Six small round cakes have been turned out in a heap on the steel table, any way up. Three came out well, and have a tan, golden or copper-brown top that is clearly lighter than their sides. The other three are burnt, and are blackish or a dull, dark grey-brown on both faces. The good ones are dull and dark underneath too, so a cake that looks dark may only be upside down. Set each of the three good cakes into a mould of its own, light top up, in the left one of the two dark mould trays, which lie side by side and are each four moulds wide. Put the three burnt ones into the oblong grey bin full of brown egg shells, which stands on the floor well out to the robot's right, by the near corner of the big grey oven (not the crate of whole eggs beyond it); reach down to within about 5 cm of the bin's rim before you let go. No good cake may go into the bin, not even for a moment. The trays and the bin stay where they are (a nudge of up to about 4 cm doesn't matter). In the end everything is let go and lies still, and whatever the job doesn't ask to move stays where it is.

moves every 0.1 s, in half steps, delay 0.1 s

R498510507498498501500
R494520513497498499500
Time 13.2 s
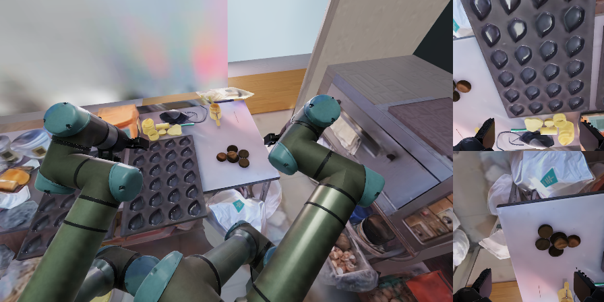C550 R555641373495588548400498493088 L418638366500586550400502496088

R485550532493494498500
R479570545489492497500
R470600564482488497500
R465612572481488494500
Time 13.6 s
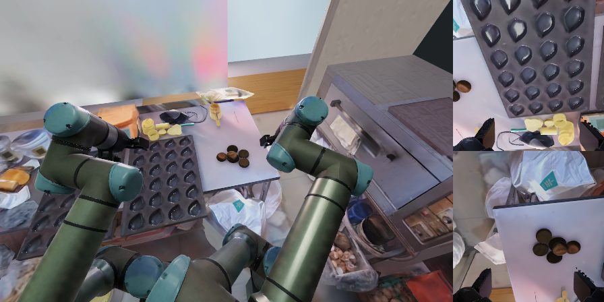C550 R552650379494590543401499489088 L418638366500586550400502496088

R461624580479488494500
R461624580479486494500
R463624579480486496500
R463624579481486494500
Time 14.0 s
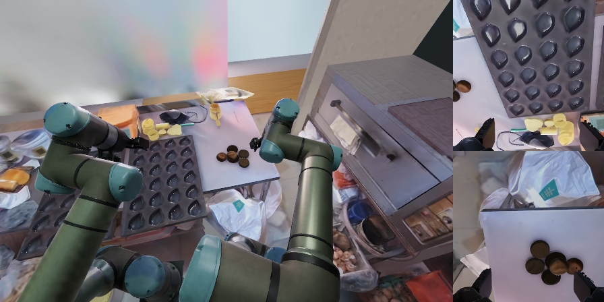C550 R545672393495595531402500481088 L418638366500586550400502496088

R463624579481486494500
R461622582479486494500
R461624582480486496500
R463622581479488494500
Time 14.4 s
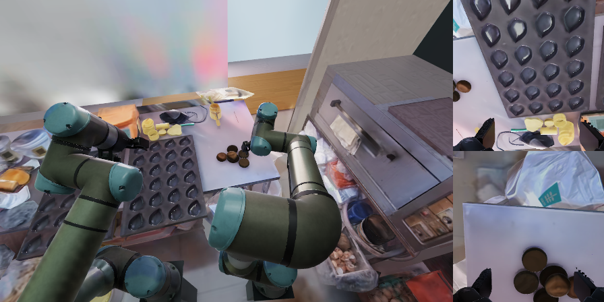C550 R538695408496598518404501472088 L418638366500586550400502496088

R466620576481486494500
R467614574481488494500
R471596560486488496500
R476580550489492497500
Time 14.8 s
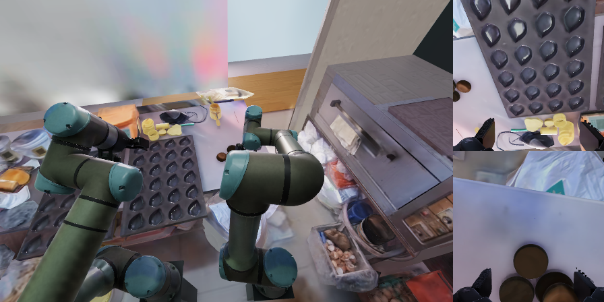C550 R532717422499600505407501465088 L418638366500586550400502496088

R485552532493494498500
R490536522493496498500
R494514508
R497506503
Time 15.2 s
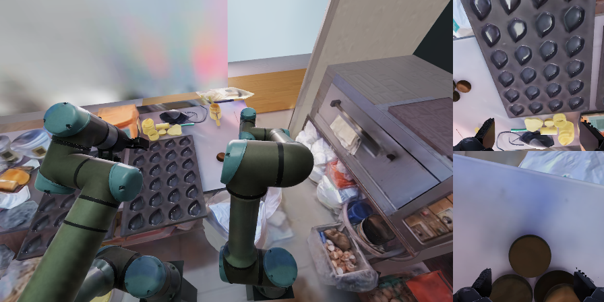C550 R529726428500600500408500461088 L418638366500586550400502496088

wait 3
R502512499
R503524497
R504550494
R506566492
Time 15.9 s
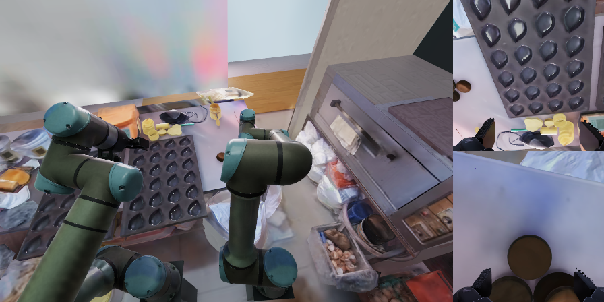C550 R529729428500600500408500461088 L418638366500586550400502496088

R504570494
R503562497
R502550499
R502542499
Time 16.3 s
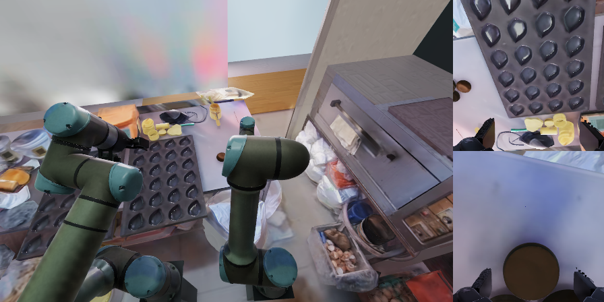C550 R530740427500600500408500461088 L418638366500586550400502496088

R502528499
R501520497
R501510497
R501506497
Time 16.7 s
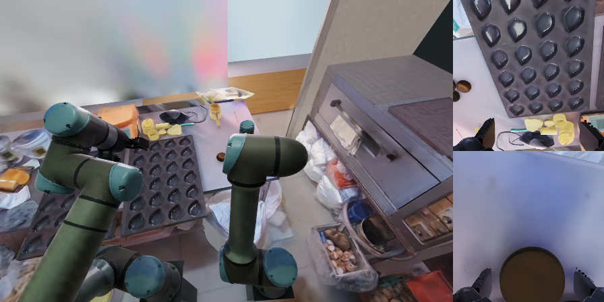C550 R530745427500600500408500461088 L418638366500586550400502496088

hold
hold
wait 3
R500500500503500501460 L505504503502502499500
R500500500503500501460 L512506505506504498500
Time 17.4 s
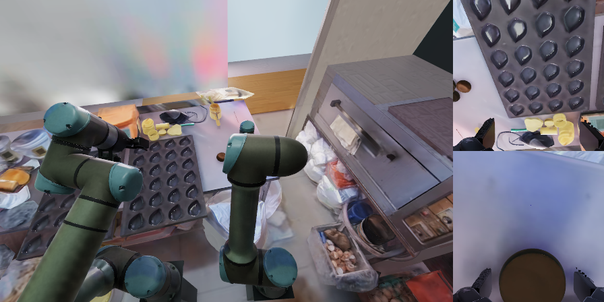C550 R530746427500600500408500461088 L418638366500586550400502497088

R500498500500500500460 L526516510513510494500
R501496502500500500460 L538522513518516492500
R501486502500500500460 L552532519526522489500
R498478501500500500460 L563536519530526488500
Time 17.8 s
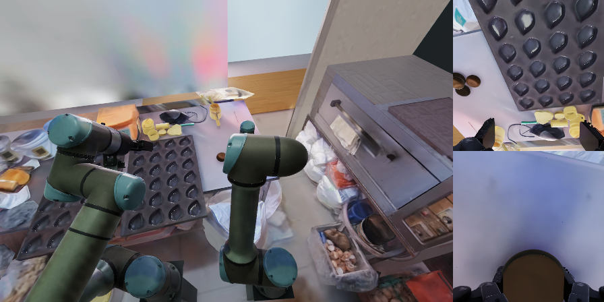C550 R530745427500600500408500461059 L423641368507582557400505504088

R500446500500500500460 L568540522531526486500
R498422501 L568540522531526486500
R484388488490498520490 L569540524531528486500
R468374479478494537490 L568540522533528485500
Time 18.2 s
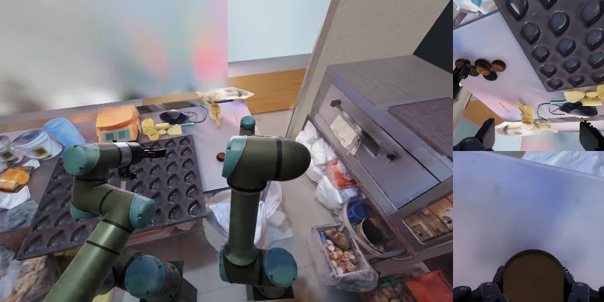C550 R530735426498600499408498461059 L435648372524567570403511522088

R454372469468492557490 L568540522531528486500
R448382464463490562490 L568542522533526485500
R447394460460490565490 L569542524532526488500
R445400461460490565490 L568542522532526488500
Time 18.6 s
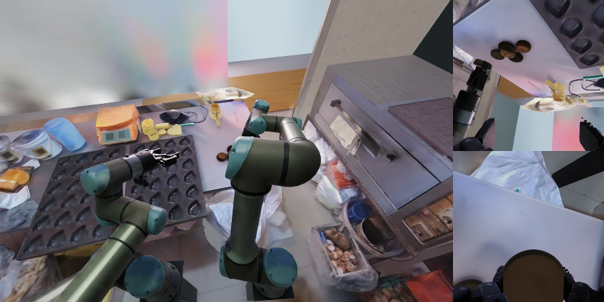C550 R521713420466591478418459460059 L448655376542548576410514541088

R445408461460490565490 L568542522532528488500
R447408460461490567490 L568542520531528486500
R447410460462490565490 L568544520531528486500
R447408460462490565490 L568542520531528486500
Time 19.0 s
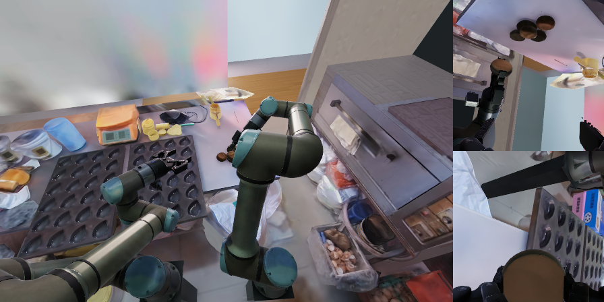C550 R511695413435561455446421471059 L460662381559528576420510559088

R450414464463490562490 L564542521532526488500
R453418467465492560490 L561540520529524486500
R462434472470494550490 L552532517524520490500
R468444479475494540490 L544528513518518492500
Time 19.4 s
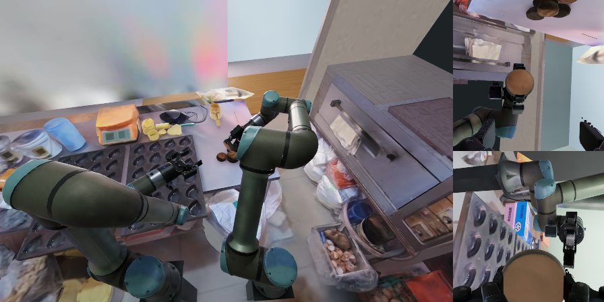C550 R502679406422520441483402490059 L472670384573508568431504573088

R481464485485496526490 L528516508513512496500
R487476492491496518490 L519512506509508495500
R494490496496498508490 L507504502
R497498499 L503502503
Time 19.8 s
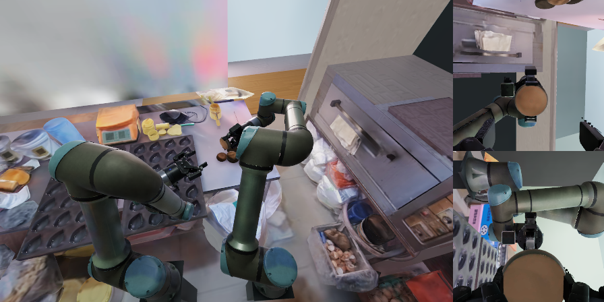C550 R498673403422501438499400500059 L477673386578500563437500578088

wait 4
L508500506
L516500512
L539500529
L556500543
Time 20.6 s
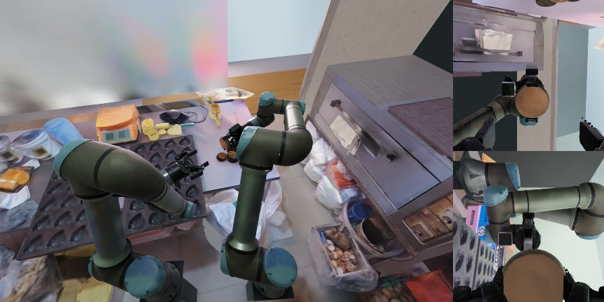C550 R498673403422500437500400500059 L479673387578499563437500578088

L567500552498498501500
L570502553
L564502549
L559502546
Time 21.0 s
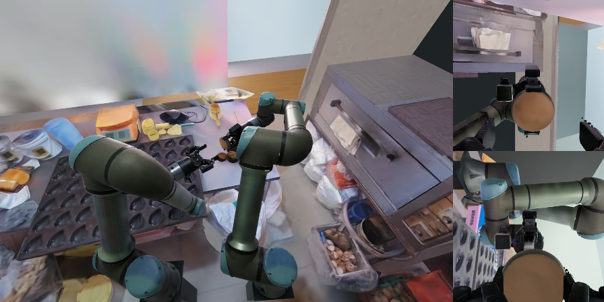C550 R498673403422500437500400500059 L491673396577500564436500577088

L548500537
L542500533
L533502525
L528502522
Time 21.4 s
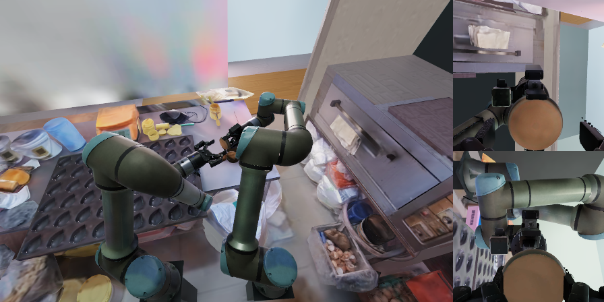C550 R498673403422500437500400500059 L500672403577500564436500577088

L518502515
L511500509
L506502504
L503502501
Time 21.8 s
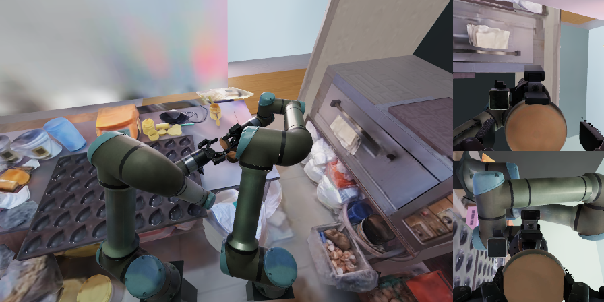C550 R498673403422500437500400500059 L503673406577500564436500577088

L501502502
hold
hold
L500500500500500500460
L500500500500500500460
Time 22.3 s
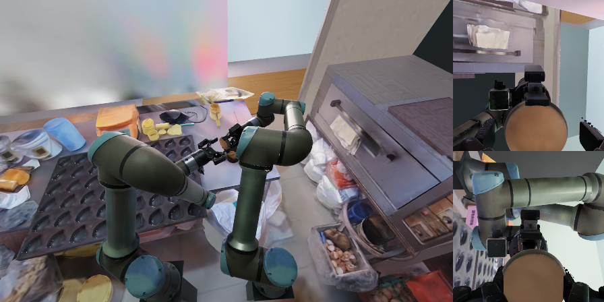C550 R498673403422500437500400500059 L503673406577500564436501577087

L500500500500500500460
L500500500500500500460
L500500500500500500460
L500500500500500500460
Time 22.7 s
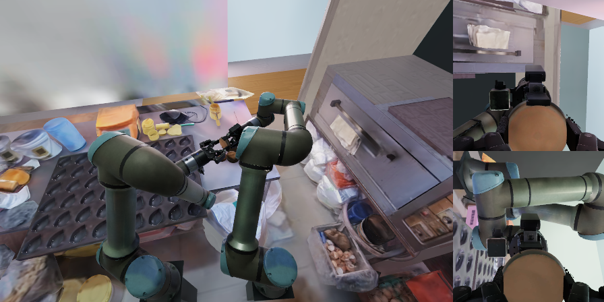C550 R498673403422500438500400500059 L503673406577500563437501577060

L500500500500500500460
hold
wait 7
R500500500500500500529
R500500500500500500529
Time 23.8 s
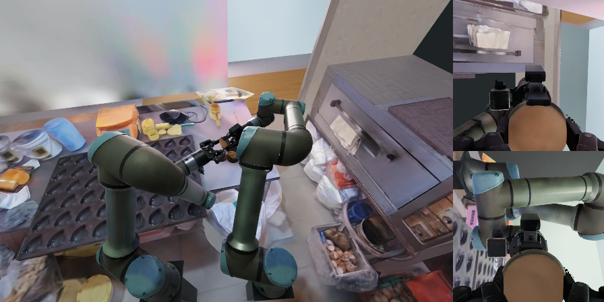C550 R498673403422500438500400500059 L503673406577500563437501577060

R500500500500500500529
R500500500500500500524
R500500500500500500512
hold
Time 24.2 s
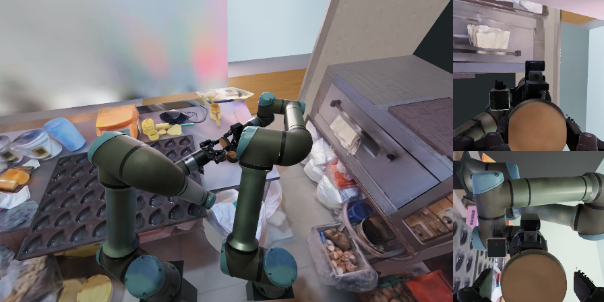C550 R498673403422500438500400500088 L503673406577500563437501577059

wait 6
R506500506 L491500492499498503490
R514500510 L483500487495496504490
R529502524498506494500 L457502470487492504490
R540506533497510490500 L438502457481490506490
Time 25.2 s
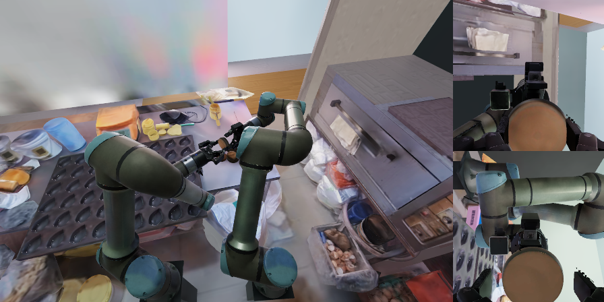C550 R500673404422500438499400500088 L501673404576503565435501576059

R544518545493518479500 L404508445473484509490
R543528547491524473500 L388512440468482510490
R536538545486532464500 L370520441464480512490
R531542543488536462500 L367524446464480512490
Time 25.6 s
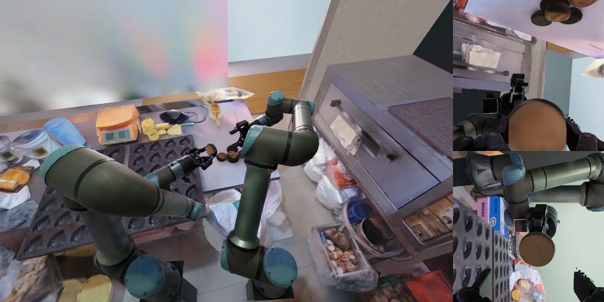C550 R507677412415508447486401506088 L484675395569519570428510568059

R524544536486538458500 L366530455464478512490
R522542537486538458500 L365534460464478512490
R521542533484540457500 L363536467464480512490
R521544533484540457500 L362538471464480514490
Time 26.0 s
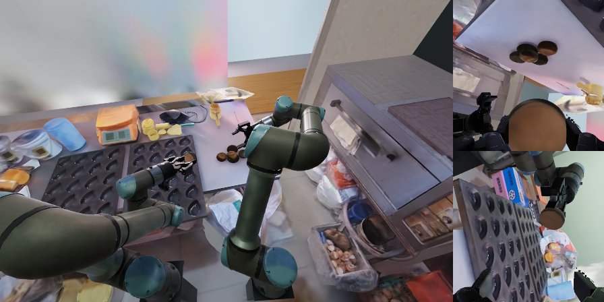C550 R512686419410528467464409521088 L459681386557541571418519554059

R521544531486540456500 L362540477464480514490
R521544533486538458500 L364542481466480513490
R521542533486538456500 L363544486466480511490
R521544533486538456500 L363544488466480511490
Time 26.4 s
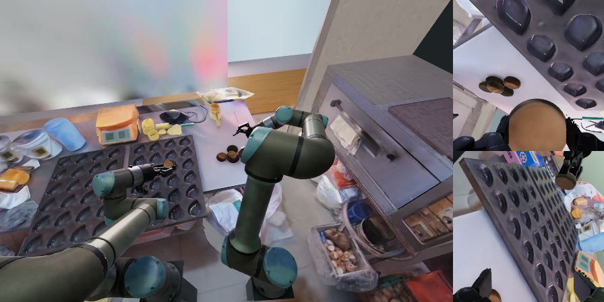C550 R516695425415550485448424540088 L433690382544562566410523538059

R521544531486538456500 L364544489466480511490
R521544531486538458500 L362546488466480511490
R523542531485540459500 L362548488464480512490
R521542531484540457500 L362548488464480512490
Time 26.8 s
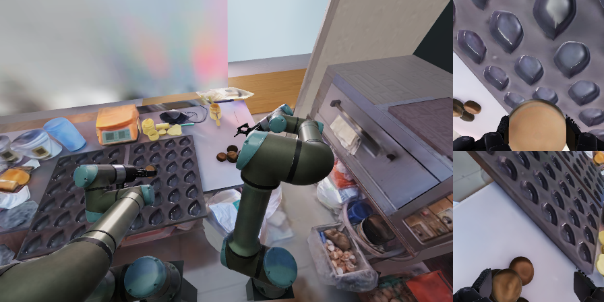C550 R520703431430571499442444560088 L408698380531578555405523521059

R522544529486540456500 L364548489464482514490
R520544529486538456500 L363548488466482513490
R522544529486538458500 L362546488466480513490
R522544529484538457500 L361546486466480511490
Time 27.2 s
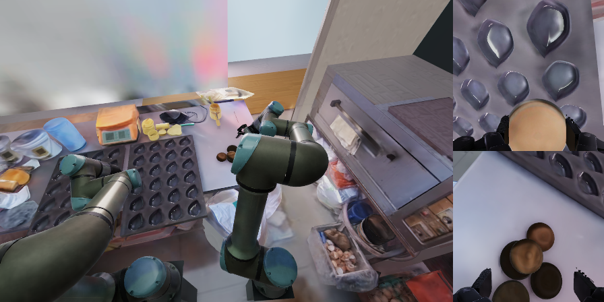C550 R524712436453588506448467578088 L383707378518591538402518505059

R524544528486536458500 L363546488464480512490
R522544529486536458500 L363548488464480512490
R519540527488532464500 L370544488466480511490
R518536524490530468500 L376542488468482510490
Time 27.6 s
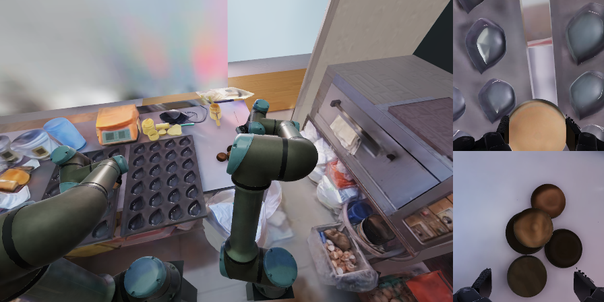C550 R528720441479598505461487591088 L357716375507598518401509489059

R514528518491524473500 L400534490475486508490
R511522513493520477500 L418530493480488509490
R507514508495514485500 L448518494487492504490
R506508506497510490500 L463512495490494503490
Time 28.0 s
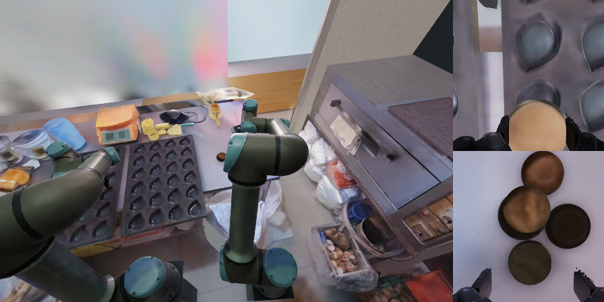C550 R530725444497600501475498597088 L340722374501600503402501479059

R503502503498504494500 L484504497
L494502500
hold
hold
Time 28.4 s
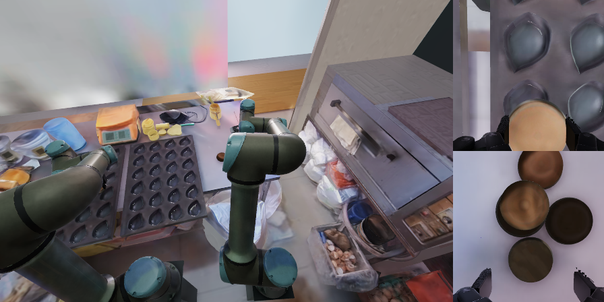C550 R531726444500600500477500597088 L336723373500600500403500477059

hold
R501512502 L504508499
R501524502 L508516498
R501548502 L513538496
R501564497 L515550495
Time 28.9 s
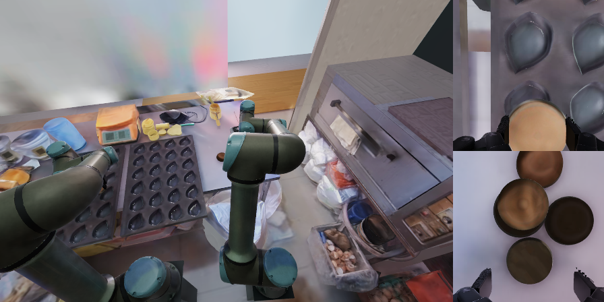C550 R531729445500600500477500597088 L337725373500600500403500477059

R501568497 L513556496
R501562497501502502500 L507550496
R502548499 L503540497
R502540499 L502534499
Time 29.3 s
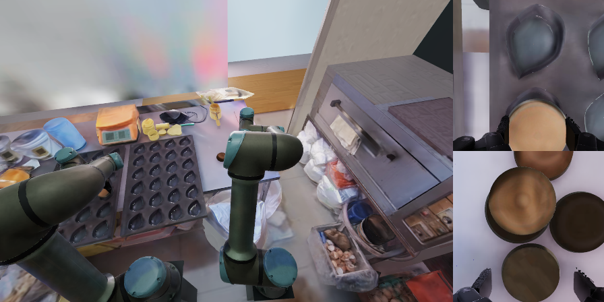C550 R531740445500600500478500597088 L339734372500600500403500477059

R502526499 L500522500
R502518499 L500516500
R502508499 L499506498
R500504500 L499504498
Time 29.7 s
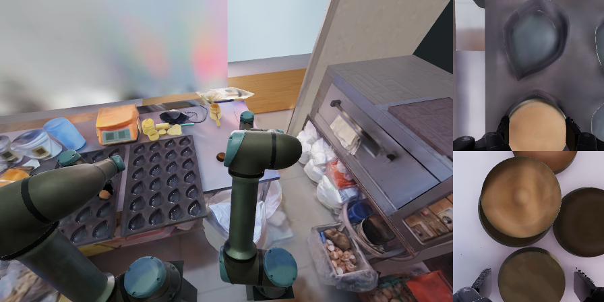C550 R531745445500600500478500598088 L339737373500600500403500477058

hold
hold
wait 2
R500500500500500500460 L500500500498500501529
R500500500500500500460 L500500500498500501529
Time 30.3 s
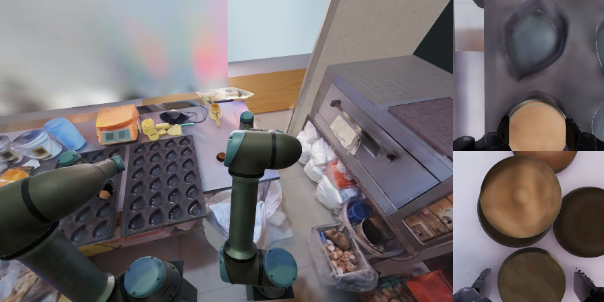C550 R531745445500600500478500598088 L339738372500600500403500477058

R500500500500500500460 L500500500498500501529
R500500500500500500460 L501500502500500500522
R500500500500500500460 L501500502500500500510
R500500500500500500460
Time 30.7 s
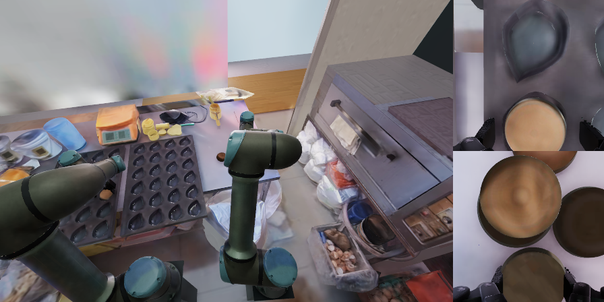C550 R531745445500600500478499598061 L339738372500600499403500477087

R500500500500500500460
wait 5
L500492500
L500486500
R500486500 L503468501
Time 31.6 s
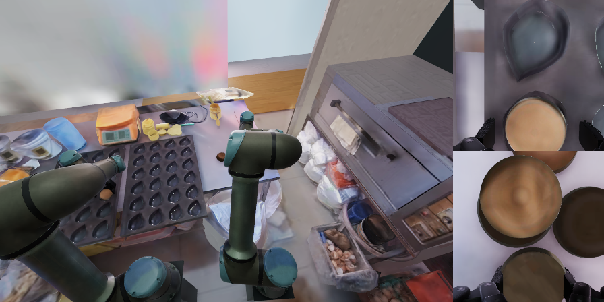C550 R531745445500600500478499598061 L339737372500600499403500477087

R500474500 L503458501503502501500
R504440499 L509444503
R506414498 L515440506500504500500
R532404477502494499490 L542440518500508500500
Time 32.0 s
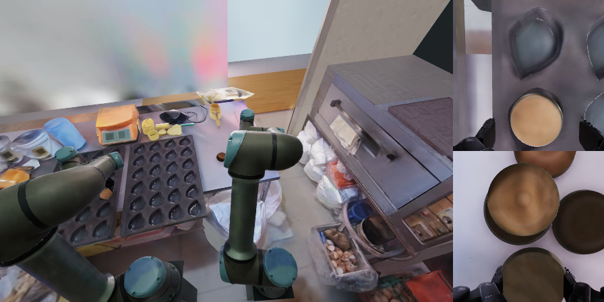C550 R531739444499600500478500598061 L340730373499600500402499478087

R558414458500488500490 L563446526500512500500
R594436427500482500490 L586458531500516500500
R611450416500480500490 L590468532500516500500
R624468403502480499490 L595478534500518500500
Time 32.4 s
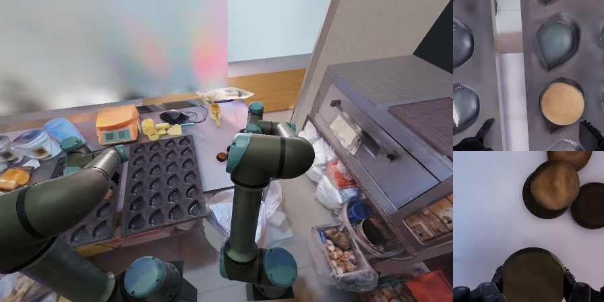C550 R543725435499600500470500596061 L352721377500600499401500486087

R625474407502478499490 L598482536500518500500
R627480404500478500490 L600486535500518500500
R627478404500478500490 L602488536500518500500
R626480402500478500490 L600490535500518500500
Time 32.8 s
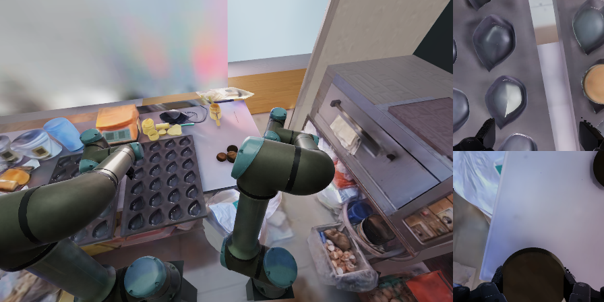C550 R566721418499600500457500591061 L370717384500600500400500497087

R626480402502478499490 L600492537500518500500
R627484404502478499490 L598494536500518500500
R626486402502478499490 L600494535500518500500
R625502405499478498490 L600494535500518500500
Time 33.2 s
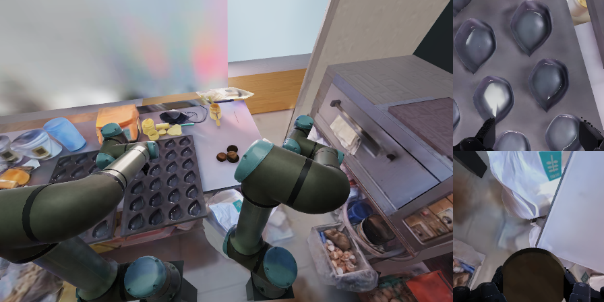C550 R589718399499600500445499584061 L388716391499600499400500509087

R625516407499480498490 L600492537500518500500
R624540409500482500490 L598492537500518500500
R621552412500484500490 L598494537499518498500
R614572417500484500490 L600496537499518498500
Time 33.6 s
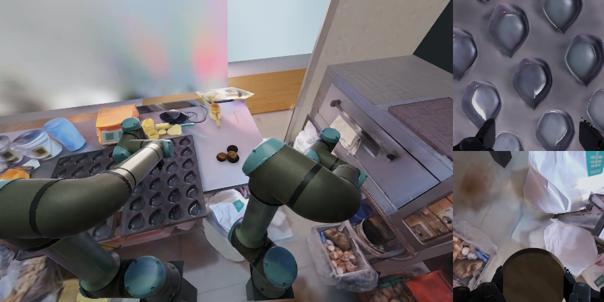C550 R612722382500600500435500576061 L407715398499600499402500520087

R609582422500486500490 L600496537500518500500
R604598426500486500490 L600494537500518500500
R600604432500488500490 L598494537500518500500
R591614437500490500490 L598494537500518500500
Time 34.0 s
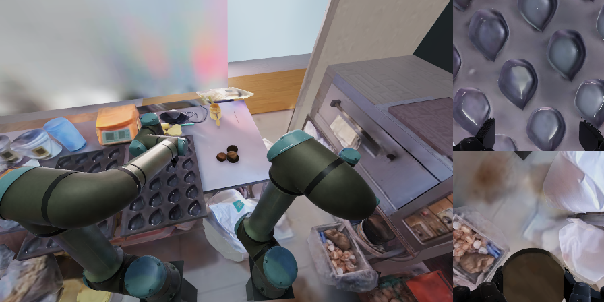C550 R632738368500600500428500570061 L425714405500600499405500532087

R588618440500492500490 L598496537500518500500
R583626446500492500490 L598494537500518500500
R580628449500492500490 L598494537500518500500
R577632452500494500490 L600494537500520500500
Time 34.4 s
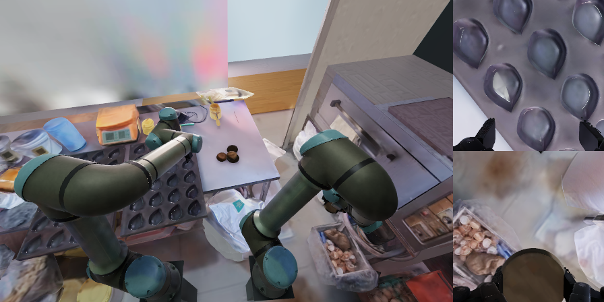C550 R648760357500600500425500566061 L443713412500600499409500542087

R573634453500494500490 L600496537500520500500
R571638458 L598496537500518500500
R569638461500496500490 L598494537500518500500
R565640462 L598494537500518500500
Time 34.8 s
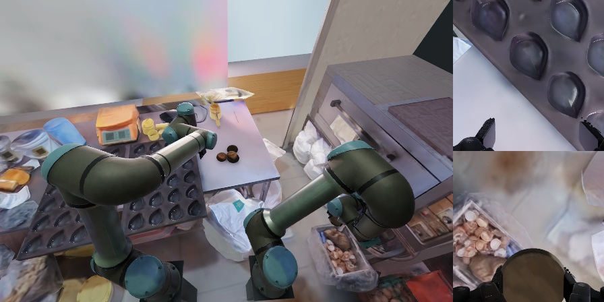C550 R661785349500600500422500563061 L462712419500600499415500553087

R562642463500496500490 L600494535500518500500
R558644466 L600498537499518498500
R559646468500496500490 L600500537499520498500
R557646469 L598504537500520500500
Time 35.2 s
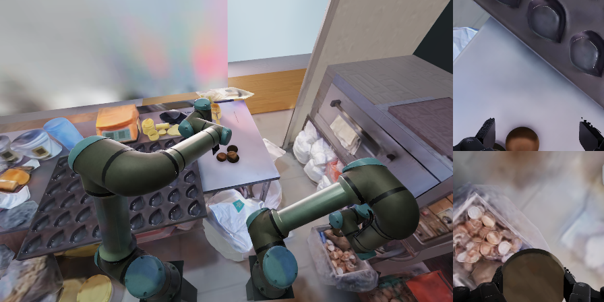C550 R672811342500600500421500561061 L480711426500600499422501562087

R555648469 L598506536500520500500
R551648471 L591516536500518500500
R550648471500498500490 L588522532500518500500
R546644474 L576530526500516500500
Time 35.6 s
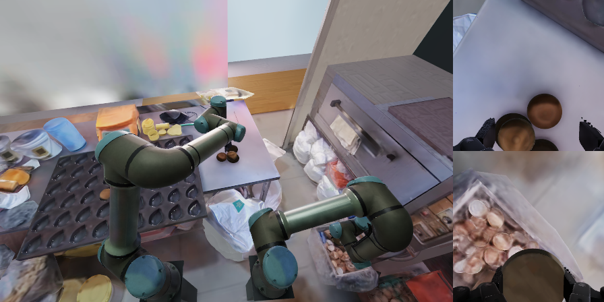C550 R682839337500600500421500561061 L498713433500600499430501572087

R544638475 L564532523500514500500
R536616480 L544532517500510500500
R529598484 L534528514500510500500
R518562490 L519520506500508500500
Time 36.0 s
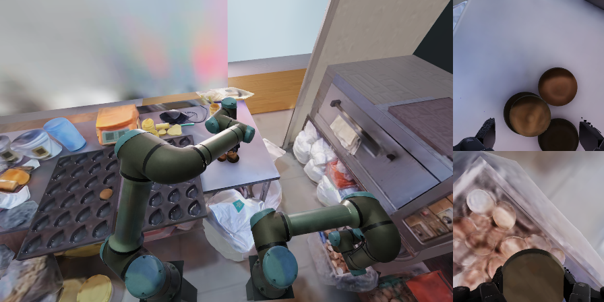C550 R690862333500600500420500560061 L509718437500600499436501577087

R513542494 L513516506
R507516496 L505508503
R504508499 L503504501
hold
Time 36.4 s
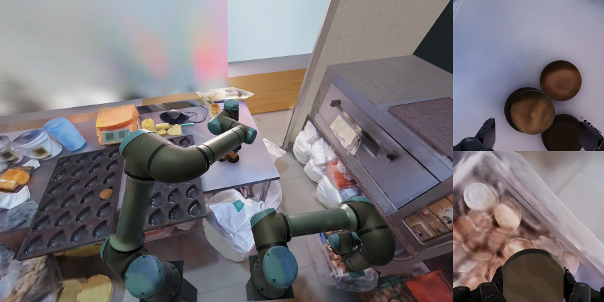C550 R692869332500600500420500560061 L511721437500600499438501579087

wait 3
L503510501
L504520501
L506546500
L506564500
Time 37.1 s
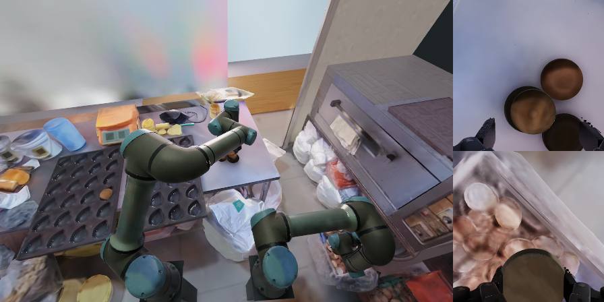C550 R692869332500600500420500560061 L511723438500600499439501579087

L504568501
L502562499
L499550498
L499542498
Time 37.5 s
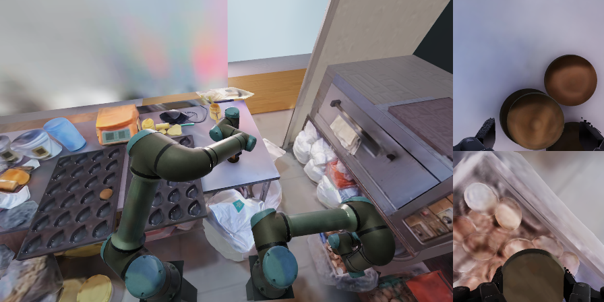C550 R692869332500600500420500560061 L512734438500600499439501579087

L499526498
L499518498
L500510500
L500506500
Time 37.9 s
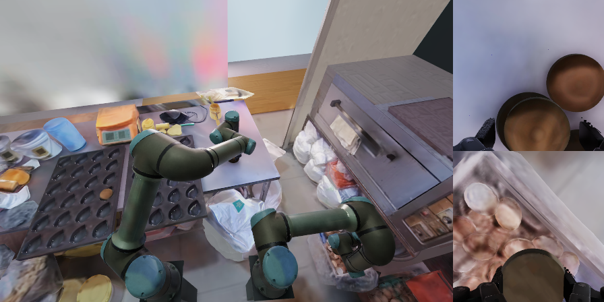C550 R692869332500600500420500560061 L512739437500600499439501579087

hold
hold
hold
R500500500500500500527 L500502500499500498460
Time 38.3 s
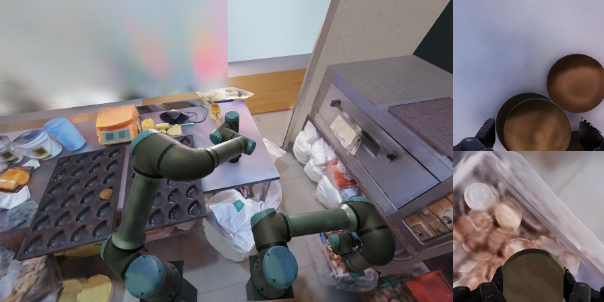C550 R692869332500600500420500560061 L512739437500600499439501579087

R500500500500500500527 L500502500499500498460
R500500500500500500527 L500502500499500498460
R500500500500500500523 L498502501500500500460
R500500500500500500510 L500502500500500500460
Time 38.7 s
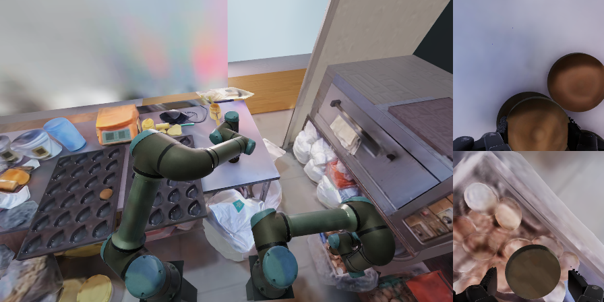C550 R692869332500600500420500560083 L512739437501600499439501579059

L500502500500500500460
L500500500500500500460
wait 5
R496488501
R495476504
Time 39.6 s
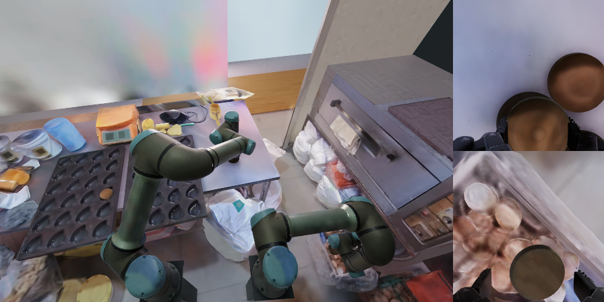C550 R692869332499600500420500560088 L512739437501600499439501579059

R488442508502496499500 L500492500
R485416513 L500484500
R475382519499492498500 L498466501
R471366522499494498500 L501450502
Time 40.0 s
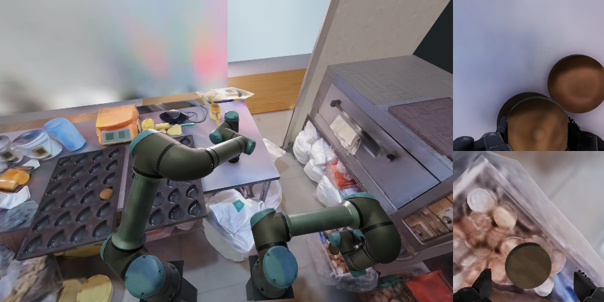C550 R689859333499600501419499559088 L512738437501600499439502579059

R464354526499492498500 L496434501502498499490
R464354526502492499500 L492426501
R457356531500492500500 L467428494500492500490
R457356529500492500500 L444434491500490500490
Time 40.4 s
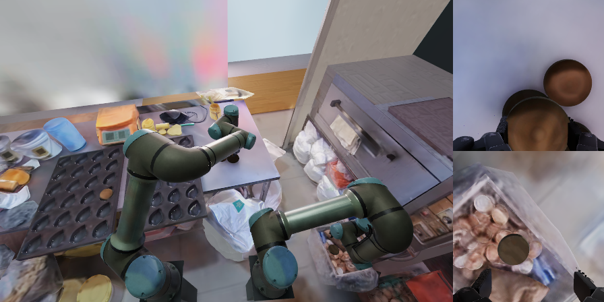C550 R682833337500600500416500555088 L510727437501600499438501578059

R452358532500492500500 L419448482500484500490
R450360533500492500500 L407458480502484499490
R445362539500492500500 L396472477502480499490
R443362539499492498500 L394476478502480499490
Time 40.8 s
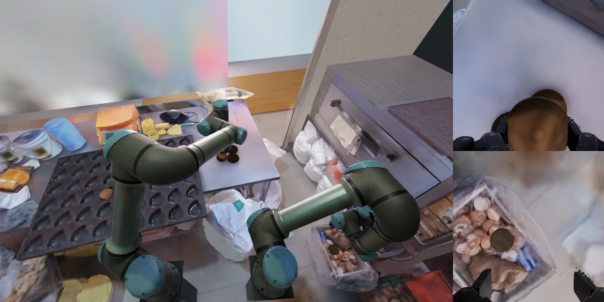C550 R673808343499600500414499550088 L496719434501600499431501572059

R440366541499490498500 L391484476500480500490
R436368544499490498500 L391488476500480500490
R431372548500490500500 L393494476500480500490
R428374549502492499500 L393494476502480499490
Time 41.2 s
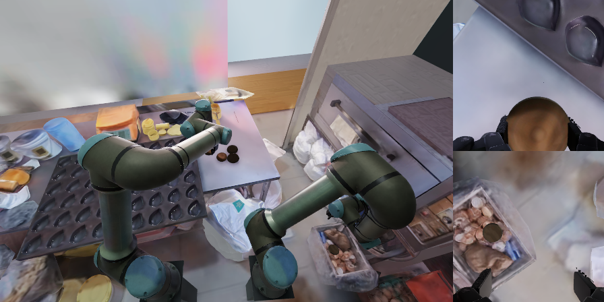C550 R662783351500600500411500545088 L476716429501600499422501562059

R422380553502490499500 L393496476502480499490
R419382556500490500500 L391498476502480499490
R414388559500490500500 L392500478500480500490
R412392560500492500500 L392502478500480500490
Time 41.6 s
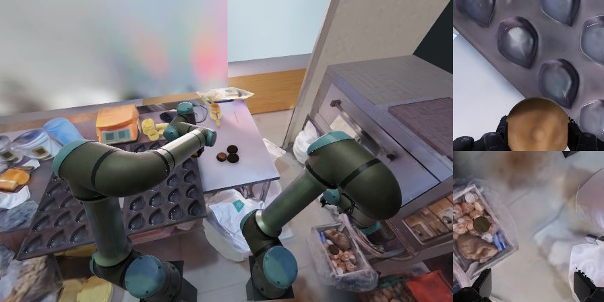C550 R648761361500600500408500539088 L456716424501600499415501552059

R407400562500490500500 L394502478502480499490
R403402565500490500500 L393502476502480499490
R398410569500490500500 L393502476502480499490
R398414573501490497500 L391502476500480500490
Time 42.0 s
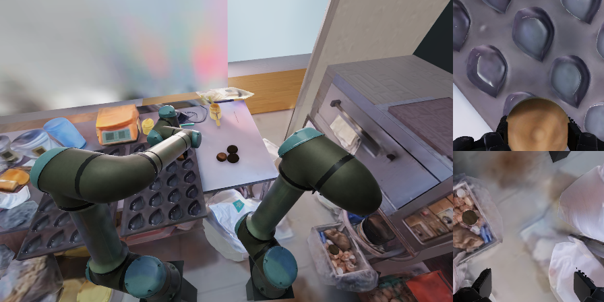C550 R630743372499600500406499534088 L436717420501600500409501541059

R392424577501490497500 L391502476500480500490
R391428578500490500500 L391502476500480500490
R387438579500490500500 L393504476503480501490
R385442581500490500500 L391504476503480501490
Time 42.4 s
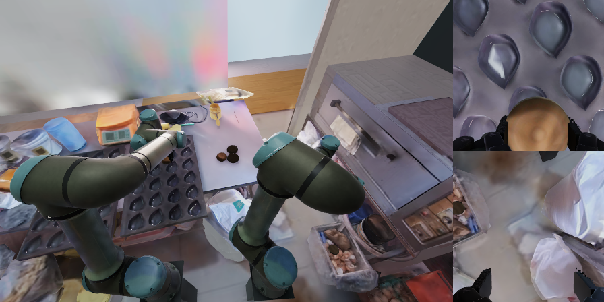C550 R610729386500600500404500528088 L416718415501600499404501529059

R382452583502490499500 L391502476502482499490
R382458584500490500500 L391502476500480500490
R380468585500490500500 L393504476500480500490
R379474588500490500500 L394506478500480500490
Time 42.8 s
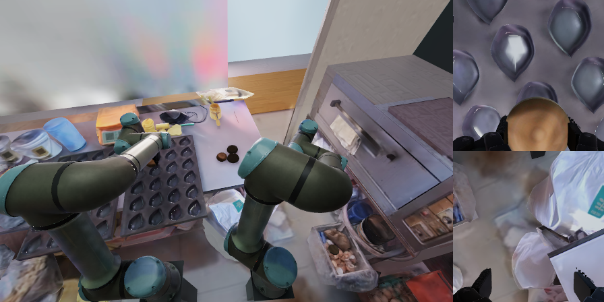C550 R589721401500600500402500521088 L396719410501600500401501516059

R377482586500490500500 L390504479500482500490
R377488586500490500500 L392504478502480499490
R377496586500492500500 L391504476500480500490
R377500588500492500500 L391504476500480500490
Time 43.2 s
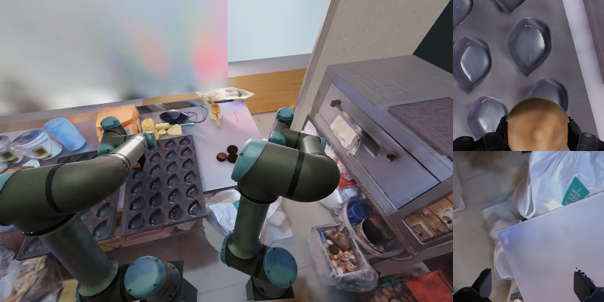C550 R566718417500600500401500515088 L376720406501600500400501504059

R377506588500492500500 L392504478500480500490
R377510588500492500500 L391504476503480501490
R379516586500492500500 L394504478501482502490
R377520586500492500500 L396504479500482500490
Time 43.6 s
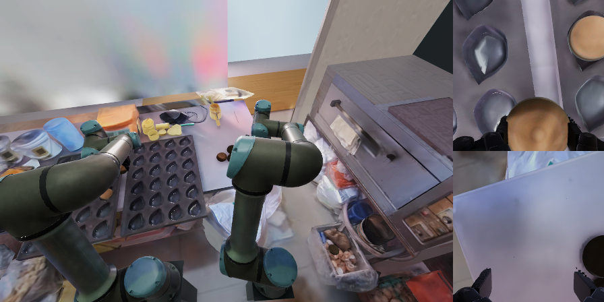C550 R544719434500600500401499510088 L356721401500600500400500491059

R384524582500492500500 L410504481500484500490
R389526578500494500500 L421504484502486499490
R409524563500494500500 L439502488500490500490
R423522554 L449502491500490500490
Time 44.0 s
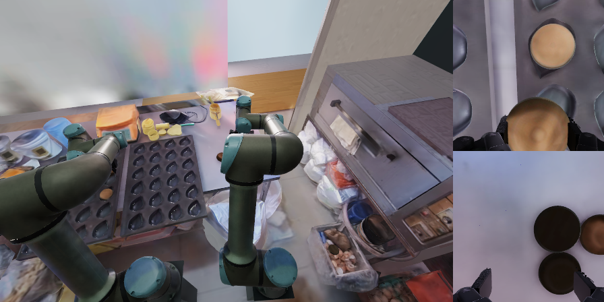C550 R523723449499600500400499505088 L340722397500600500402500481059

R450514535 L469502495500494500490
R466510524500498500500 L478500497500494500490
R486504509 L488498502
R493502504 L494498500
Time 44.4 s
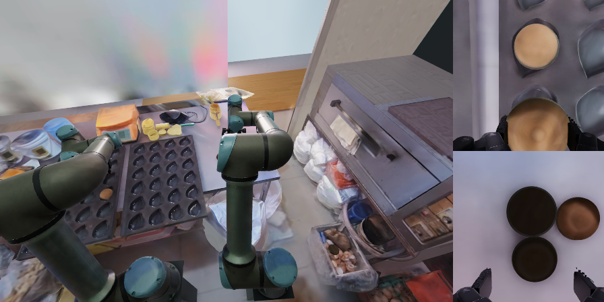C550 R514726455499600500400499504088 L334722396500600500403500477059

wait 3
R497512499 L499510503
R496524499 L499520503
R495550497 L499540503501502502490
R495566497 L501552502
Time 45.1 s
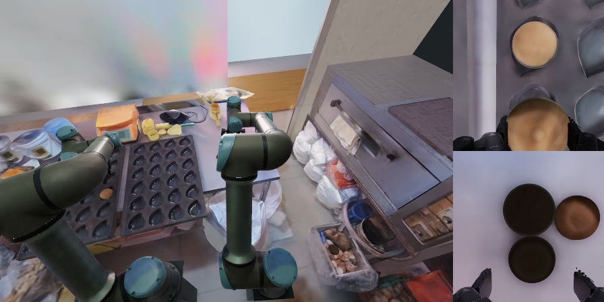C550 R513728455499600500400499503088 L333724396500600500403500477059

R497572497 L501556502
R497564499 L501550504
R499550498 L501540504
R499542498 L501534502
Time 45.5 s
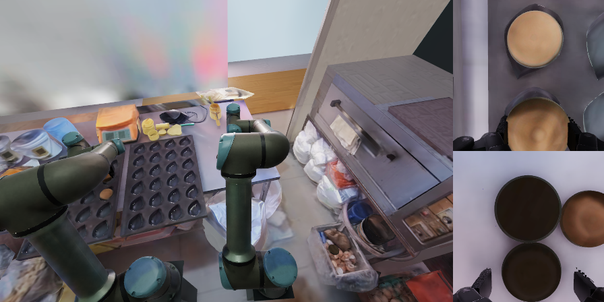C550 R513740455499600500400499503088 L333733397499600500403500477059

R500528500 L501522502
R500520500 L501516502
R500508500 L501508502
L503504501
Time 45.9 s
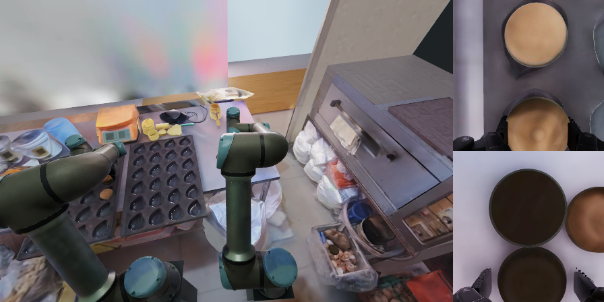C550 R513745455499600500400499503088 L333737397500600500403500477059

hold
hold
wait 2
R500500500499500498460 L500500500500500500528
R500500500499500498460 L500500500500500500528
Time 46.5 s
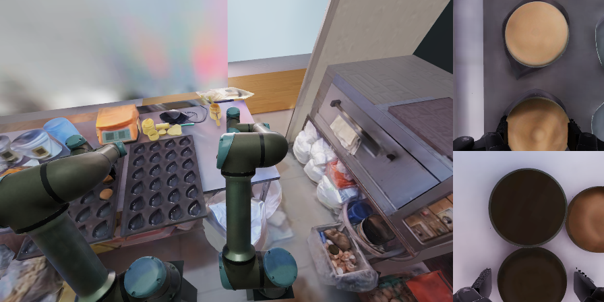C550 R513745455500600500400500503088 L333738397500600500403500477059

R500500500499500498460 L500500500500500500528
R500498500500500500460 L500500500500500500522
R500500500500500500460 L500500500500500500510
R500500500500500500460
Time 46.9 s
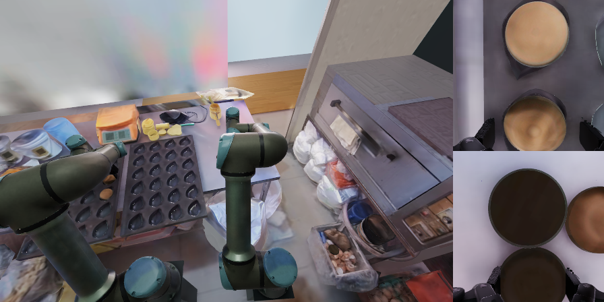C550 R513745455500600500400500503068 L333738397500600500403500477087

R500500500500500500460
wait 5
L500492500
L500486500
R500486500 L500472500
R500474500 L501464502
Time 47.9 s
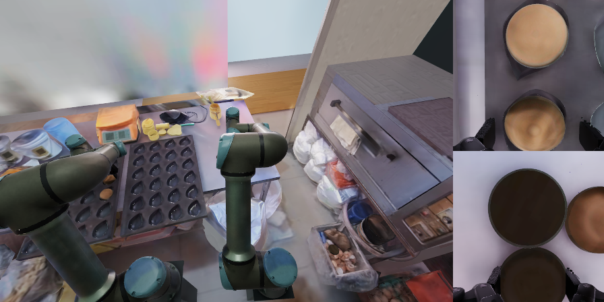C550 R513745455500600500400500503068 L334736397500600500403500477087

R504438499 L506450504502502499500
R506414498 L512442505502504499500
R533408479500504500490 L533442510500510500500
R559418460500508500490 L551448515500514500500
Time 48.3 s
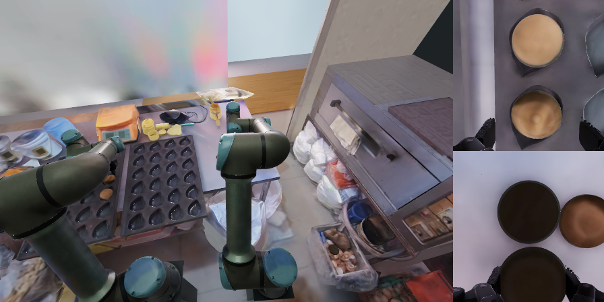C550 R514734454500600500400500504068 L335728397500600501402500479087

R595440429500512500490 L572460521500518500500
R612454417500512500490 L580468520500518500500
R625472407502514499490 L592476525500520500500
R628478408502514499490 L595480526500522500500
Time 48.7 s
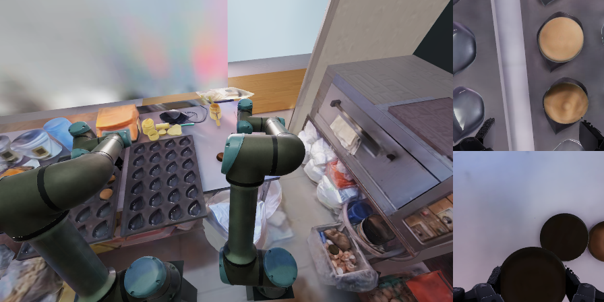C550 R530724442500600499401500511068 L348721401500600501401500490087

R629484406502514499490 L598486525500524500500
R628484408500514500490 L596490524500524500500
R627484406500514500490 L596494524500524500500
R627484406500516500490 L595494526500522500500
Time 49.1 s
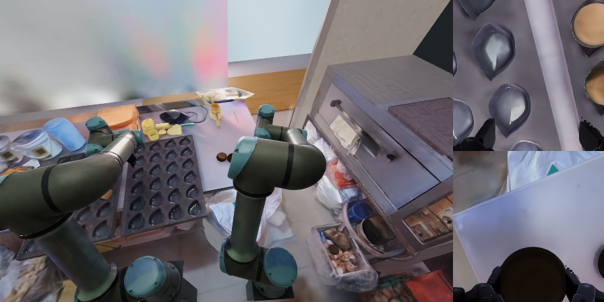C550 R554721424500600500402500520068 L366718405500600500400500504087

R627484406500514500490 L597496525500522500500
R627486406500514500490 L597496525500522500500
R627486406500514500490 L596498524500524500500
R627486406502516499490 L595496526500524500500
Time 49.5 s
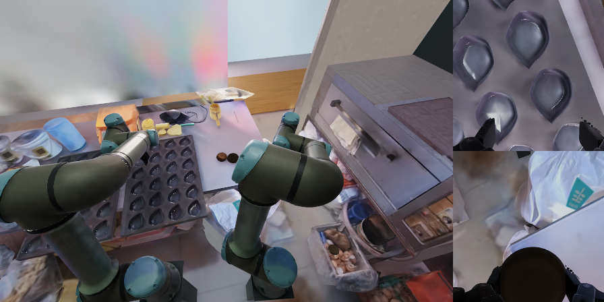C550 R577719407500600499404500528068 L383718410500600500402500519087

R627490406502514499490 L597496525500524500500
R627494406500514500490 L597496525500522500500
R627506406500514500490 L596496524500522500500
R627514406500514500490 L596498524500522500500
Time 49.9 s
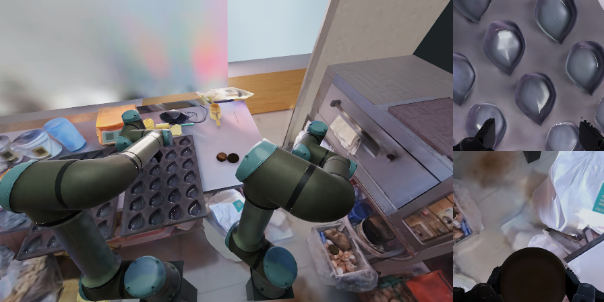C550 R601717389500600499407500537068 L401717415500600500406500533087

R626530409500512500490 L597496525500524500500
R625538411500512500490 L595496526500524500500
R621556412500512500490 L595498526500524500500
R620564415500512500490 L595498526500522500500
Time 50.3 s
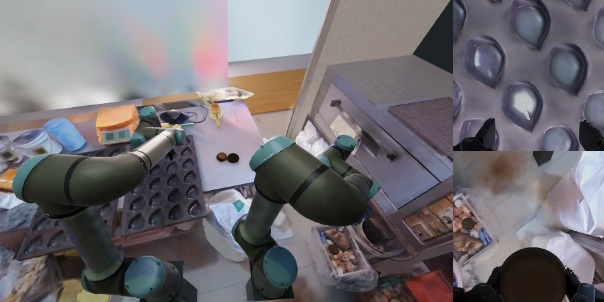C550 R624723373500600499411500545068 L419717419500600500412500547087

R613576419500510500490 L597498525500522500500
R609582422500510500490 L597498525500524500500
R604594426500508500490 L597498525500524500500
R604600431500508500490 L595498526500524500500
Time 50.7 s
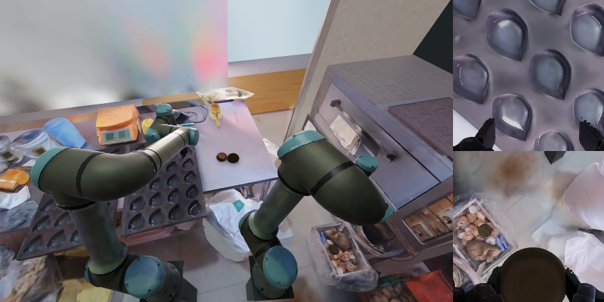C550 R645737358500600499414500551068 L436716424500600501419500559087

R599606436500508500490 L597498525500522500500
R596610439500508500490 L597500525500522500500
R588618442500506500490 L597500525500522500500
R587622444500504500490 L595500526500524500500
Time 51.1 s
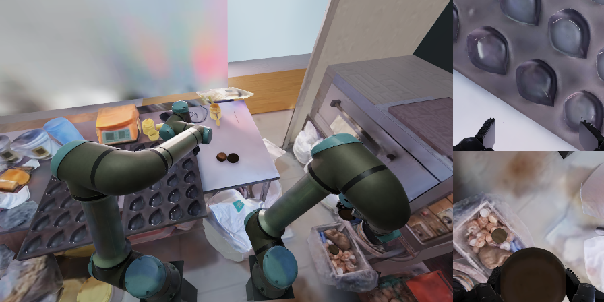C550 R663757346500600499416500555068 L454716429500600501429500570087

R582628448500504500490 L597502525500524500500
R581630451500504500490 L597504525498524501500
R575634453500504500490 L596510524498524501500
R572634456500504500490 L594514524500524500500
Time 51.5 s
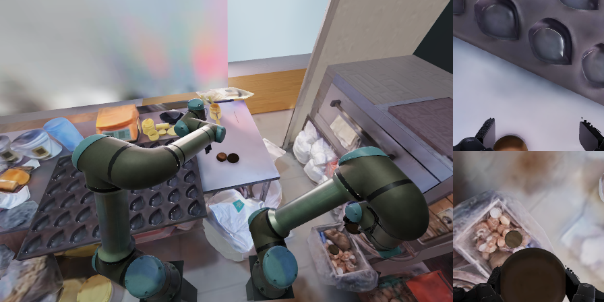C550 R678780336500600499418500557068 L472716433500600501440500580087

R569638459 L587522522500524500500
R565640460500504500490 L581526522500522500500
R564642463 L567530518500520500500
R560642464 L555532514500516500500
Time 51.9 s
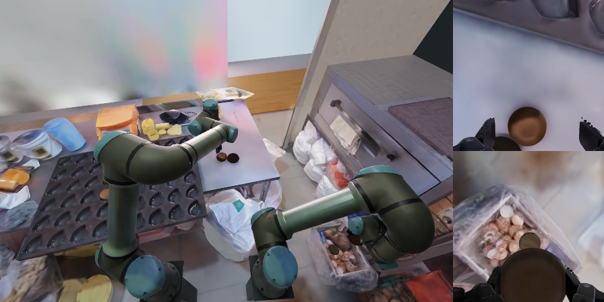C550 R691806329500600499419500559068 L487720437500600501453500588087

R558644466 L539528510500512500500
R555646468500502500490 L528526510500510500500
R553648470 L519518506500508500500
R551648471 L512516505500506500500
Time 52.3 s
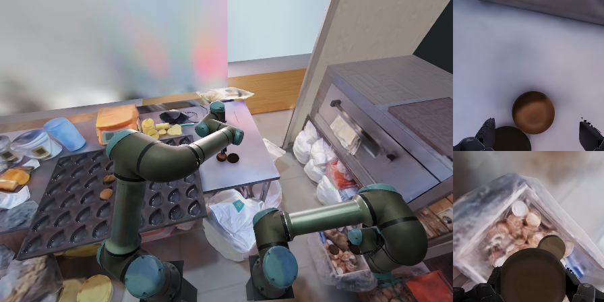C550 R701832323500600499420500560068 L494725439500600500460500591087

R546644473 L507508502
R543640476 L503504501
R534616481
R527596485
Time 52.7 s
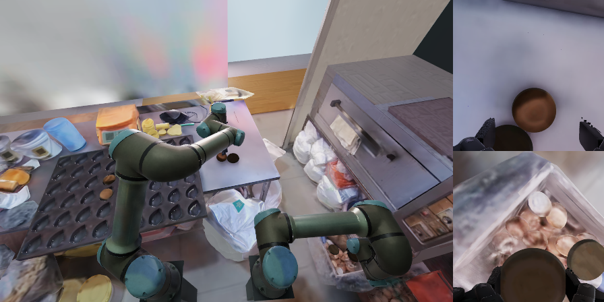C550 R710858318500600499420500560068 L495726439500600501461500592087

R515562489
R510544492
R505518496
R502508499
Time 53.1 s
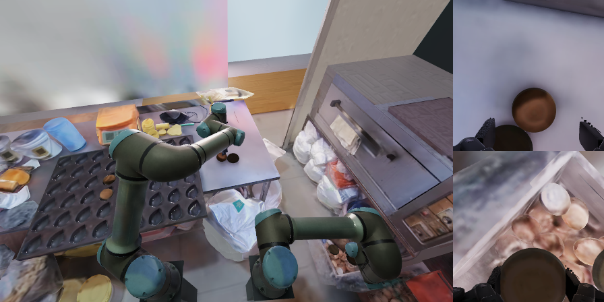C550 R713869316500600499420500560068 L495726439500600500461500592087

hold
hold
L500512500
L500524500
L502548499
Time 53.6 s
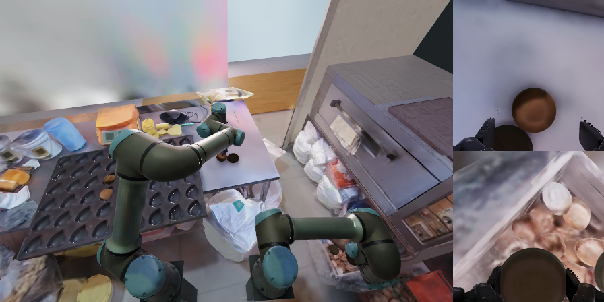C550 R714870316500600499420500560068 L495727440500600500461500592087

L502562499
L502566499
L500558500
L499546498
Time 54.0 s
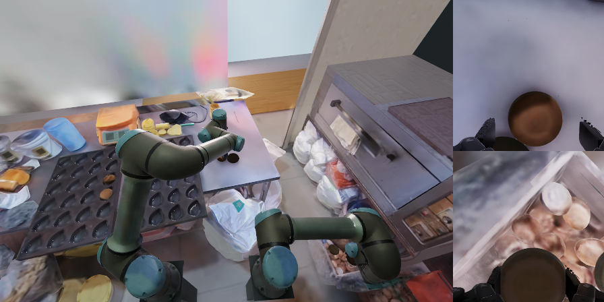C550 R713870316500600499420500560068 L496738440500600501461500592087

L499540498
L499526498
L500518500
L500508500
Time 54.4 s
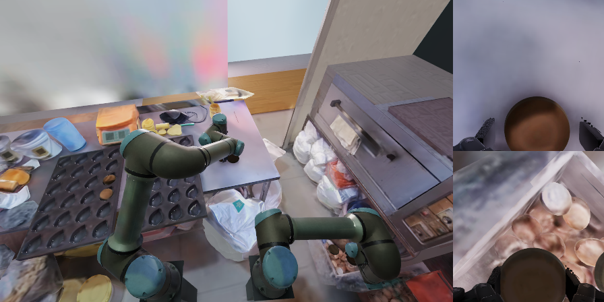C550 R713870316500600499420500560068 L496744440500600501461500592087

L500506500
hold
hold
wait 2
R502500499500500500521 L499500498498500501460
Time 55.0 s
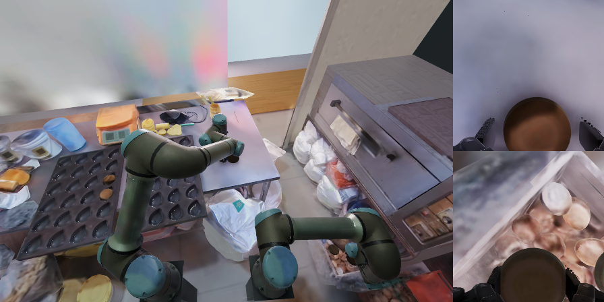C550 R713870316500600499420500560068 L496745440500600500461500592087

R502500499500500500521 L500500500498500501460
R502500499500500500521 L500498500500500500460
R499500498500500500517 L501498502500500500460
L500500500500500500460
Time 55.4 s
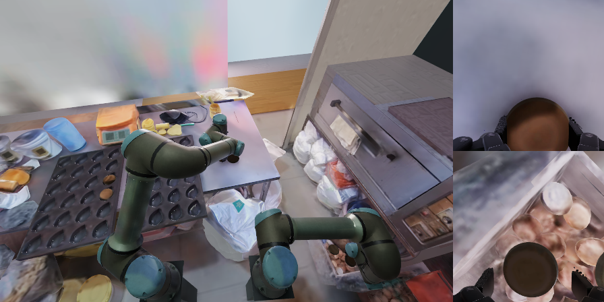C550 R714870316500600499420500560086 L496745440500600500461500592061

R500500500 L500498500500500500460
L500500500500500500460
hold
hold
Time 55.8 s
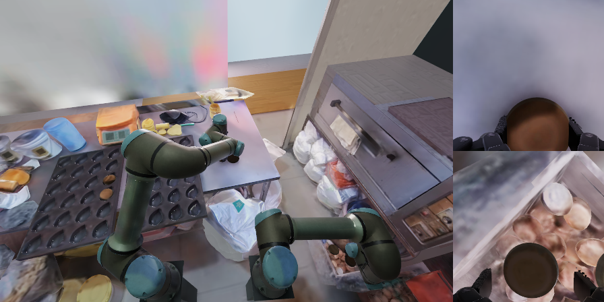C550 R714870316500600499420500560088 L496745440500600500461500592061

hold
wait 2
R496488501
R495476504
R486444509500498500500 L500494500
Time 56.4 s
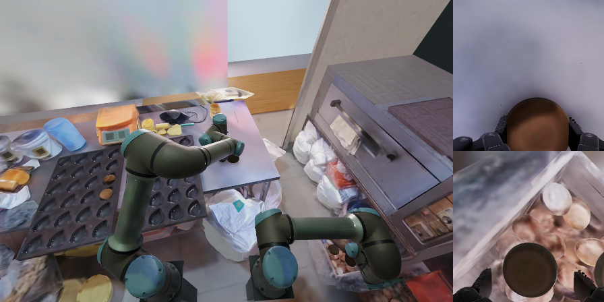C550 R713869316500600499420500560088 L496745440500600500461500592061

R482420510 L500488500
R471386516500494500500 L500472500
R468368519499494498500 L498460501
R460356526499492498500 L497444499
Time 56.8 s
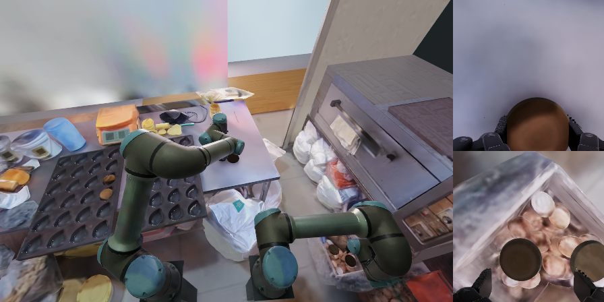C550 R709853318500600499419500558088 L496742440500600500461500592061

R460356526500492500500 L496436499
R454358527500492500500 L479432499500494500490
R452360528500492500500 L461436496500488500490
R447362530500492500500 L437446493500482500490
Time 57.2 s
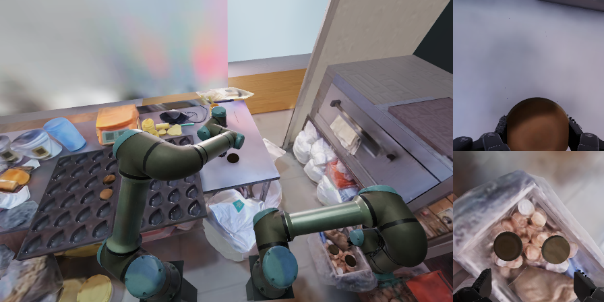C550 R701827323500600499416501554088 L494731439500600500460500591061

R447364532500492500500 L425454491500482500490
R442366534500492500500 L408466490500480500490
R438368537500492500500 L401470488500478500490
R433370539500492500500 L396480485500476500490
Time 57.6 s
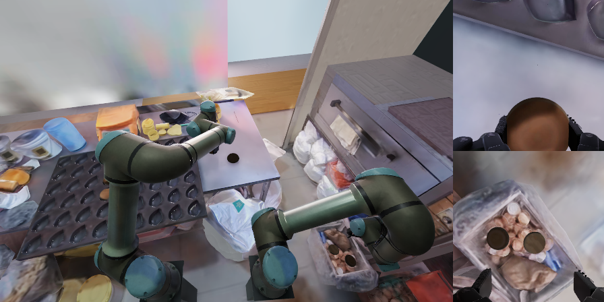C550 R691801329500600499413501550088 L480723438500600500449500586061

R431372541500490500500 L399482487500476500490
R426376543500490500500 L400488488500476500490
R424378546500490500500 L400490488500476500490
R419384547500492500500 L399494487500476500490
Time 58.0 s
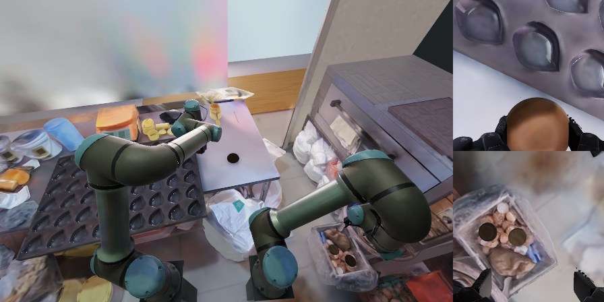C550 R679778337500600499410501545088 L461720436500600500436500577061

R415386551500492500500 L399494487500476500490
R408394553500492500500 L400496488500476500490
R405396556500490500500 L400498488500476500490
R401404557500490500500 L401500488500476500490
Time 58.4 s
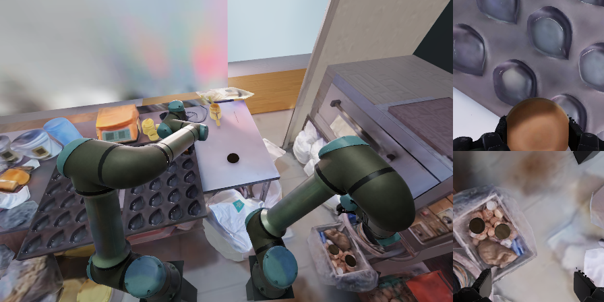C550 R663757347501600499408501540088 L443720434500600500425500567061

R400406560501490502500 L399500487500476500490
R394414562501490502500 L399500487500476500490
R391418565500490500500 L399500487500476500490
R385428567500490500500 L400500488500476500490
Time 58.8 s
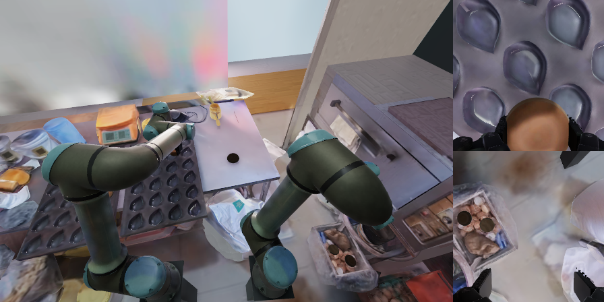C550 R644740358500600500406500534088 L424720432500600500416500554061

R386434569500492500500 L400500488500476500490
R382442570500492500500 L400502488500476500490
R378446571500490500500 L401502488500476500490
R376454572500490500500 L400504488500476500490
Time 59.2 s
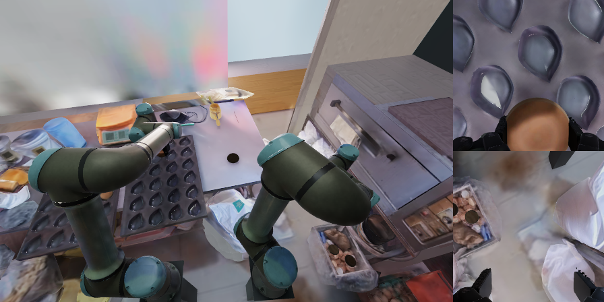C550 R623728371500600500404500528088 L406720430500600500409500541061

R377458574500490500500 L400502488500476500490
R375466576500492500500 L399502487500476500490
R374470577500490500500 L401502486500476500490
R372478577500492500500 L399504487500476500490
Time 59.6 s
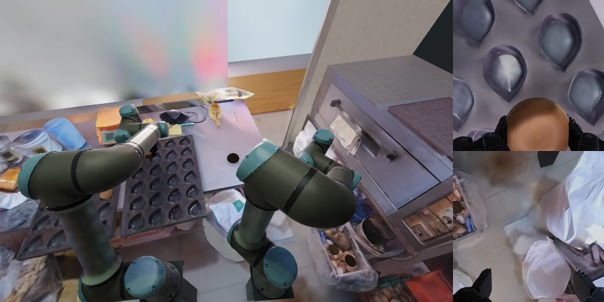C550 R600720385500600500402500522088 L388720428500600500404500527061

R372482577500492500500 L400504488500476500490
R372492577500492500500 L400504488497476499490
R374496577500490500500 L401504488497476499490
R374502577500492500500 L401504486500476500490
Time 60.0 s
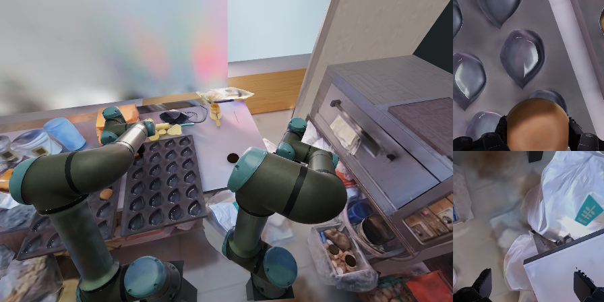C550 R576717399500600500401500517088 L369721426500600500401500512061

R372504577500492500500 L399502487500476500490
R372510577500492500500 L400502488500476500490
R372514577498492501500 L401504488498476501490
R374520577498492501500 L410504487500478500490
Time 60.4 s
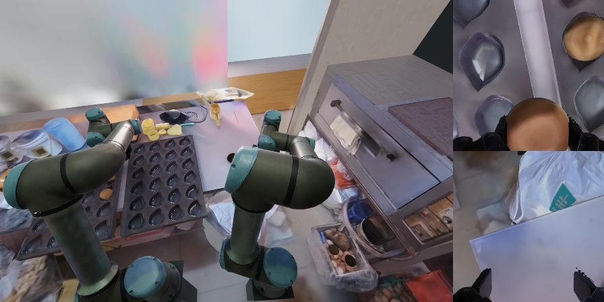C550 R552718414500600501401500511088 L351721424500600500400500496061

R374522577500492500500 L410504489500478500490
R379526573500494500500 L423502489499482498490
R384526569500494500500 L432504491499484498490
R403526557 L451502493500488500490
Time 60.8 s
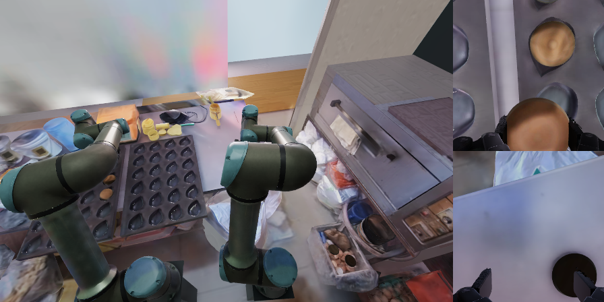C550 R529722428500600500400500507088 L335721422500600500401500483061

R421522547500494500500 L460502494500490500490
R451516531 L475502495498494501490
R466512519 L480502496498494501490
R485508507 L491502497
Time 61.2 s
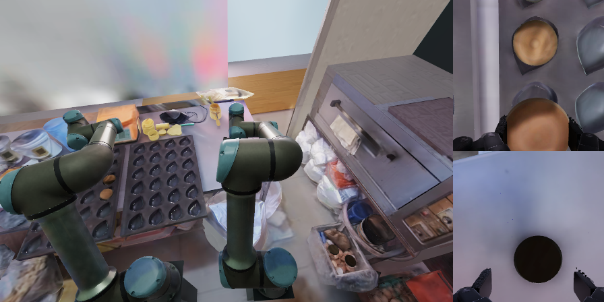C550 R516725436500600501400500504088 L329721421500600500402500478061

R492506502 L495502497
hold
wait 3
R500512500 L500510500
R497524499 L500520500
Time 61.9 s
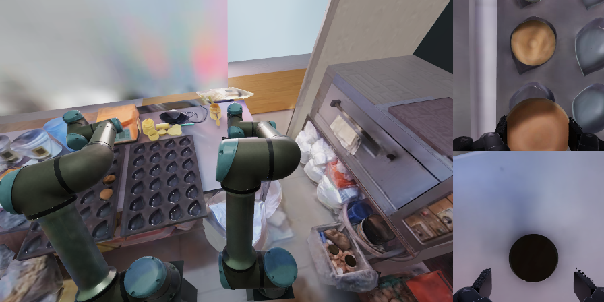C550 R515726437500600500400500504088 L328722421500600500403500477061

R495550497 L502540499500502500490
R492568496498498501500 L503554497
R495572497 L504556499
R497564499 L504550499
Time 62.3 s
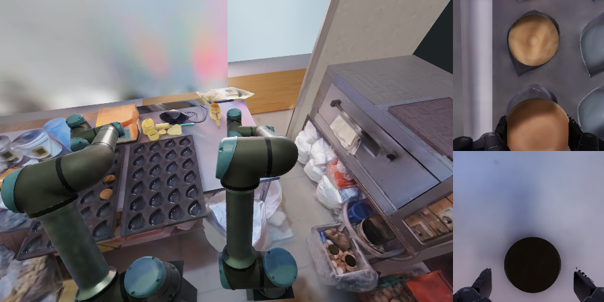C550 R514735436500600500400500504088 L328729421500600500403500477061

R499552498 L503540501
R499542498 L504534499
R499528498 L503522501
R499518498 L504516499
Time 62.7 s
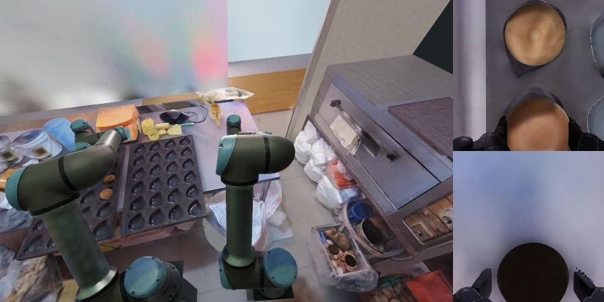C550 R514744436500600500400500503088 L328736421500600500403500477061

R499510498 L502508499
R499506498
R500502500
hold
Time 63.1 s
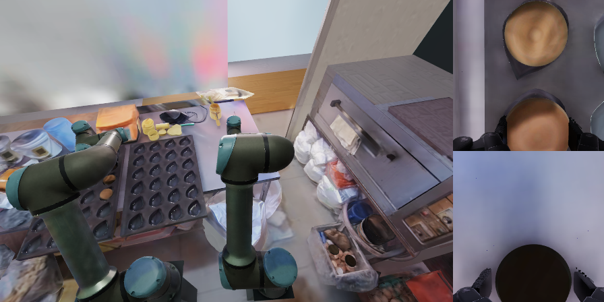C550 R514745436500600500400500503088 L328737421500600500403500477061

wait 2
R500500500500500500460 L501500502500502500527
R500500500500500500460 L501500502500502500527
R500500500500500500460 L500500500500502500527
R500500500500500500460 L500498500500500500520
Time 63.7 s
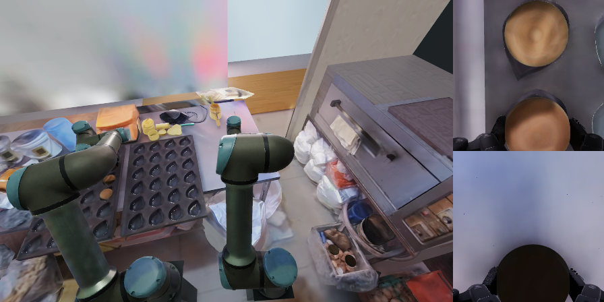C550 R514745436500600500400500503072 L328737421500600500402500478073

R500500500500500500460 L500498500500500500508
R500500500500500500460
R500500500500500500460
hold
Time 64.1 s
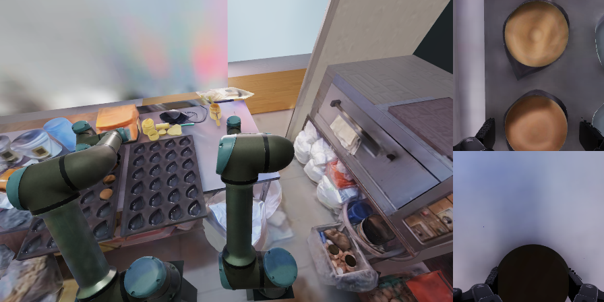C550 R514745436500600500400500503071 L328737421500600500402500478087

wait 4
L500486500
L500474500
R500488500 L499438498
R500474500 L500414494
R504440499 L505386475
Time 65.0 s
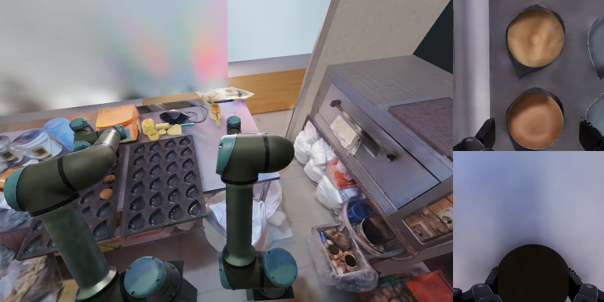C550 R514745436500600499400500503071 L329730420500600500402500478087

R504416499 L509380457
R536408486500506500490 L511392450
R563416473500510500490 L510414453
R605434453500516500490 L506448467
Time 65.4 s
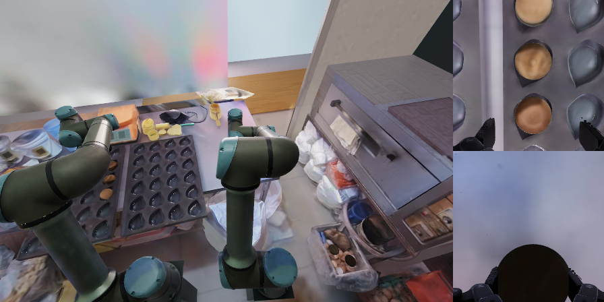C550 R517731435500600499400500505071 L330709414500600500402500478087

R624448441502516499490 L505464475
R640466433502520499490 L500488487
R641474435502520499490 L499496492
R643480435500520500490 L499504496
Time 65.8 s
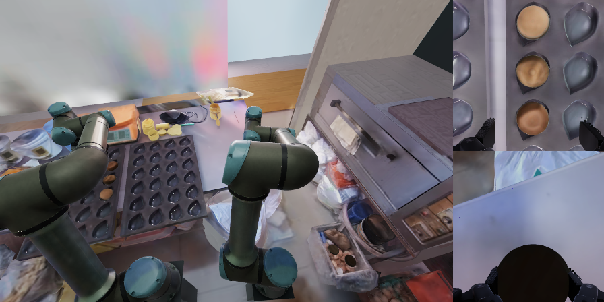C550 R539723424500600499401500516071 L331703410500600500402500478087

R643478435500520500490
R642478433500520500490
R642480433500520500490
R644486432500520500490
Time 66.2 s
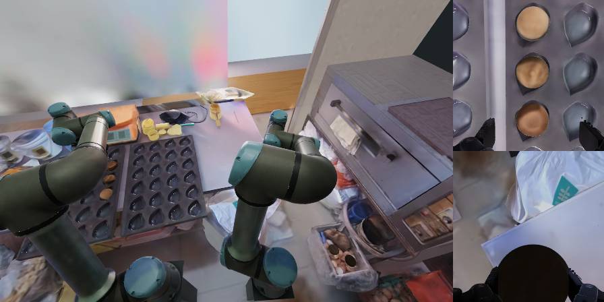C550 R566719412500600499404500529071 L331703410500600500402500478087

R642490433502520499490
R640506432502518499490
R640520433502518499490
R637544435500516500490
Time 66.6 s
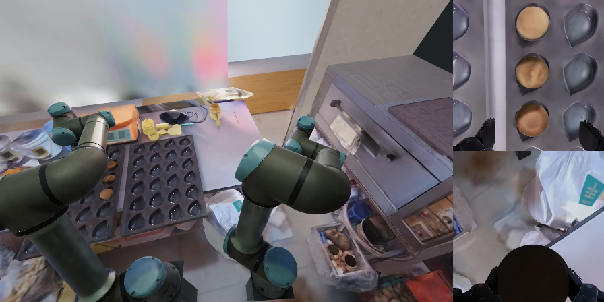C550 R592719399500600500408500540071 L331703410500600500402500478087

R631558437500516500490
R623578439500514500490
R618586443500512500490
R609600448500510500490
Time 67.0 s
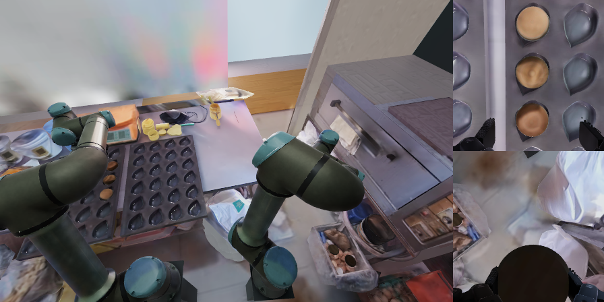C550 R616730388500600500413500549071 L331703410500600500402500478087

R604606450500510500490
R596616452500508500490
R592620453500508500490
R584626456500506500490
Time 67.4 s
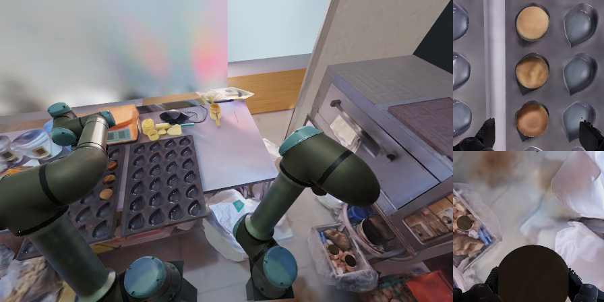C550 R635750379500600500416500554071 L331703410500600500402500478087

R583628458500506500490
R578630462500506500490
R576632463
R570636465500504500490
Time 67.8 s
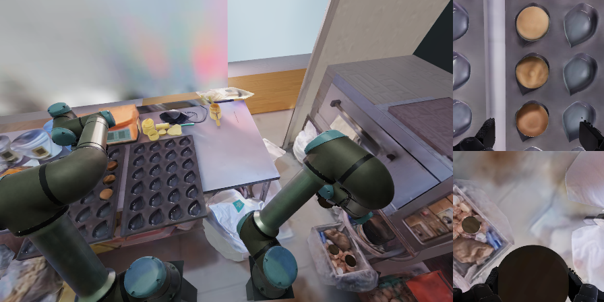C550 R650774371500600500418500557071 L331703410500600500402500478087

R571638466500504500490
R565640468
R563640469
R560642470500502500490
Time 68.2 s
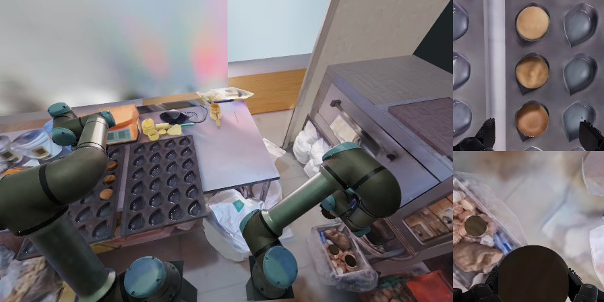C550 R662799365500600500419500559071 L331703410500600500402500478087

R560644470
R556646471
R554646472500502500490
R552646473
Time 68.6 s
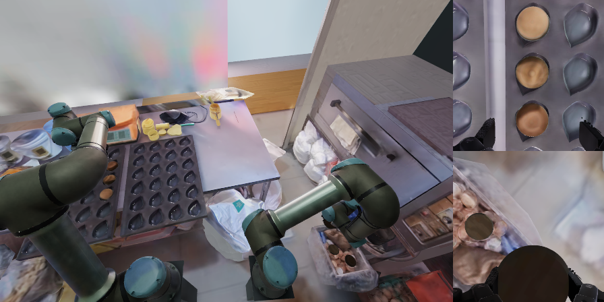C550 R673826360500600500420500559071 L331703410500600500402500478087

R550646473
R547642476
R543636478
R536614480
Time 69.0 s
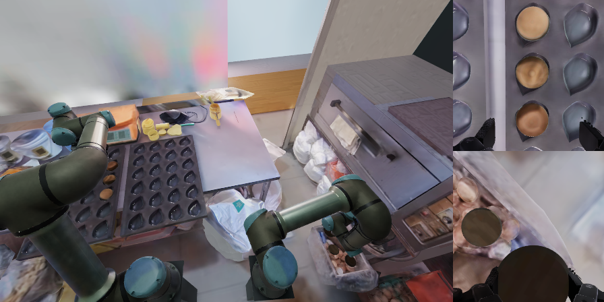C550 R682853355500600500420500560071 L331703410500600500402500478087

R528594483
R518560490
R513540494
R505516496
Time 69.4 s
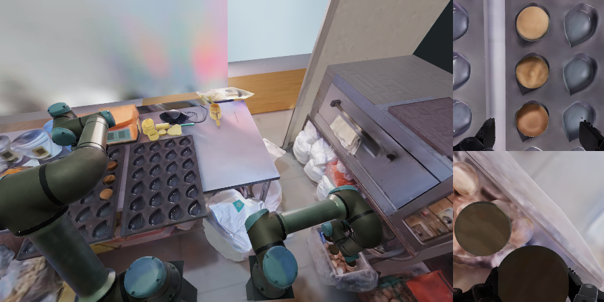C550 R686868353500600500420500560071 L331703410500600500402500478087

R503508497
hold
hold
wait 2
R502500499500502500518
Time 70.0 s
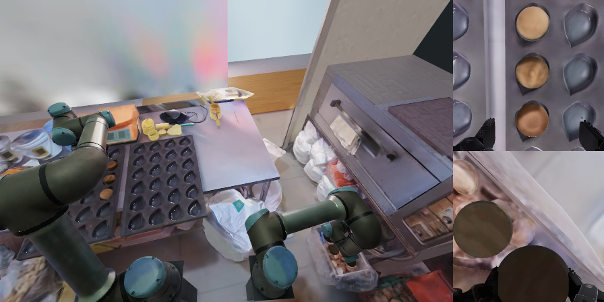C550 R687870353499600500420500560070 L331703410500600500402500478087

R500500500500502500518
R500500500500502500518
R498500501500500500515
hold
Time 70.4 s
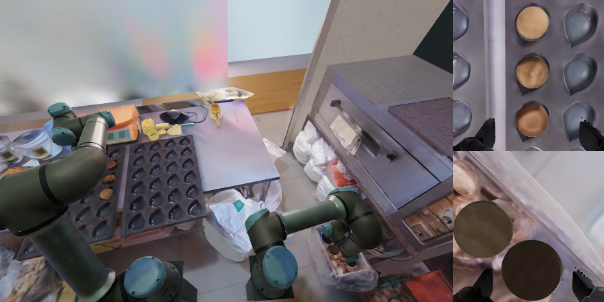C550 R687870353500600500420500561087 L331703410500600500402500478087

hold
hold
hold
hold
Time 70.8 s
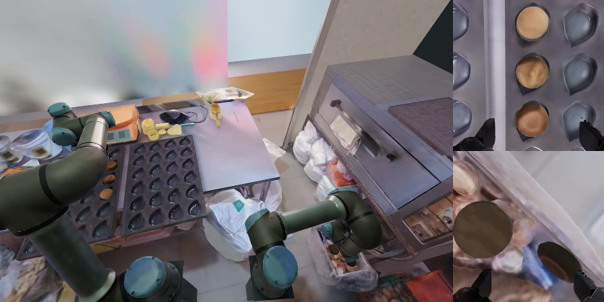C550 R687870352500600500420500561088 L331703410500600500402500478087

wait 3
R502488499
R502478499
R503448501
R503426501
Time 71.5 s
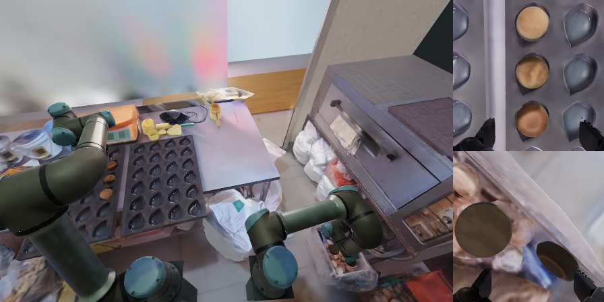C550 R687867352499600500420500561088 L331703410500600500402500478087

R504398501
R504390501
R504400501
R502416499
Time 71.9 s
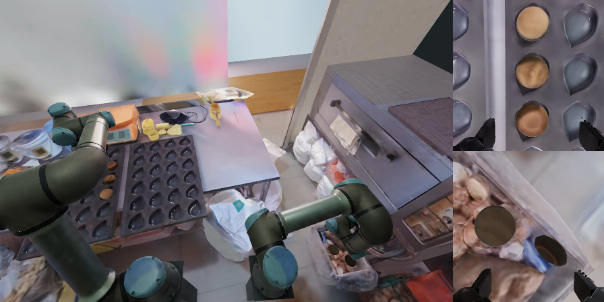C550 R687850353500600500420500561088 L331703410500600500402500478087

R502444499
R503462501
R503484501
R502492499
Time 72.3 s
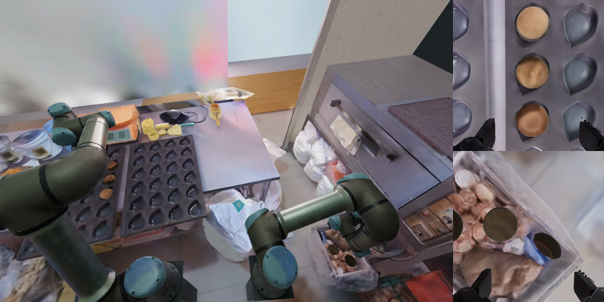C550 R687841353500600500420500561088 L331703410500600500402500478087

hold
hold
hold
hold
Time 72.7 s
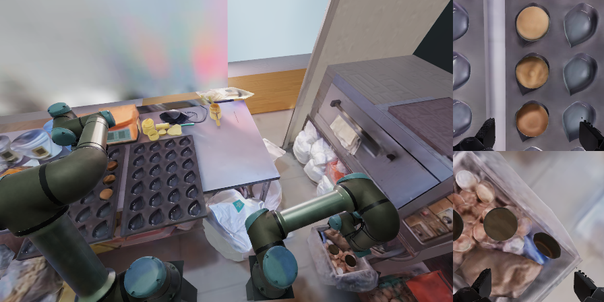C550 R687840353500600500420500561088 L331703410500600500402500478087

hold
hold
hold
hold
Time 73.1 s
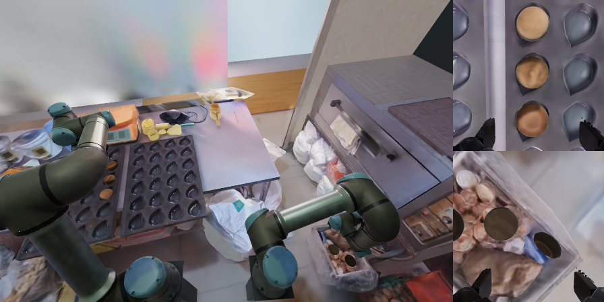C550 R687840353500600500420500561088 L331703410500600500402500478087

hold
hold
hold
hold
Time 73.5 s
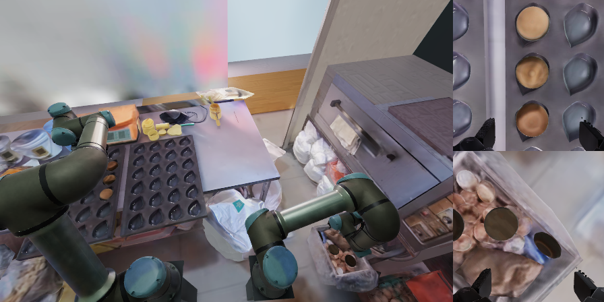C550 R687840353500600500420500561088 L331703410500600500402500478087

done
